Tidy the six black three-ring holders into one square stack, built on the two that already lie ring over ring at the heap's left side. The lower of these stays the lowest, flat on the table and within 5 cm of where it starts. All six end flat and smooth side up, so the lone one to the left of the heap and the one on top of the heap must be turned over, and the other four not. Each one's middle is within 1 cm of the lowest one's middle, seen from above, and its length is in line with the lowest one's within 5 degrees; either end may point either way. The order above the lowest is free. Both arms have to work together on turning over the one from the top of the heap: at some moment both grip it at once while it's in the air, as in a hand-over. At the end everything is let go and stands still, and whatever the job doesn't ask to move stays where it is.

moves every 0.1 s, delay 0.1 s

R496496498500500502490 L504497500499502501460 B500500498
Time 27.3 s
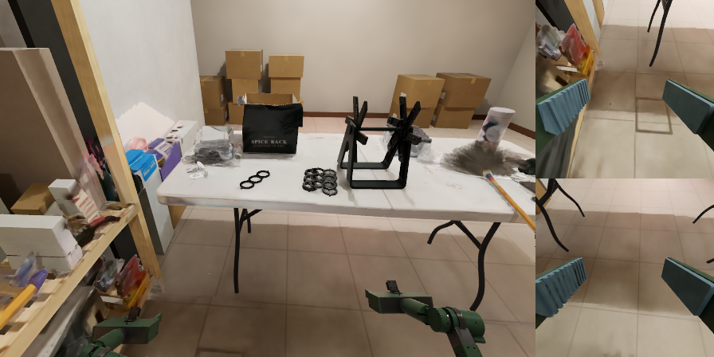C530 R596692390499568573600501501086e602656255 L399707378500568573600501500086e393658242 E500530

R494493494499500504490 L503490502499504502460
R485485488498499508500 L511482503498507504466
R477477484497498512500 L518475503496511506485
R468469480497497515500 L525467503494515507494
R464464477497497518500 L531462503494517508500
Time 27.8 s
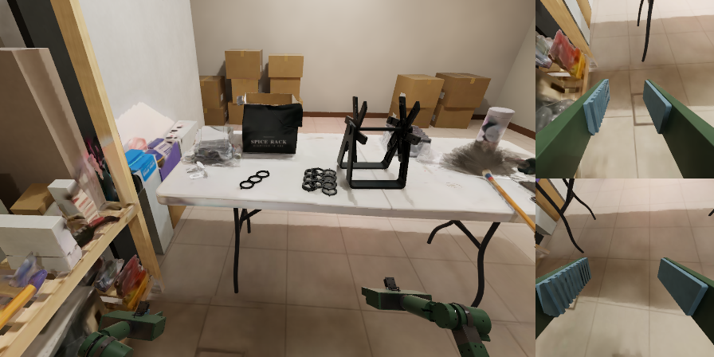C530 R587683385487569571599515503077e601656254 L408700378506573568599506485039e389657247 E500530

R462462475496497519500 L534458504494518509500
R462463475496497518500 L533458503493518509500
R461463476496497518500 L533457504493518509500
R461463476496497519500 L533457505493519509500
R461461475496497519500 L534457505494519508500
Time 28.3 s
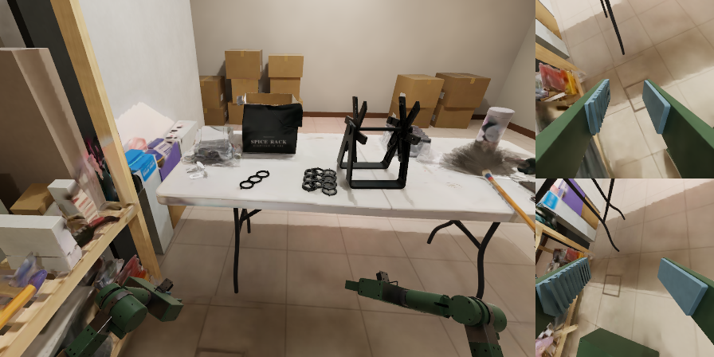C530 R565663373459564565587549507077e594657254 L428680377515584553586515451038e384651270 E500530

R462462475496497518500 L534458504494518508500
R461462476496497518500 L534456505493518509500
R460461476496497519500 L535456504493519509500
R461462475496497518500 L534457504494518508500
R462462475496497518500 L534458503493518508500
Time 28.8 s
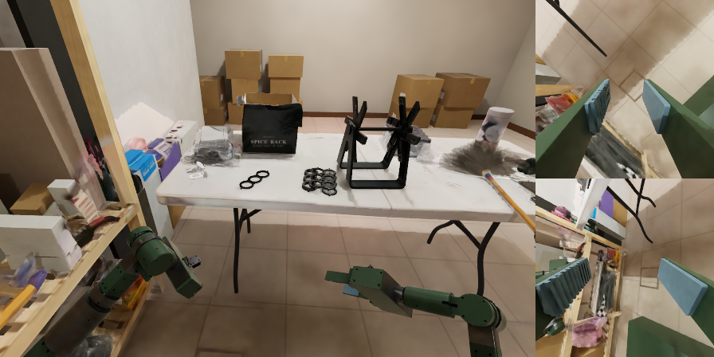C530 R542641361435549558564576507077e582656254 L448659377517592534561517422038e391637299 E500530

R461462475497497519500 L536456504493519508500
R461463476497497519500 L535457504493518508500
R461462476496496518500 L535457504494518508500
R462462476496496518500 L535458504494518508500
R461461475496497519500 L536457503493519508500
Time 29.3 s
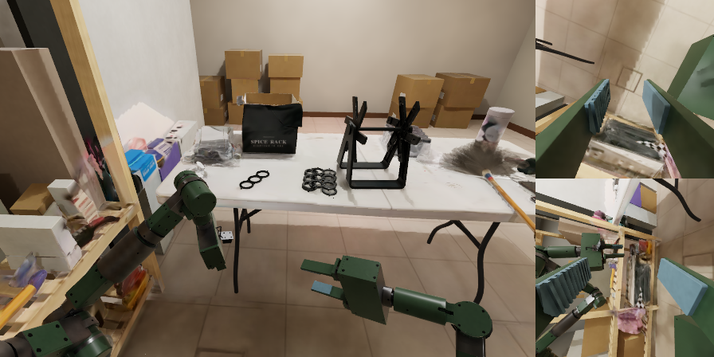C530 R521620349419526552533594505077e565654250 L468638378511598515527511404038e409614321 E500530

R461462475496497519500e479495479 L535457503493518508500e534437528
R466467478497497516500e492499482 L530463503495515506500e527443521
R472474481497497513500 L523470503496512505500
R482483487498498508500 L514479503497508504500
R489489491499499505500e512505495 L508487502498505502500
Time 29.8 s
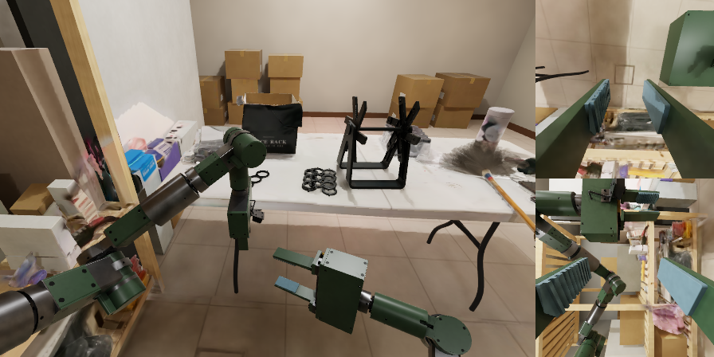C530 R502601339412503547504600500077e554651242 L485621378501600501498501400038e426588332 E500530

R496496495e518508498 L502492502
R501502498 L499496503
R502503499 L497499503
R501502498 L497499502
R501502498 L497499502
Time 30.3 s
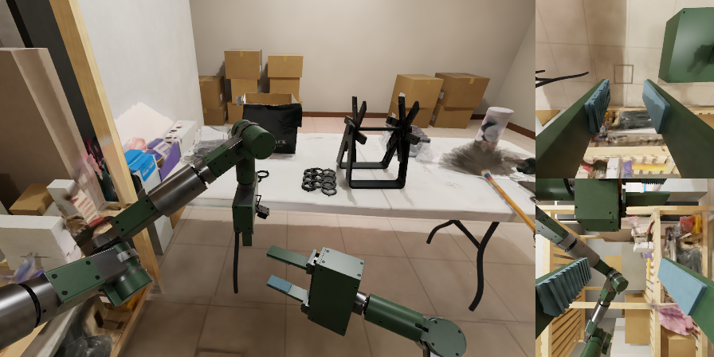C530 R500599337411500546500600500077e556652241 L487619378500600499495499400038e429584333 E500530

L497498502
L498499502
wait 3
B505499499
B510498498
B515497498
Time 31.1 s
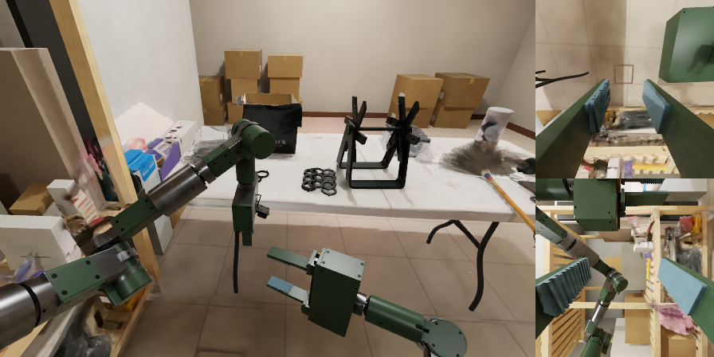C530 R500599337411500546500600500077e556652241 L487619378500600500495500400038e429584333 E500530

B518496498
B519495497
B518495496
B518495496
B518495496
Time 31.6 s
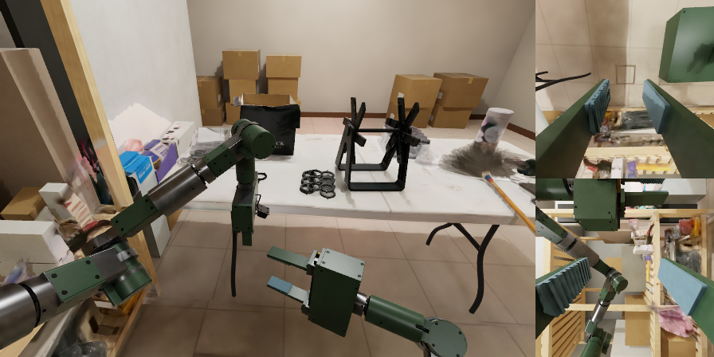C529 R502599338411500545500600500077e559651242 L488618378500600500496500400038e431583333 E500530

B518495496
B519495497
B519495497
B519495496
B519495496
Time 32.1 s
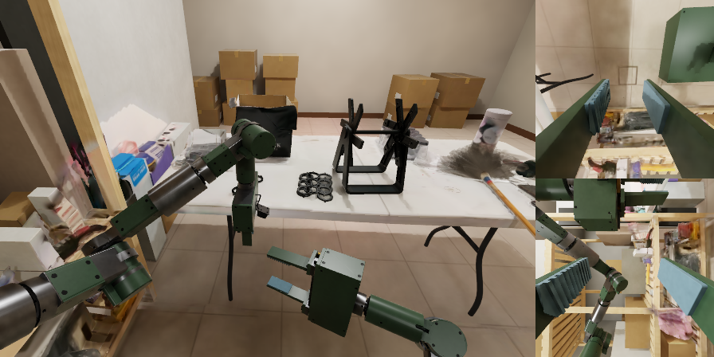C530 R501600335411500545500600500077e558653239 L487620376500600500496500400038e430585330 E500530

B518495496
B518495496
B518495497
B518495497
B519495496
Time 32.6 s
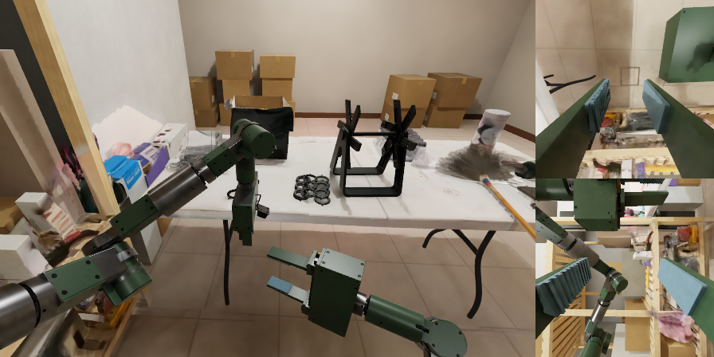C531 R502601336411500546500600500077e557653240 L488620377500600500495500400038e431585332 E500530

B519495496
B519495496
B518495496
B518496497
B518496497
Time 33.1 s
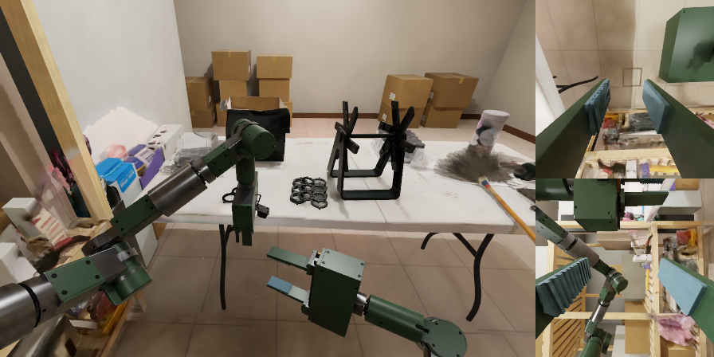C530 R500601337411500546500600500077e556653240 L487620378500600500495500400038e429585332 E500530

B518496496
B519495496
B519495496
B519495496
B519495496
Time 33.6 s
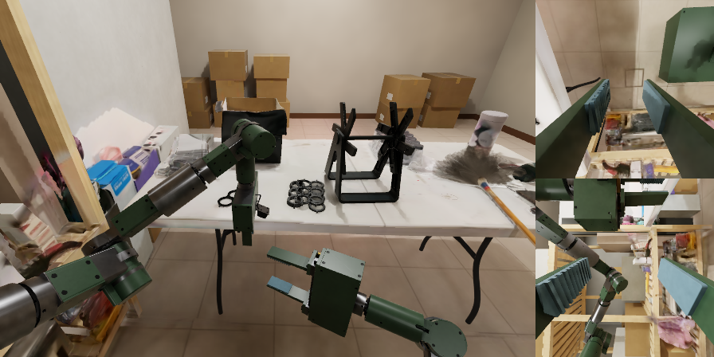C530 R504598332411500546500600500077e560651235 L491617373500600500495500400038e433582328 E500530

B518495497
B518495497
B518495497
B518495496
B519495496
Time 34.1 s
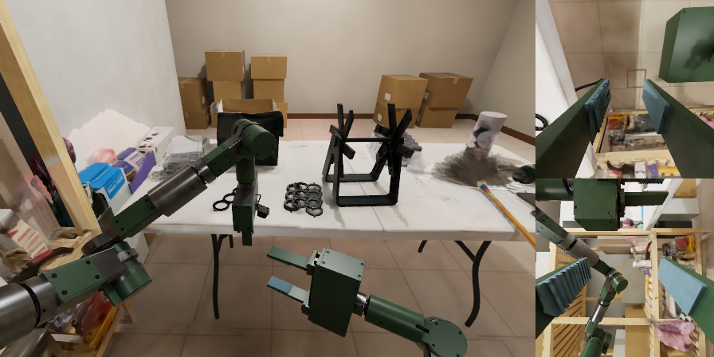C530 R500600337411500545500600500077e556653240 L486620377500600500495500400038e429585332 E500530

B519495496
B519495496
B519495496
B518495496
B518495497
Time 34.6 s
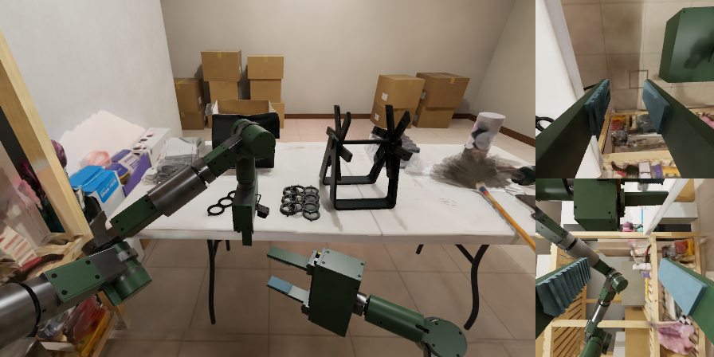C530 R502599336411500546500600500077e557652239 L489619376500600500494500400038e431583331 E500530

B518496497
B518496497
B519496496
B519495496
B519495496
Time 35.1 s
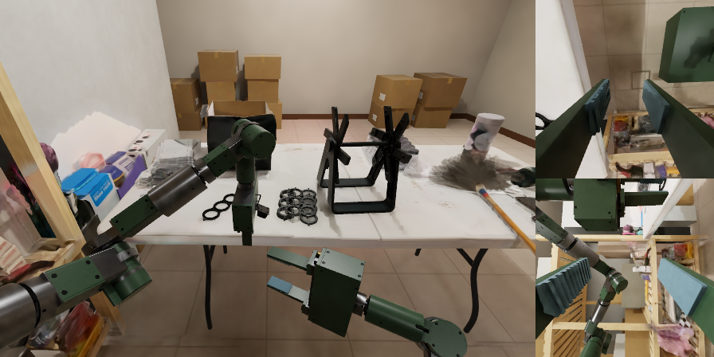C531 R501602336411500545500600500077e558655240 L487622377500600500496500400038e430587331 E500530

B519495496
B518495496
B518495497
B518495497
B518495496
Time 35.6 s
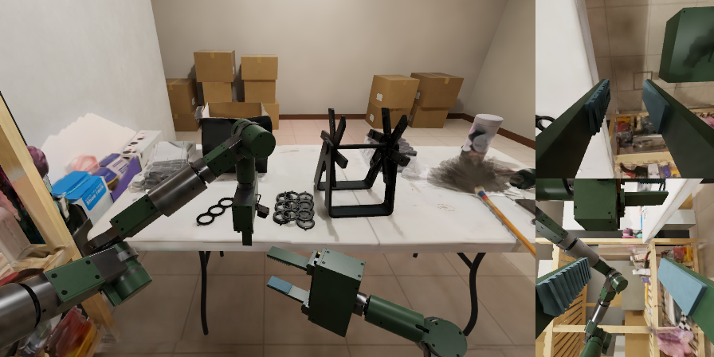C530 R504600337410500544500600500077e561653241 L489619377500600500497500400038e433584331 E500530

B519495496
B519495496
B519495496
B519495496
B518496497
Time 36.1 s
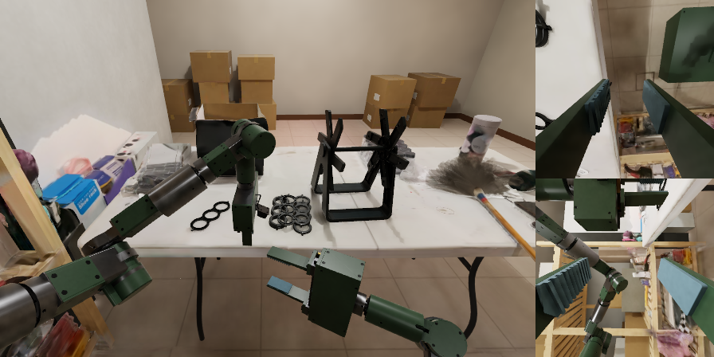C530 R502600336411500546500600500077e559653240 L489620377500600500495500400038e431585331 E500530

B518496497
B518496497
B518495496
B519495496
B519495496
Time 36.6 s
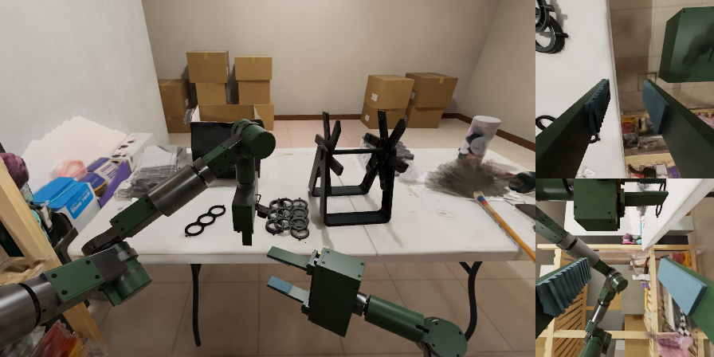C530 R507599335412500547500600500077e562652238 L494619376500600500494500400038e436584331 E500530

B519495496
B519495496
B518495496
B518495497
B518495497
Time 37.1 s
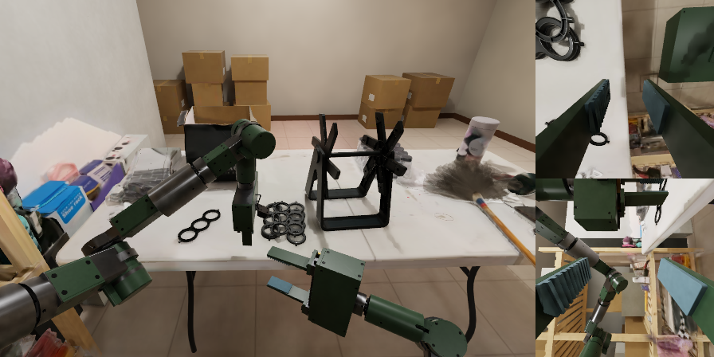C530 R501600336411500546500600500077e557653239 L488620377500600500495500400038e430584331 E500530

B518495497
B519495496
B519496496
B519496496
B519496496
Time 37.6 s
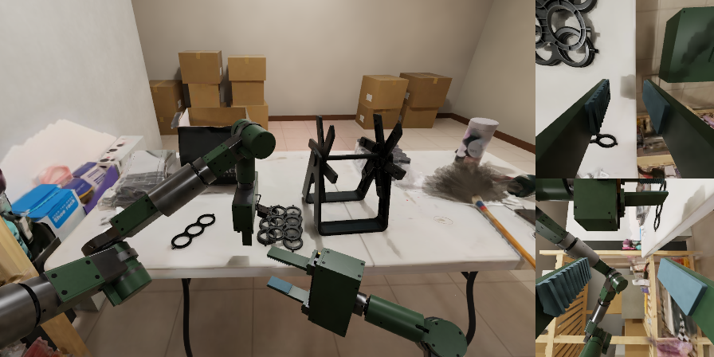C530 R503603336411500546500600500077e559656240 L489623377500600500495500400038e432588332 E500530

B518495496
B518495496
B518495497
B518495497
B519495497
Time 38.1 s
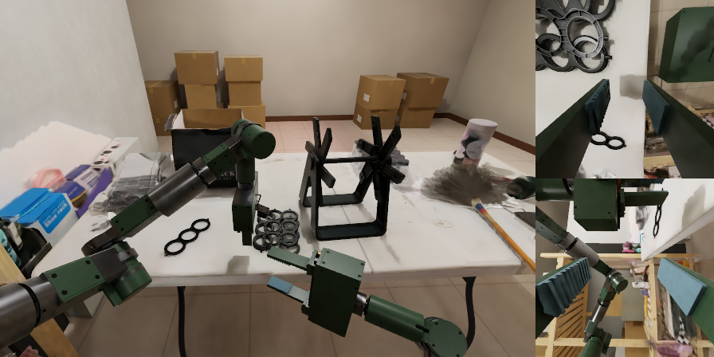C530 R503600338411500546500600500077e558653241 L490620378500600500494500400038e432584333 E500530

B519495496
B519495496
B519495496
B518495496
B518496497
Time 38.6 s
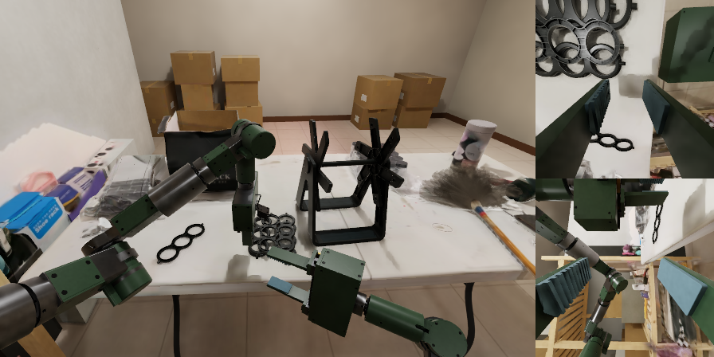C530 R500599337411500546500600500077e556652240 L487618378500600500495500400038e429583332 E500530

B518496497
B518496496
B519495496
B519495496
B519495496
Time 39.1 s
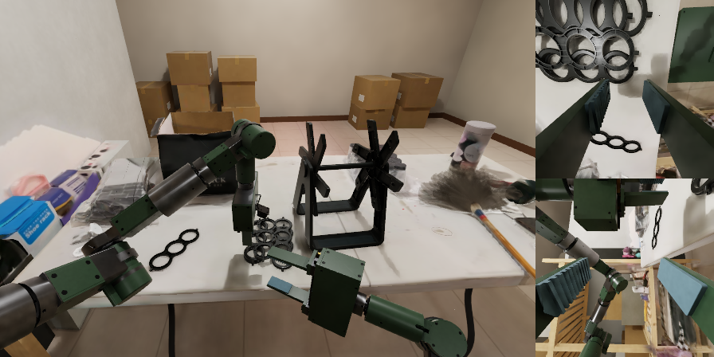C530 R502600337411500546500600500077e558653241 L488620378500600500495500400038e431584332 E500530

B519495496
B519495496
B518495497
B518495497
B518496497
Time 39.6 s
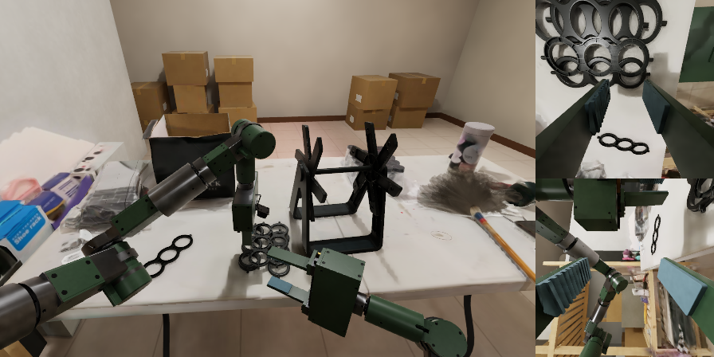C530 R497599341411500546500600500077e552652244 L483619382500600500494500400038e426584336 E500530

B518496496
B519496496
B519495496
B519495496
B519495497
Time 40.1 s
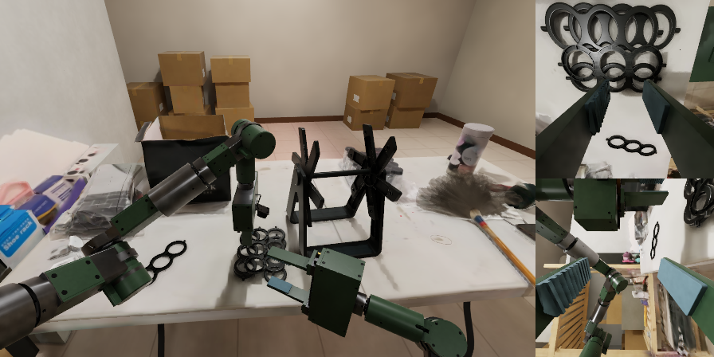C529 R502598337411500546500600500077e558650240 L489617377500600500495500400038e431582332 E500530

B518495497
B518495496
B518495496
B519495496
B519496496
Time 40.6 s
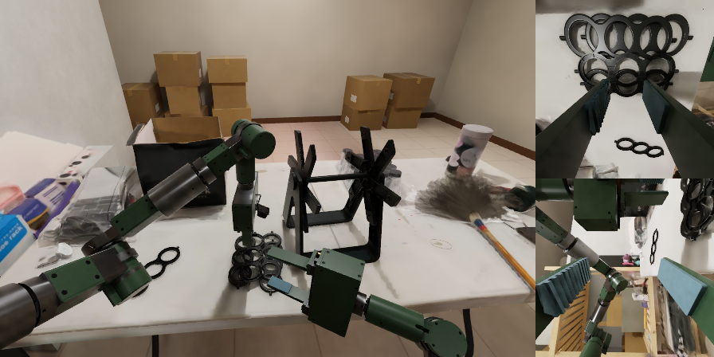C530 R501598336411500546500600500077e557650239 L488617377500600500494500400038e430582332 E500530

B514497498
B509498499
hold
hold
hold
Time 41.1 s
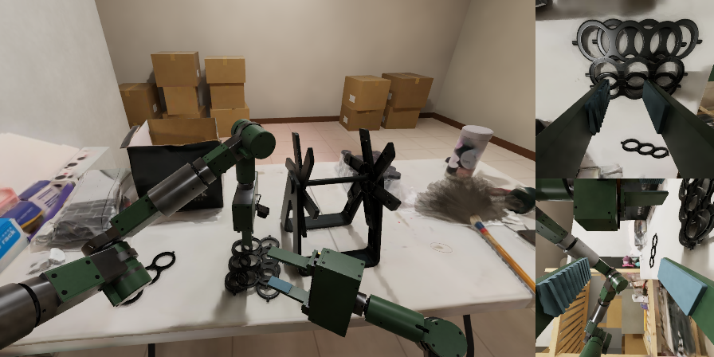C529 R502598337411500545500600500077e558651240 L488618377500600500495500400038e431583331 E500530

hold
L500506501
L501512503
L501520504500499500500
L501526505
L500522503
L500517501
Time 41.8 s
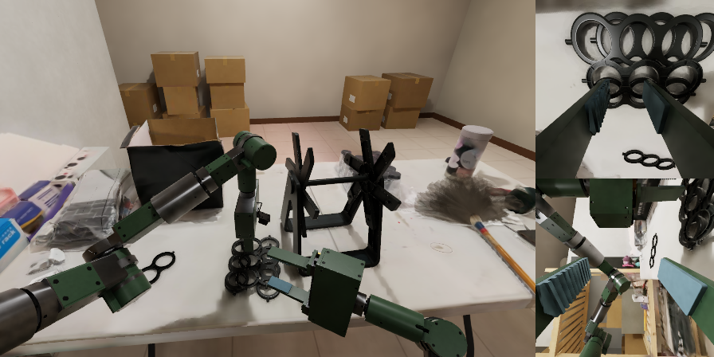C529 R502598336411500545500600500077e558651240 L489626379500600500496500400038e431586331 E500530

L500509500
L500503500
L500500500
hold
L499505500501499500500
L498510500
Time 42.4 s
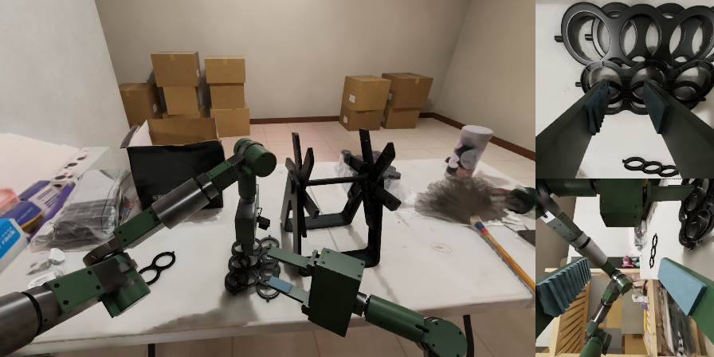C529 R502598336411500545500600500077e558651240 L489629379500600500496500400038e430588330 E500530

L499511499
L500510500
L500506500
hold
hold
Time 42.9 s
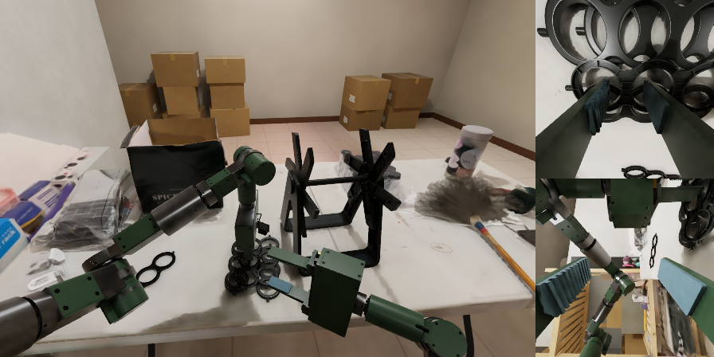C529 R502598336411500545500600500077e558651240 L488633379500600500497500400038e429591329 E500530

hold
hold
L500500500500500500462
L500500500500500500462
L500500500500500500479
L500500500500500500484
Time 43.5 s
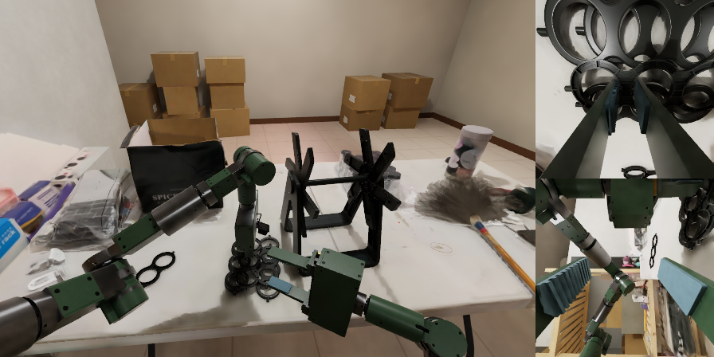C529 R502598336411500545500600500077e559651240 L488633379500600500497500400018e429591329 E500530

L500500500500500500484
L500500500500500500484
L500493500
L500487500
Re517506504 L496475499500498495490
Re521508505 L492464497501497489490
L485469495502495480490
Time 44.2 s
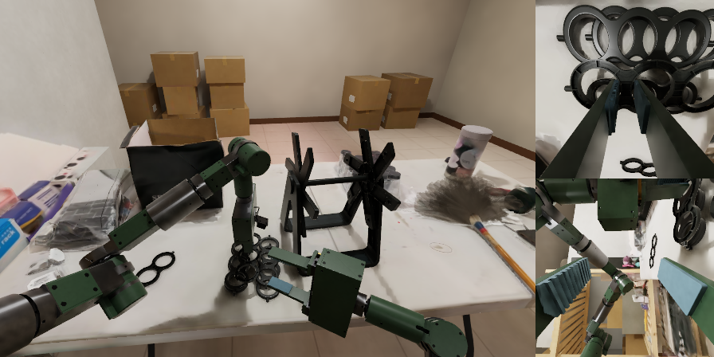C529 R502599337411500546500600499077e561652241 L488625378506600501498501400018e426591329 E500530

L480478493502494474490
L478485492502494473490
Re519506504 L477487493502493473490
R496499504e517505508 L478487492501493472490e462544473
R492500508 L478487491501493472490e468544469
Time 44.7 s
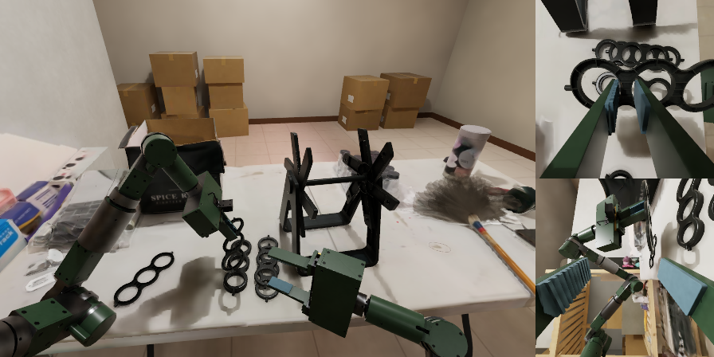C529 R502599337411500546500600499077e565653242 L478613375551586508511503401018e407610322 E500530

R481498516 L478487492502493473490
R472496523 L478486492502493473490
R463495531e493494532 L478487492502493472490
R458493536e495493538 L479486492502494472490
R456493537 L478487491501494473490
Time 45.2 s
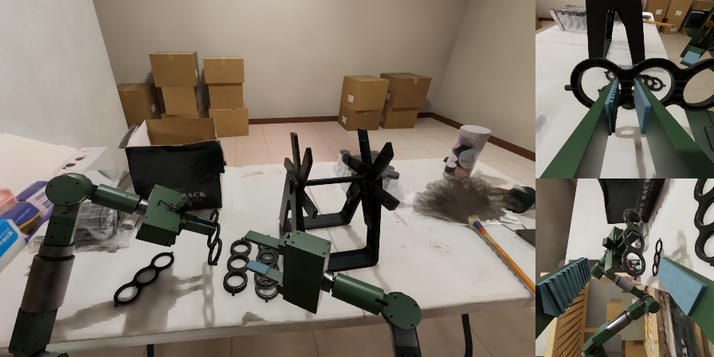C529 R488597349411501545500600499077e561651253 L466604371586548520524497403018e398632303 E500530

R456492538 L479487491501493473490
R462493531e497489535 L482487492501494476490
R467495524e505492532 L483489494501495479490
R473498513 L489492496501497485490
R476499504 L493496497500498491490
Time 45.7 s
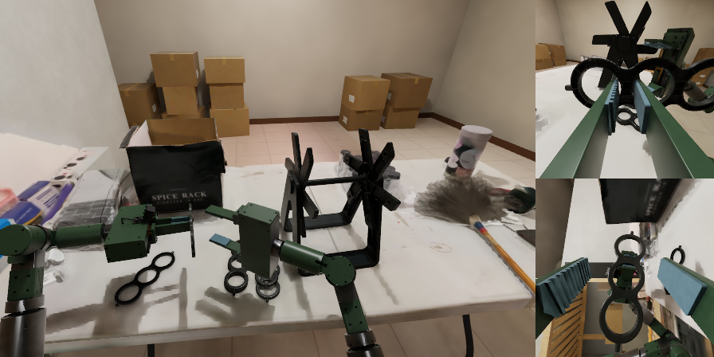C529 R467594365411501545500600500077e556644270 L456597368595506530531488406018e403645285 E500530

R481500499e507500509 L497498499500499496490
R487501497e515503511
R494502498
R500501502
R501501501
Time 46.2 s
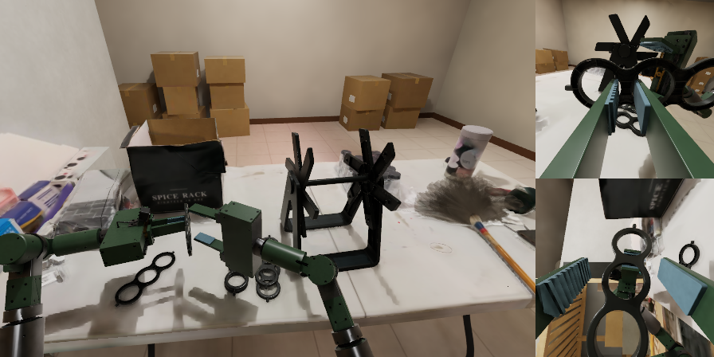C529 R459593364411500545500600500077e556643273 L455596367595501531531486406018e405646282 E500530

R502501501
R502502501
R501502501
hold
hold
hold
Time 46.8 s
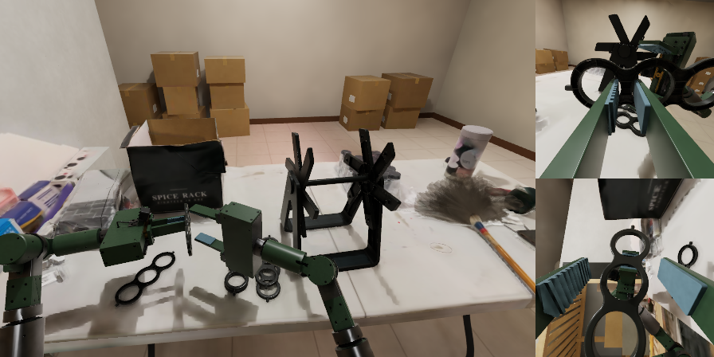C529 R459594364411500545500600500077e557644273 L455596367595501531531486406018e405646282 E500530

hold
hold
R497500499
R494500497499501500500
R494499496
R493499495499500501500e511502507
R496500497e514502509
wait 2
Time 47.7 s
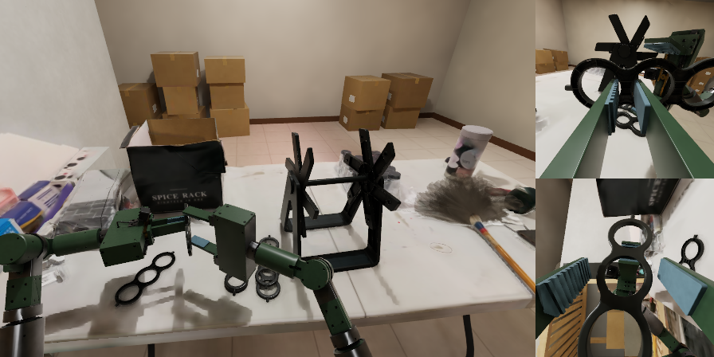C529 R456594362411500546499600498077e559644274 L455596367595501531531486406018e405646282 E500530

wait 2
R501500501
hold
R501500501500500500460
R501501501500500500460e508501506
R500500500500500500460e507501505
R501500501500500500460
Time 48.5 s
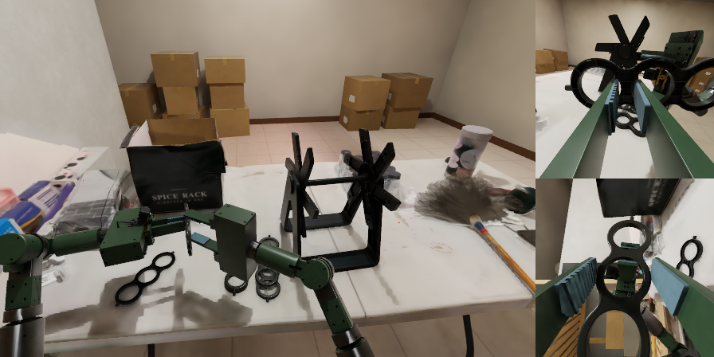C529 R456594362411500546500600498059e560644275 L455596367595501531531486406018e405646282 E500530

R500500500500500500460
R500500500500500500460
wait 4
L500500500500500500520
L500500500500500500520
L500501500500500500511
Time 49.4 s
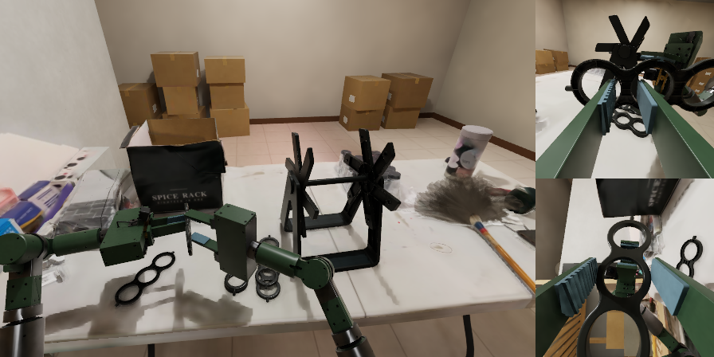C529 R457594362411500546499600498059e561644276 L455595367595501531531486406031e405647282 E500530

hold
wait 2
R506500502 L494500498
R512500504 L488500496
R517505507502501492490 L480504494501502505500
R519510508504502484490e520494526 L473508493502505511500
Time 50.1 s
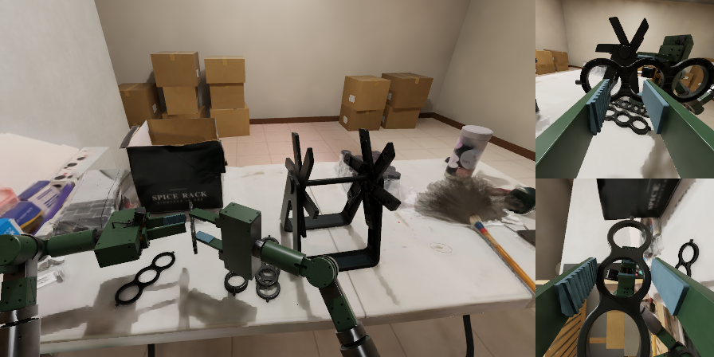C529 R460594363411502546502600498059e563644278 L452596366595502530530487406037e402646283 E500530

R516512508505502478490e518489533 L476511496503508519500
R513513508506503473490 L482514500503510524500
R512513507506503473490 L486514502503510525500
R511512507507503473490 L488514503503510525500
R511512507507503473490 L489514503504511525500
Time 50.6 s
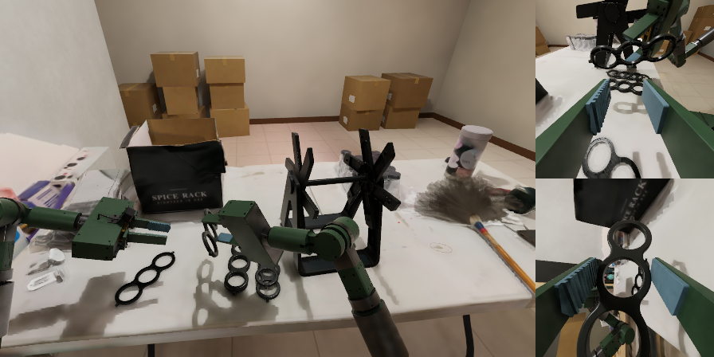C529 R468601368422535552545589506059e569636294 L442603364592537515516500401037e382635295 E500530

R511512507506503473490 L489513503504511525500
R511512507506503473490 L489513503503511525500
R510511506506502474490 L489513503503510524500
R510511506506502474490 L488513504504510525500
R511511506506503473490 L488513504504511525500e486464521
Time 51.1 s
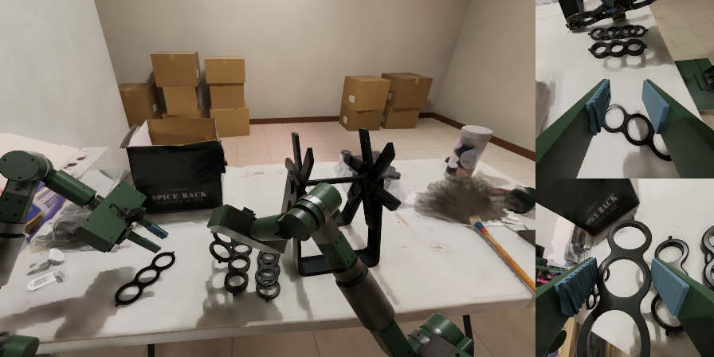C529 R475609371451562561583554511059e566623308 L436612365567575502492509401037e372617309 E500530

R510513505506503474490 L489513503503511525500e486463519
R510513505506502475490e479486502 L489514503503511525500
R508513504504502480490e480494496 L489513504503510524500
R504512502503502485490 L489514503503510524500e498470515
R503513502503501488490 L492513502503508518500e494474510
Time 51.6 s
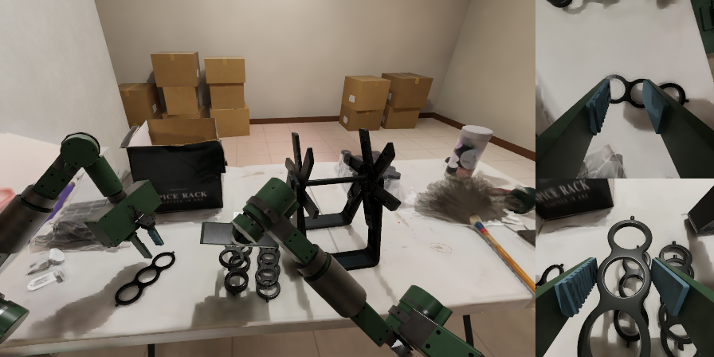C529 R480616374484571569599513510059e558614312 L430620367525597498468506405037e370601319 E500530

R504514502502501491490 L492512503502506514500
R502517501501500495490e494512488 L494513502501505511500
R501520500501500497490e495518484 L495513501501504509500
R500519499 L498516501501502506500e494493500
R500515499 L499519501501501503500e491495498
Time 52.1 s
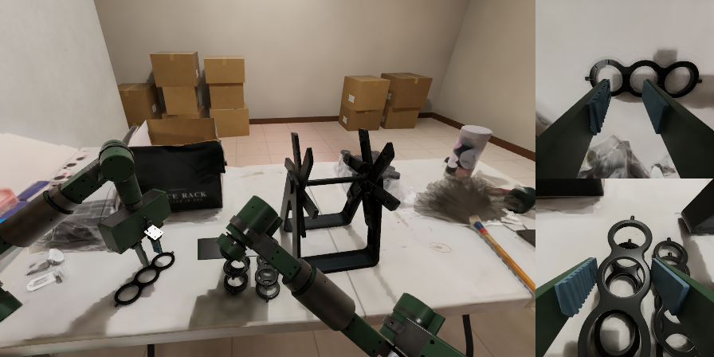C529 R482624375494570571600500509059e556616309 L427627368502600499458501409037e369595322 E500530

R500507500 L498517500
R499502500 L499513500
Re497504495 L500508500
Re497504495 L500503500
hold
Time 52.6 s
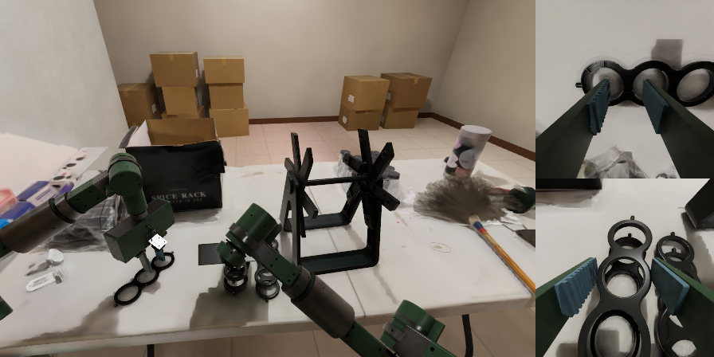C529 R482627375494570572600499509059e556618308 L426633368501600500458500409037e367595321 E500530

hold
hold
hold
R500503495 L499504499
R499506491499498500490 L498507498500501501500
R499508494 L498508499
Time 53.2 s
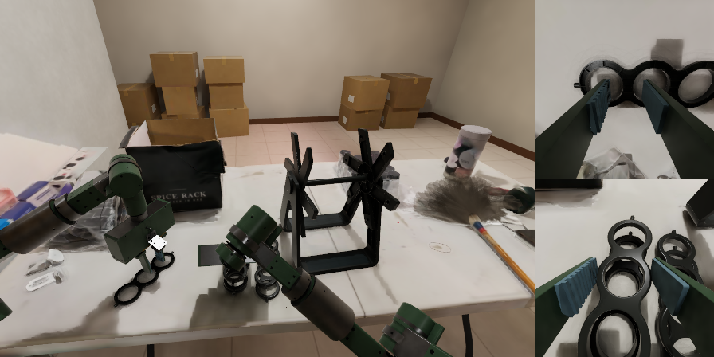C529 R481628374493570571600500510059e556619307 L426634368500600500457500409037e367595321 E500530

R500508498 L499508500
R500505499 L500505500
hold
hold
hold
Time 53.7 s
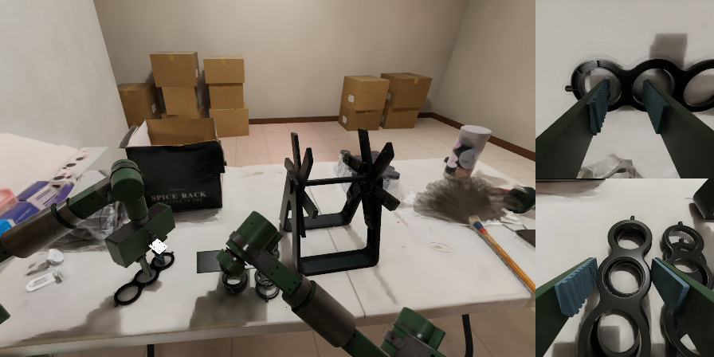C529 R481630372492570570599500511059e556621306 L426636368500600500457500410037e367596320 E500530

R502502502
R503504503501501501490
R503503502
hold
hold
hold
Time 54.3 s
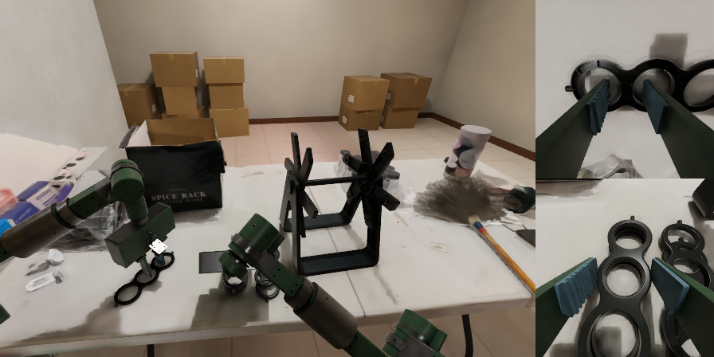C529 R482631373492570571599501510059e557622305 L426636368500600500457500410037e367596320 E500530

R500500500500500500518 L500500499500500500464
R500500500500500500518 L500500500500500500464
R500500500500500500512 L500500500500500500480
L500500500500500500484
L500500500500500500484
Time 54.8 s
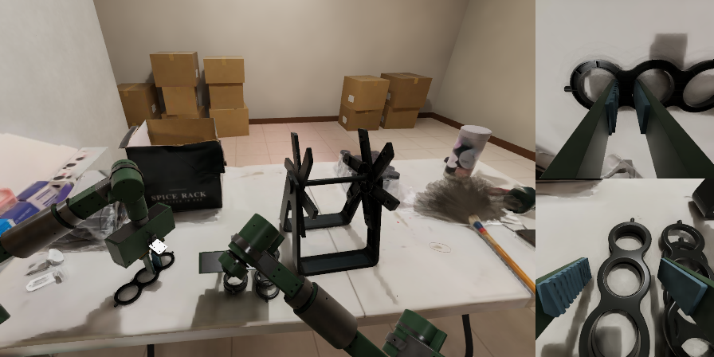C529 R482631373492570571599501510076e557622305 L426637368500600500457500410018e367596320 E500530

L500500500500500500484
L500494500
L500488500
R500494500 L503476500499497495490
R500488500 L506466500498495490490
R498476500498499505500 L511469500498493483490
R496466499497499511500 L516475499498490477490e484505489
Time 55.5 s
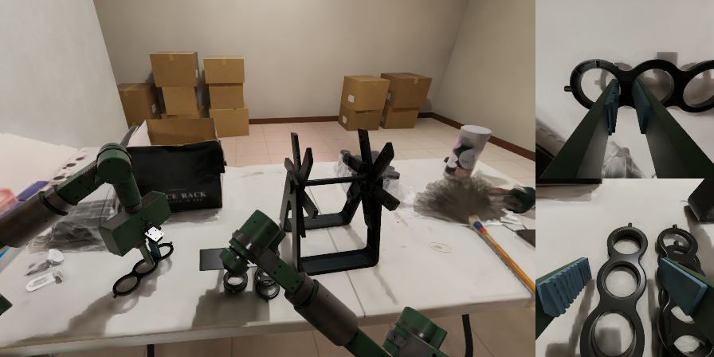C529 R482627373491570571599502510076e557621306 L428626368511599498462503408018e366594321 E500530

R494469497496498520500 L516481499497489475490e484513485
R492475496495497526500e507516488 L515484499497489475490
R492481496494497527500e508520485 L516486499497489475490
R493484496493498527500 L516486499496489475490
R493486496494498527500 L516486499496489475490
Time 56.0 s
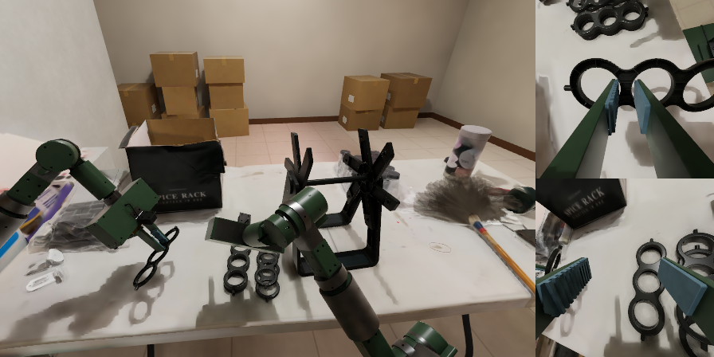C529 R477612371459566563589543513076e559625302 L437615368555584500485510402018e359603312 E500530

R493486496494497527500 L515486499497490475490
R493486496494497527500e513520482 L515485499497489475490
R493486497494497527500e513519482 L516486499496489476490
R494485497494497527500 L515485499496489475490
R493485496494497527500 L515486499496490475490
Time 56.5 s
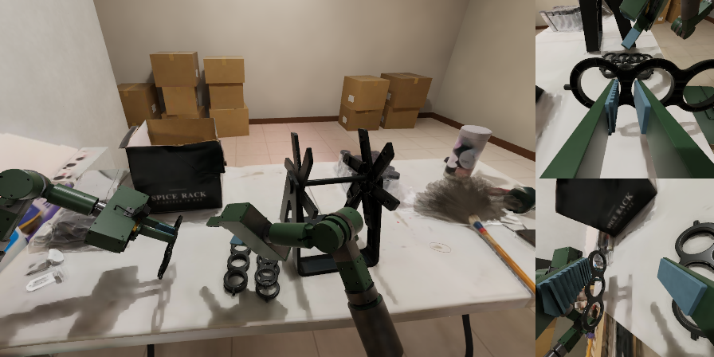C529 R472603369427542554555583510076e564636292 L445606368586550511510505401018e360621298 E500530

R492486495494497526500 L515486499497490475490
R492485495493497526500 L516485499497489475490
R492488496494498521500e502510482 L514488499496491478490
R491491495496498517500e504508487 L511491499497492481490
R487494494497498513500 L507493499498494488490
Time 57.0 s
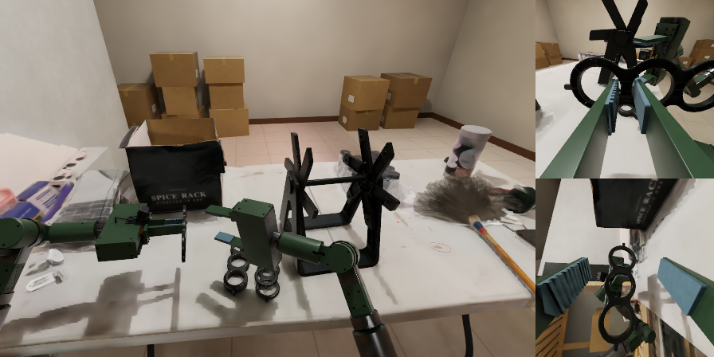C529 R468595367412510547512599502076e563643279 L453598367596510527528491404018e373639283 E500530

R485495494497499510500 L505497499498497493490
R484496494499500505500 L502498500500499496490e512506496
R485499495e502500503 Le507503499
R492500497e507500506
R498501499
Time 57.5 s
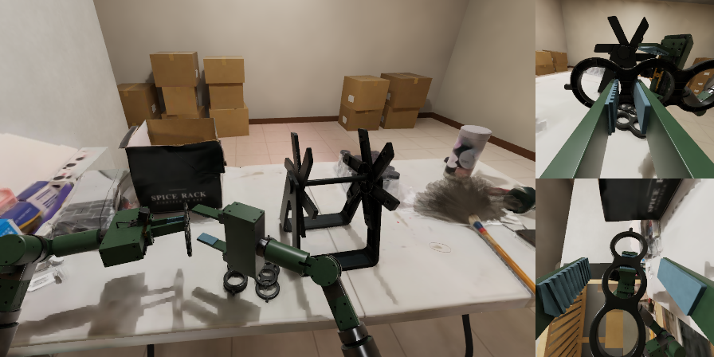C529 R461593363411500545500600499076e561645275 L455595367595500531531487406018e380645278 E500530

hold
hold
R497500499
R492500497
R491500496501500500500
R491499496e506500505
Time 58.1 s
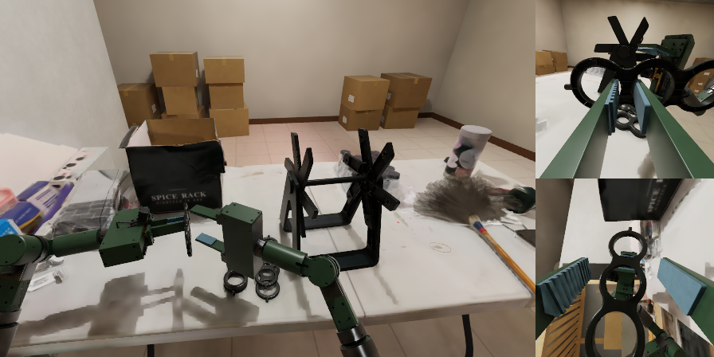C529 R459594364411501546501600500076e562644276 L455595367595500531531487406018e380645278 E500530

R495500498e507500506
hold
hold
hold
R500500500501500500460
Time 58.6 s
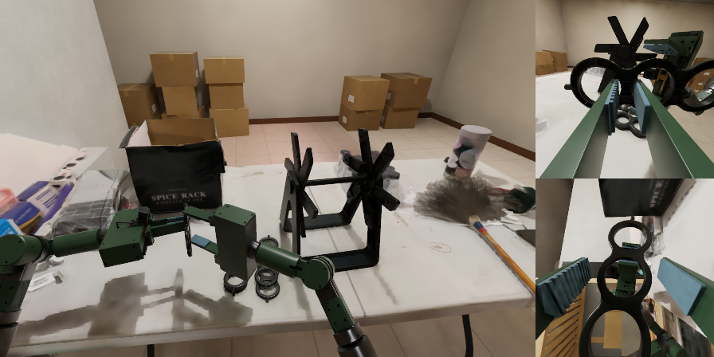C529 R457593362411500545500600500076e562644277 L455595367595500531531487406018e380645278 E500530

R499500500501500500460
R500501500500500500460
R500500500500500500460
R500500500500500500460
R500500500500500500460
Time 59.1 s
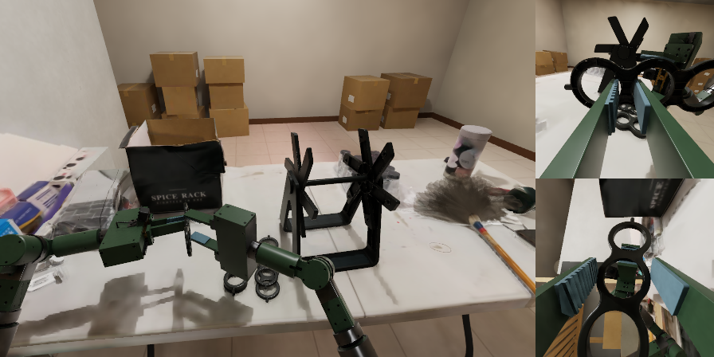C529 R457593362411500546501600501059e563644277 L455595367595500531531487406018e380645278 E500530

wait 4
L500500500500500500520
L500500500500500500520
L500500500500500500511
hold
hold
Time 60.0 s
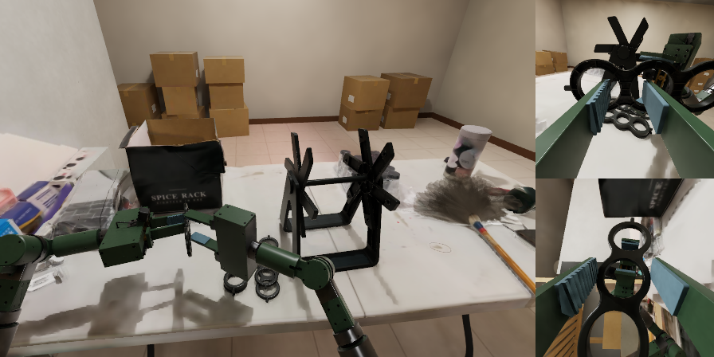C529 R457594362411500546501600501059e563644277 L455595367595500531531487406037e379644278 E500530

hold
R506500502 L494500498
R512500504 L488500496
R517504506502501492490 L482504494499502508500
R519509507503502484490 L477507493499503515500
R517511508505503478490e515488531 L481508496499505522500
R513513507506503474490e512483535 L488511498498506526500
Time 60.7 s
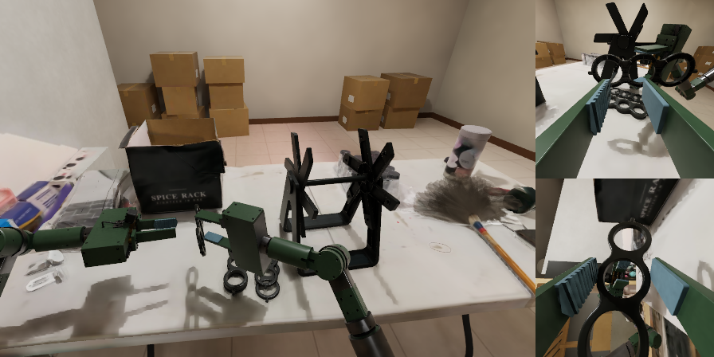C529 R464596365413513548516599503059e567642283 L447598364595515527529489405037e370639280 E500530

R512513507506503473490 L491511500499506527500
R511511506506503473490 L492510500499507528500
R511511506506503473490 L494509500498507528500
R512512507506503473490 L495510501498507527500
R512511507507502474490 L495508501499507527500
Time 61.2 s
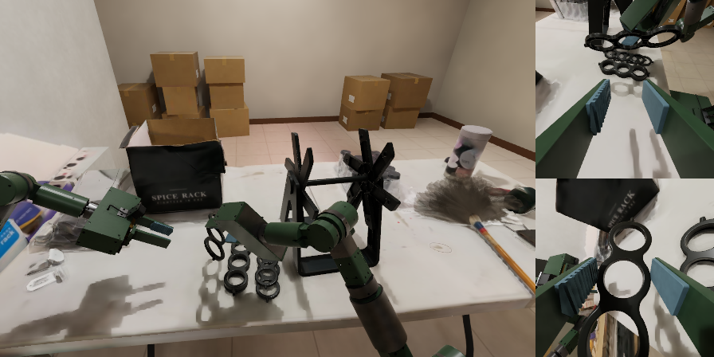C529 R471604369432548556563577510059e569631301 L443605363578561514519498402037e357616300 E500530

R511512505506502474490 L494508501499506527500
R511512506506503473490 L494508502499507528500
R511511506506503473490 L495508502499507527500
R511512505506503474490e479481507 L495507501499507527500
R510513504506503475490e477487501 L495508501499507527500
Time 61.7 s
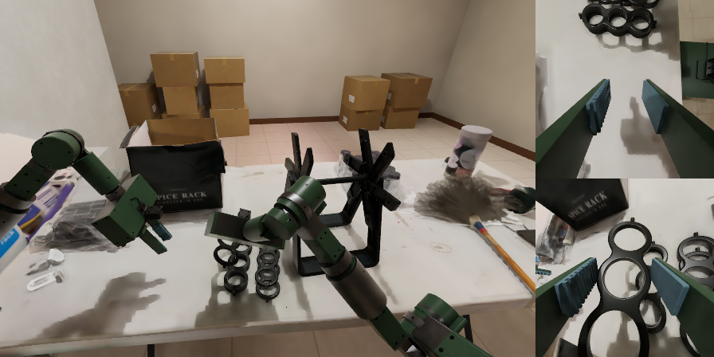C529 R478611372465568565593535513059e565617313 L439611363538593504506502400037e362595318 E500530

R508512503504502481490 L497506502499506523500
R506510502503501486490 L497505502499505520500
R504513502502501489490 L498504501499503514500
R503515502502501490490e489506490 L499502500500502508500
R503517501502501494490e491514486 L500501500500501504500
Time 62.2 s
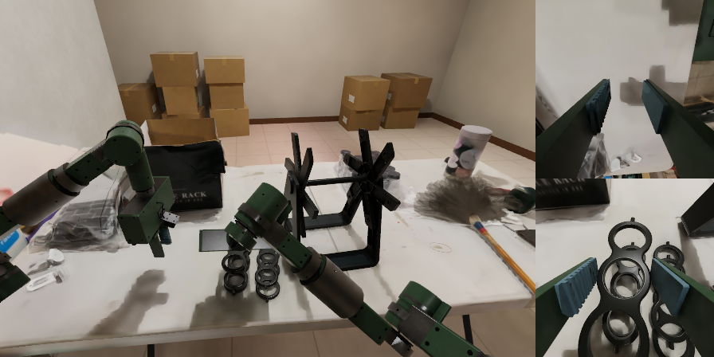C529 R482618374489570570599504511059e558613313 L437615364502600500496500400037e374584328 E500530

R501520500
R500518500
R500514500
R500508500e497507493
R500503499e496504495
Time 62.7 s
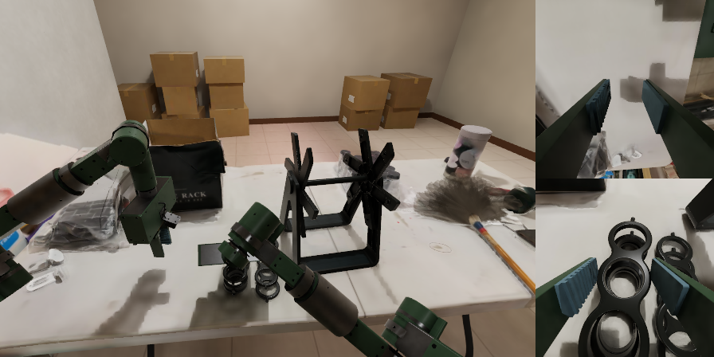C529 R482626374492570571599500511059e557618309 L437615364500600500496500400037e375583329 E500530

hold
hold
hold
R498503499499500499490
R497505497
R498505497
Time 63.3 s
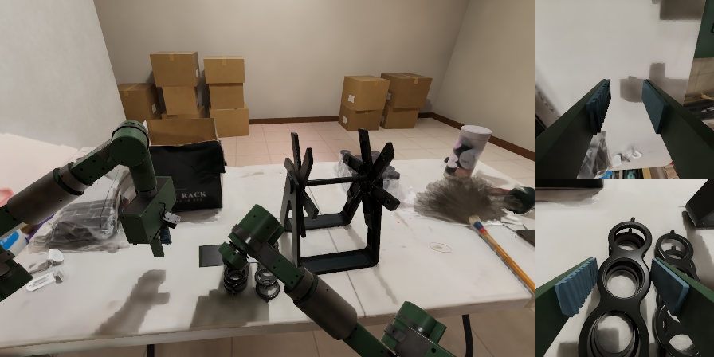C529 R482627374493570571599500510059e557619307 L437615364500600500496500400037e375583329 E500530

R499506499500499500490
R499504500
hold
hold
hold
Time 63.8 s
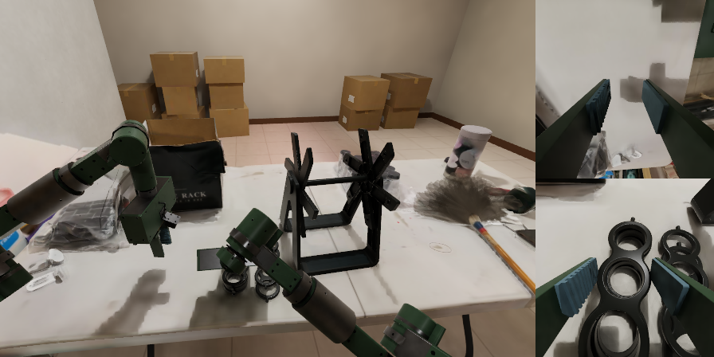C529 R481628373492570571599500511059e556620307 L437614364500600500496500400037e375583329 E500530

R500500500500500500518
R500500500500500500518
R500500500500500500512
hold
hold
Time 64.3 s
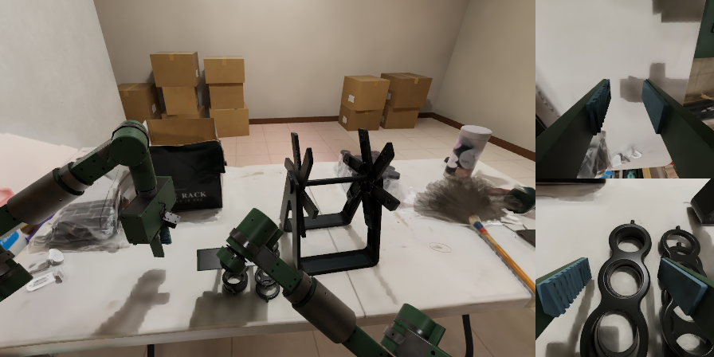C529 R481628373492570571599500511076e557620307 L437615364500600500496500400037e376583329 E500530

hold
R500494500 L506501500
R500488500 L513502500
R508482489503497501500 L527505501
R516478478506494502500 L540507502
R526487465509491503500e532530487 L552508503
R534496455512489503500e546540479 L560509503
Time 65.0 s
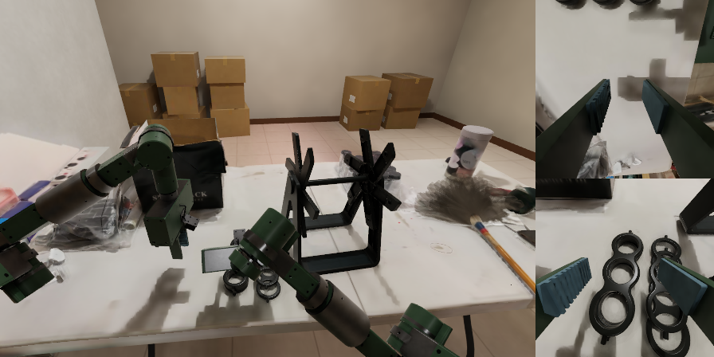C529 R485620366485565575598501518076e562622307 L450617365499600500496499400037e387584331 E500530

R537498451513489504500 L561509503e559510504
R537498451513489504500 L561509503e562511500
R533500457511490503500 L563511501
R529500463509491503500 L563510502500500499500
R520501477506494502500 L553509502e552502493
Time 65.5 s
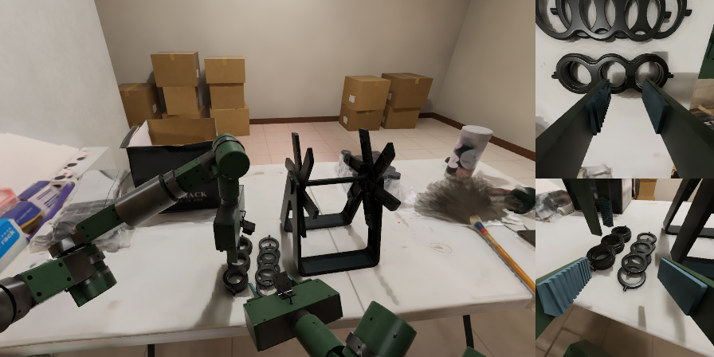C529 R503618342466545582592501538076e587638297 L483622367499600500496500400037e416585333 E500530

R513501486503496500500e520509486 L543509501e546504490
R506501494e507506490 L528513499
R501501498 L514517500
L506516500
L502514500e506514494
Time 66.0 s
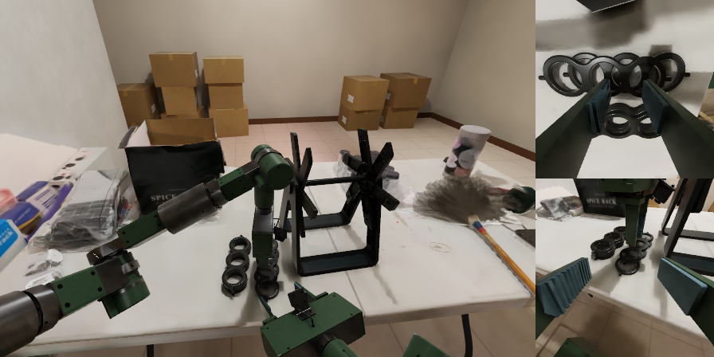C529 R507618336461542582590500543076e596642292 L499628368500600500496500400037e432587330 E500530

L500508500e505511495
L500503499
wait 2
L501504500
L502507500
L502507500
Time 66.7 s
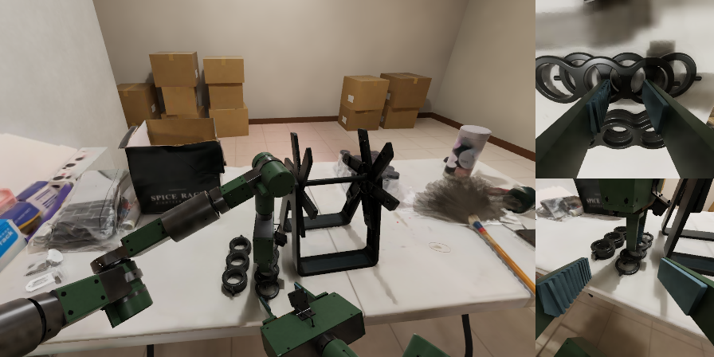C529 R507618336461542582590500543076e596642292 L499632368500600500496500400037e433590329 E500530

L501507500
L500504500
Le504503498
Le504503498
hold
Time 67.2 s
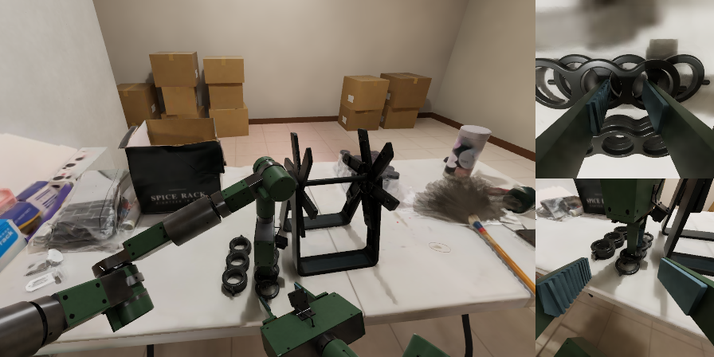C529 R507618336461542582590500543076e596642292 L500634368500600500496500400037e434592328 E500530

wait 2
L500501500
L500502500
L500502500500500501464
L500501500500500501464
L500500500500500500480
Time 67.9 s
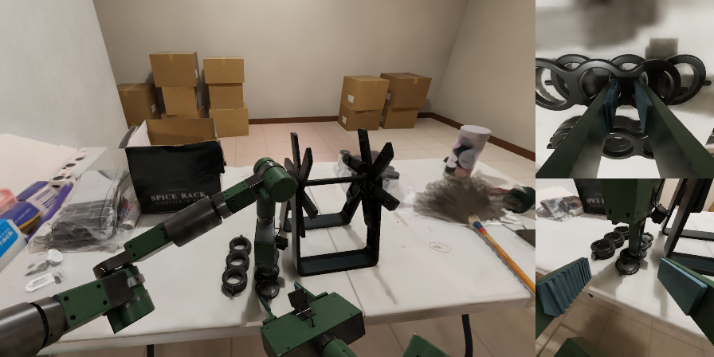C529 R507618336461542582590500543076e596642292 L500635368500600500496500400019e434592328 E500530

L500500500500500500483
L500500500500500500484
L500500500500500500484
L500493500
L500487500
L495473499
L489461498
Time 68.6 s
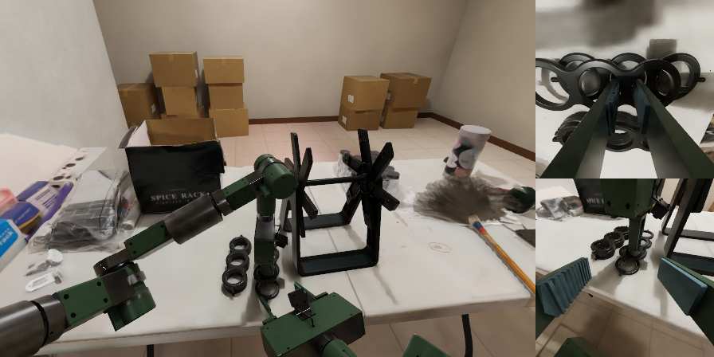C529 R507618336461542582590500543076e596642292 L499631368499600500496500400018e434591328 E500530

L470474496
L452490493500499499490
L459504494
L473511496
L487514498500499500490e481505501
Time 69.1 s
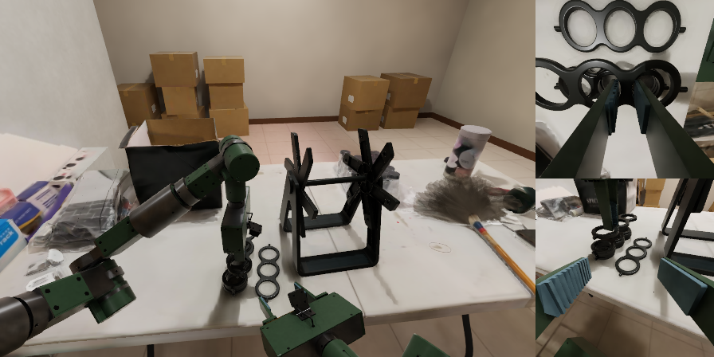C529 R507618336461542582590500543076e596642292 L483623365500600501497501400018e422592330 E500530

L496515500e487501501
L499508500
L499502500
hold
hold
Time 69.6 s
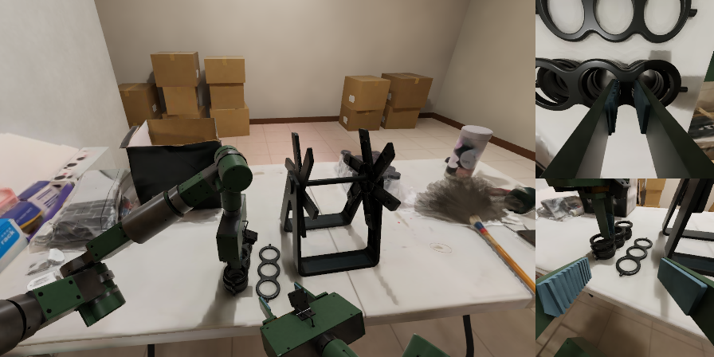C529 R507618336461542582590500543076e596642292 L481627364500600500497500400018e418594330 E500530

L500503501
L499505502499499501490
L499506501
L500506501
L500503501
hold
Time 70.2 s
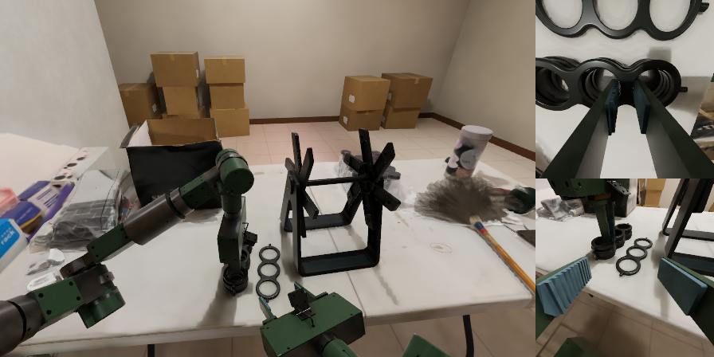C529 R507618336461542582590500543076e596642292 L481629365499600499498499400018e418595330 E500530

hold
hold
L500500500500500500520
L500500500500500500520
L500500500500500500511
hold
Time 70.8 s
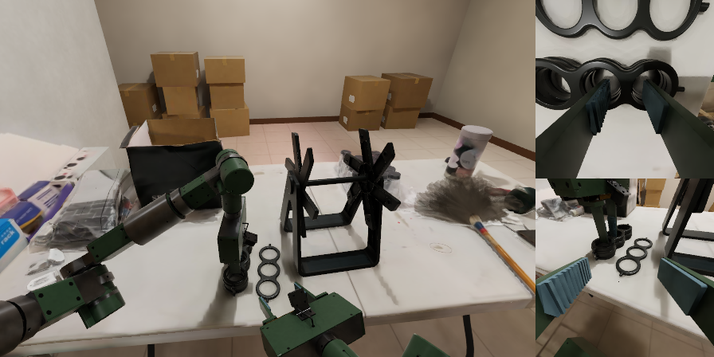C529 R507618336461542582590500543076e596642292 L481629365500600499498499400037e418595330 E500530

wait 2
L500495500
L500490500
L512488497
L524487495
L536492492501501499500
L542499491
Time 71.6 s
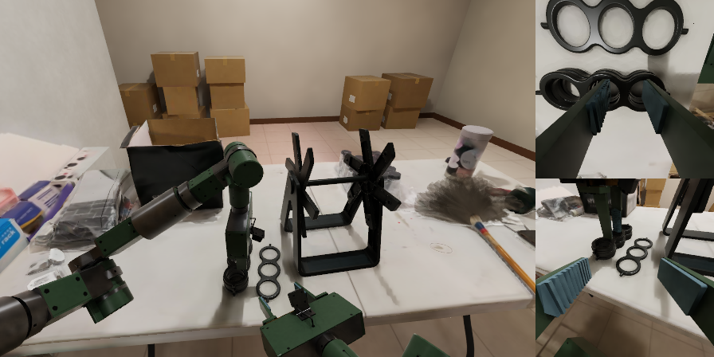C529 R507618336461542582590500543076e596642292 L487625364499600500498500400037e423592330 E500530

L534505493
L524509495500501500500
L512514497
L505517498
L502516499
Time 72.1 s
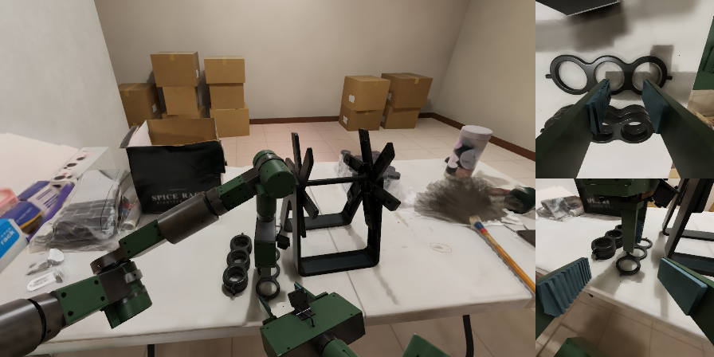C529 R507618336461542582590500543076e596642292 L500629361500600500497500400037e433591329 E500530

L500513500
L500506500
hold
hold
hold
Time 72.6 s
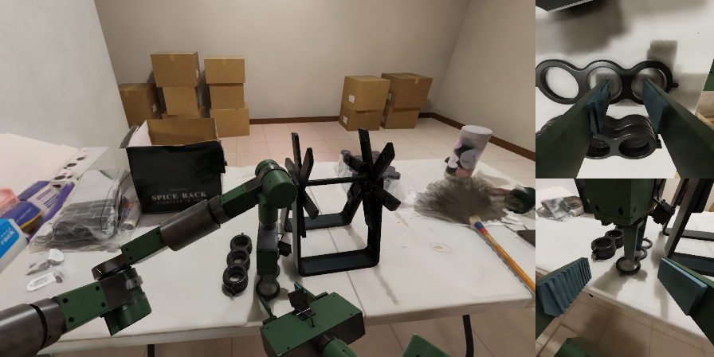C529 R507618336461542582590500543076e596642292 L501633360500600500497500400037e433593328 E500530

L499505499
L498508499
L499509500
L500508500
L500505500
Le503505497
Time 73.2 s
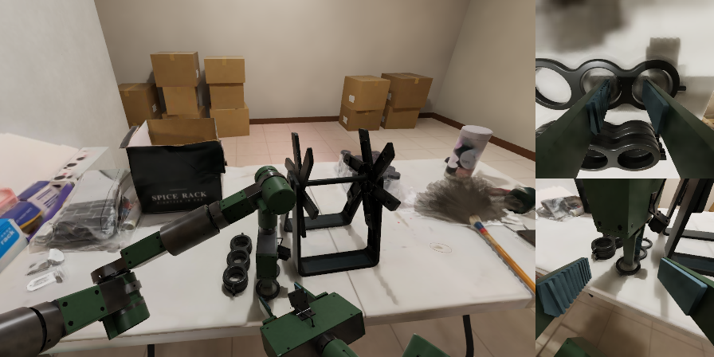C529 R507618336461542582590500543076e596642292 L501636360500600500497500400037e433595327 E500530

Le503504497
hold
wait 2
L501499498500501500500
L503497496
L502498498
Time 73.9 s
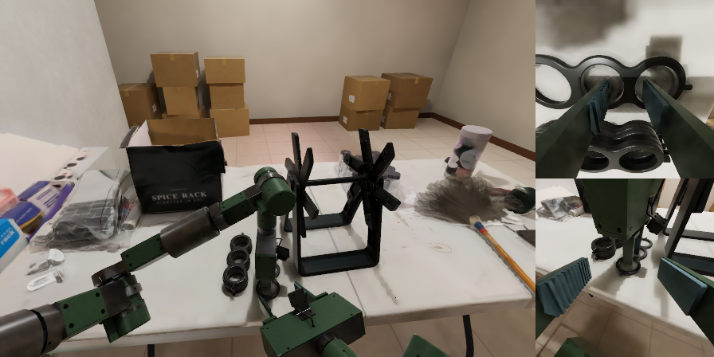C529 R507618336461542582590500543076e596642292 L500636361500600500497500400037e433596326 E500530

hold
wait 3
L500501500
L500501500500501500464
L500501500500501500463
L500501500500500500480
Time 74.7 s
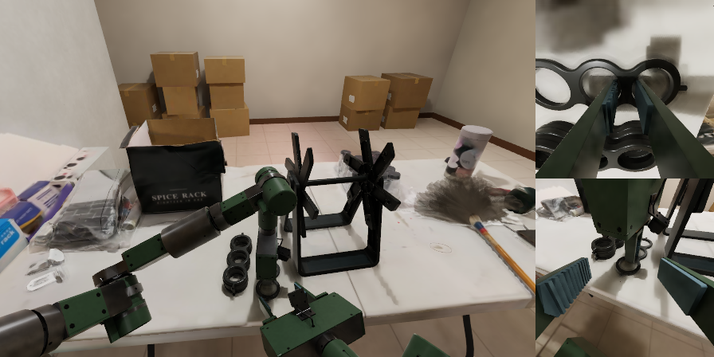C529 R507618336461542582590500543076e596642292 L501636360500600500496500400019e433596326 E500530

L500501500500500500483
L500500500500500500483
L500500500500500500483
L500495500
L500490500
L500477499
L501466500
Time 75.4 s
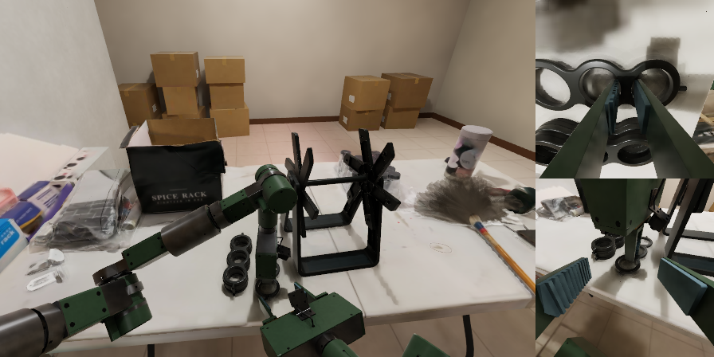C529 R507618336461542582590500543076e596642292 L501633360499600500496500400018e433595327 E500530

L484467504
L467470508
L461485509
L460497510
L470507507e470503504
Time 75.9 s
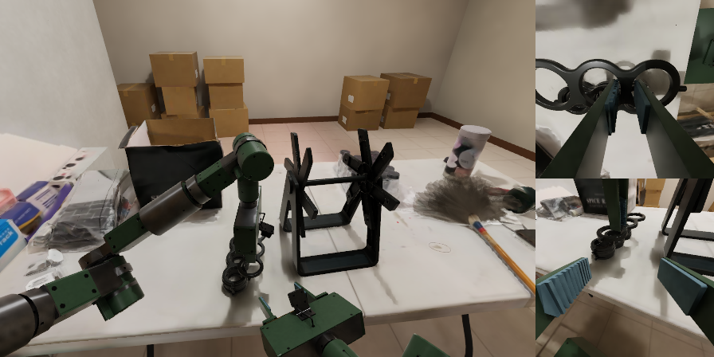C529 R507618336461542582590500543076e596642292 L489619363500600501495501400018e427590330 E500530

L482512504e478503502
L491512502
L498512500
L500507500
L500502500
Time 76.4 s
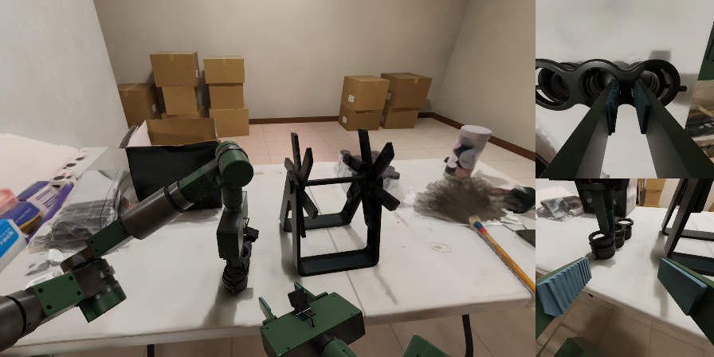C529 R507618336461542582590500543076e596642292 L482625364500600500495500400018e418592331 E500530

hold
hold
L498502501500498500490
L496504503
L497506502
L498506501
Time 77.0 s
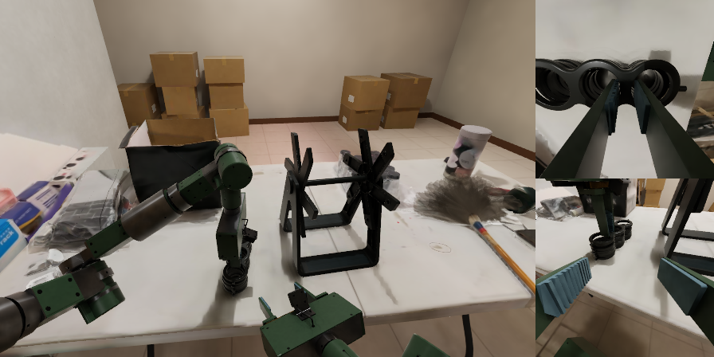C529 R507618336461542582590500543076e596642292 L481626364500600500497500400018e418593331 E500530

L499503500
hold
hold
hold
L500501500500499500520
L500501500500500500520
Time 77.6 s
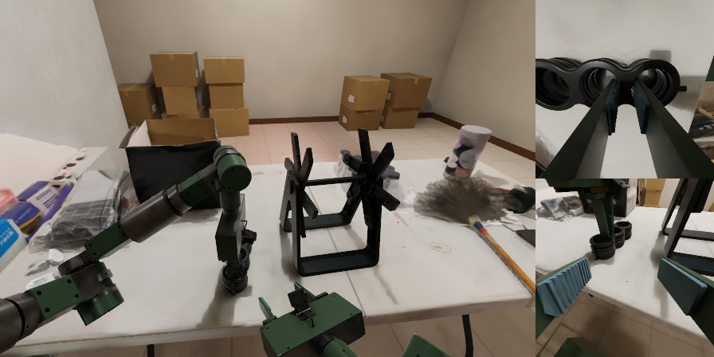C529 R507618336461542582590500543076e596642292 L481627365500600500497500400021e417594330 E500530

L500500500500500500512
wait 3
L500496500
L500491500
L498480500
L495470500
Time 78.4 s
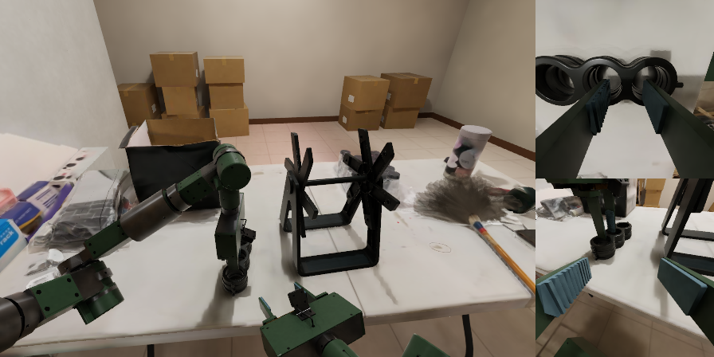C529 R507618336461542582590500543076e596642292 L480625365500600500498500400037e417592331 E500530

L490469500
L485470501
L488480501e486481506
L492488501e486483505
L495494501
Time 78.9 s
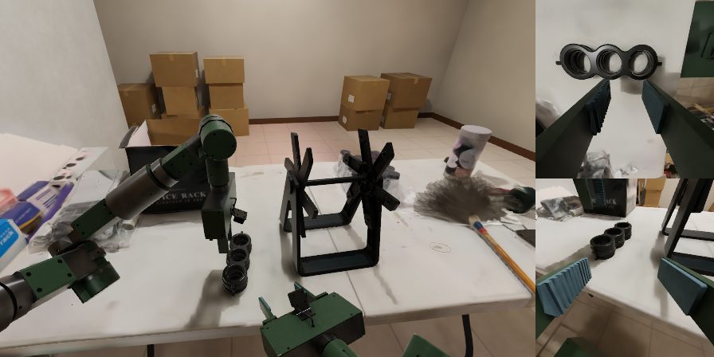C529 R507618336461542582590500543076e596642292 L475611365500600500498500400037e414584334 E500530

L498499501
hold
hold
hold
hold
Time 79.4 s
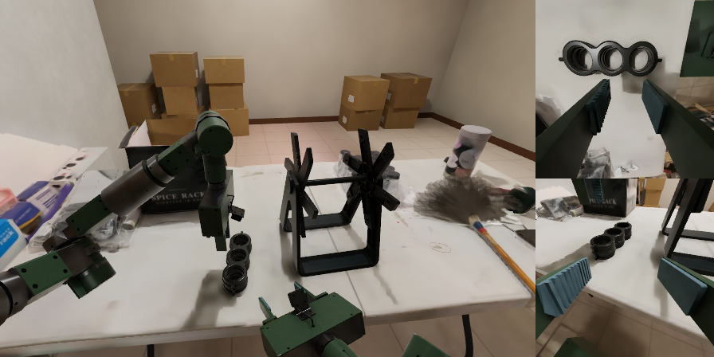C529 R507618336461542582590500543076e596642292 L474610365500600500498500400037e413582334 E500530

hold
hold
hold
hold
hold
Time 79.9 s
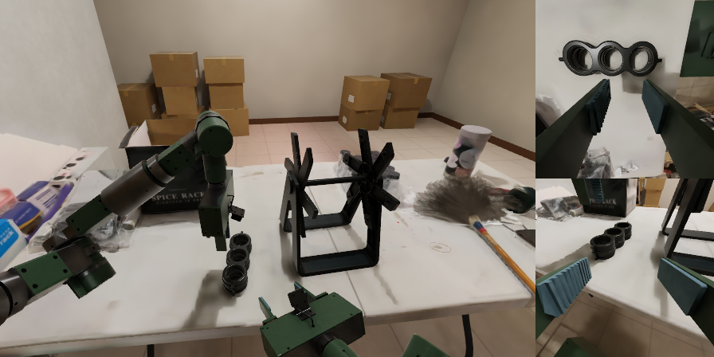C529 R507618336461542582590500543076e596642292 L474610365500600500498500400037e413582334 E500530

hold
hold
hold
hold
hold
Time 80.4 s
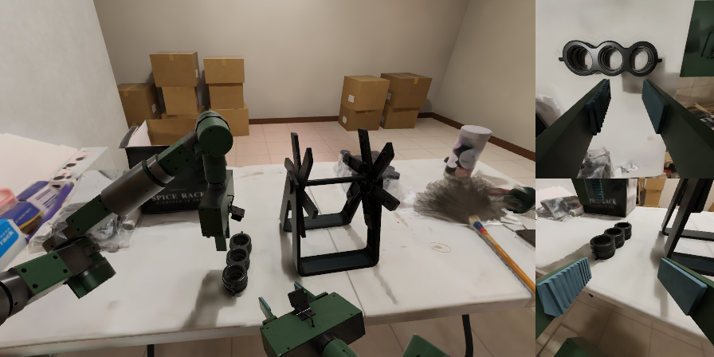C529 R507618336461542582590500543076e596642292 L474610365500600500498500400037e413582334 E500530

done
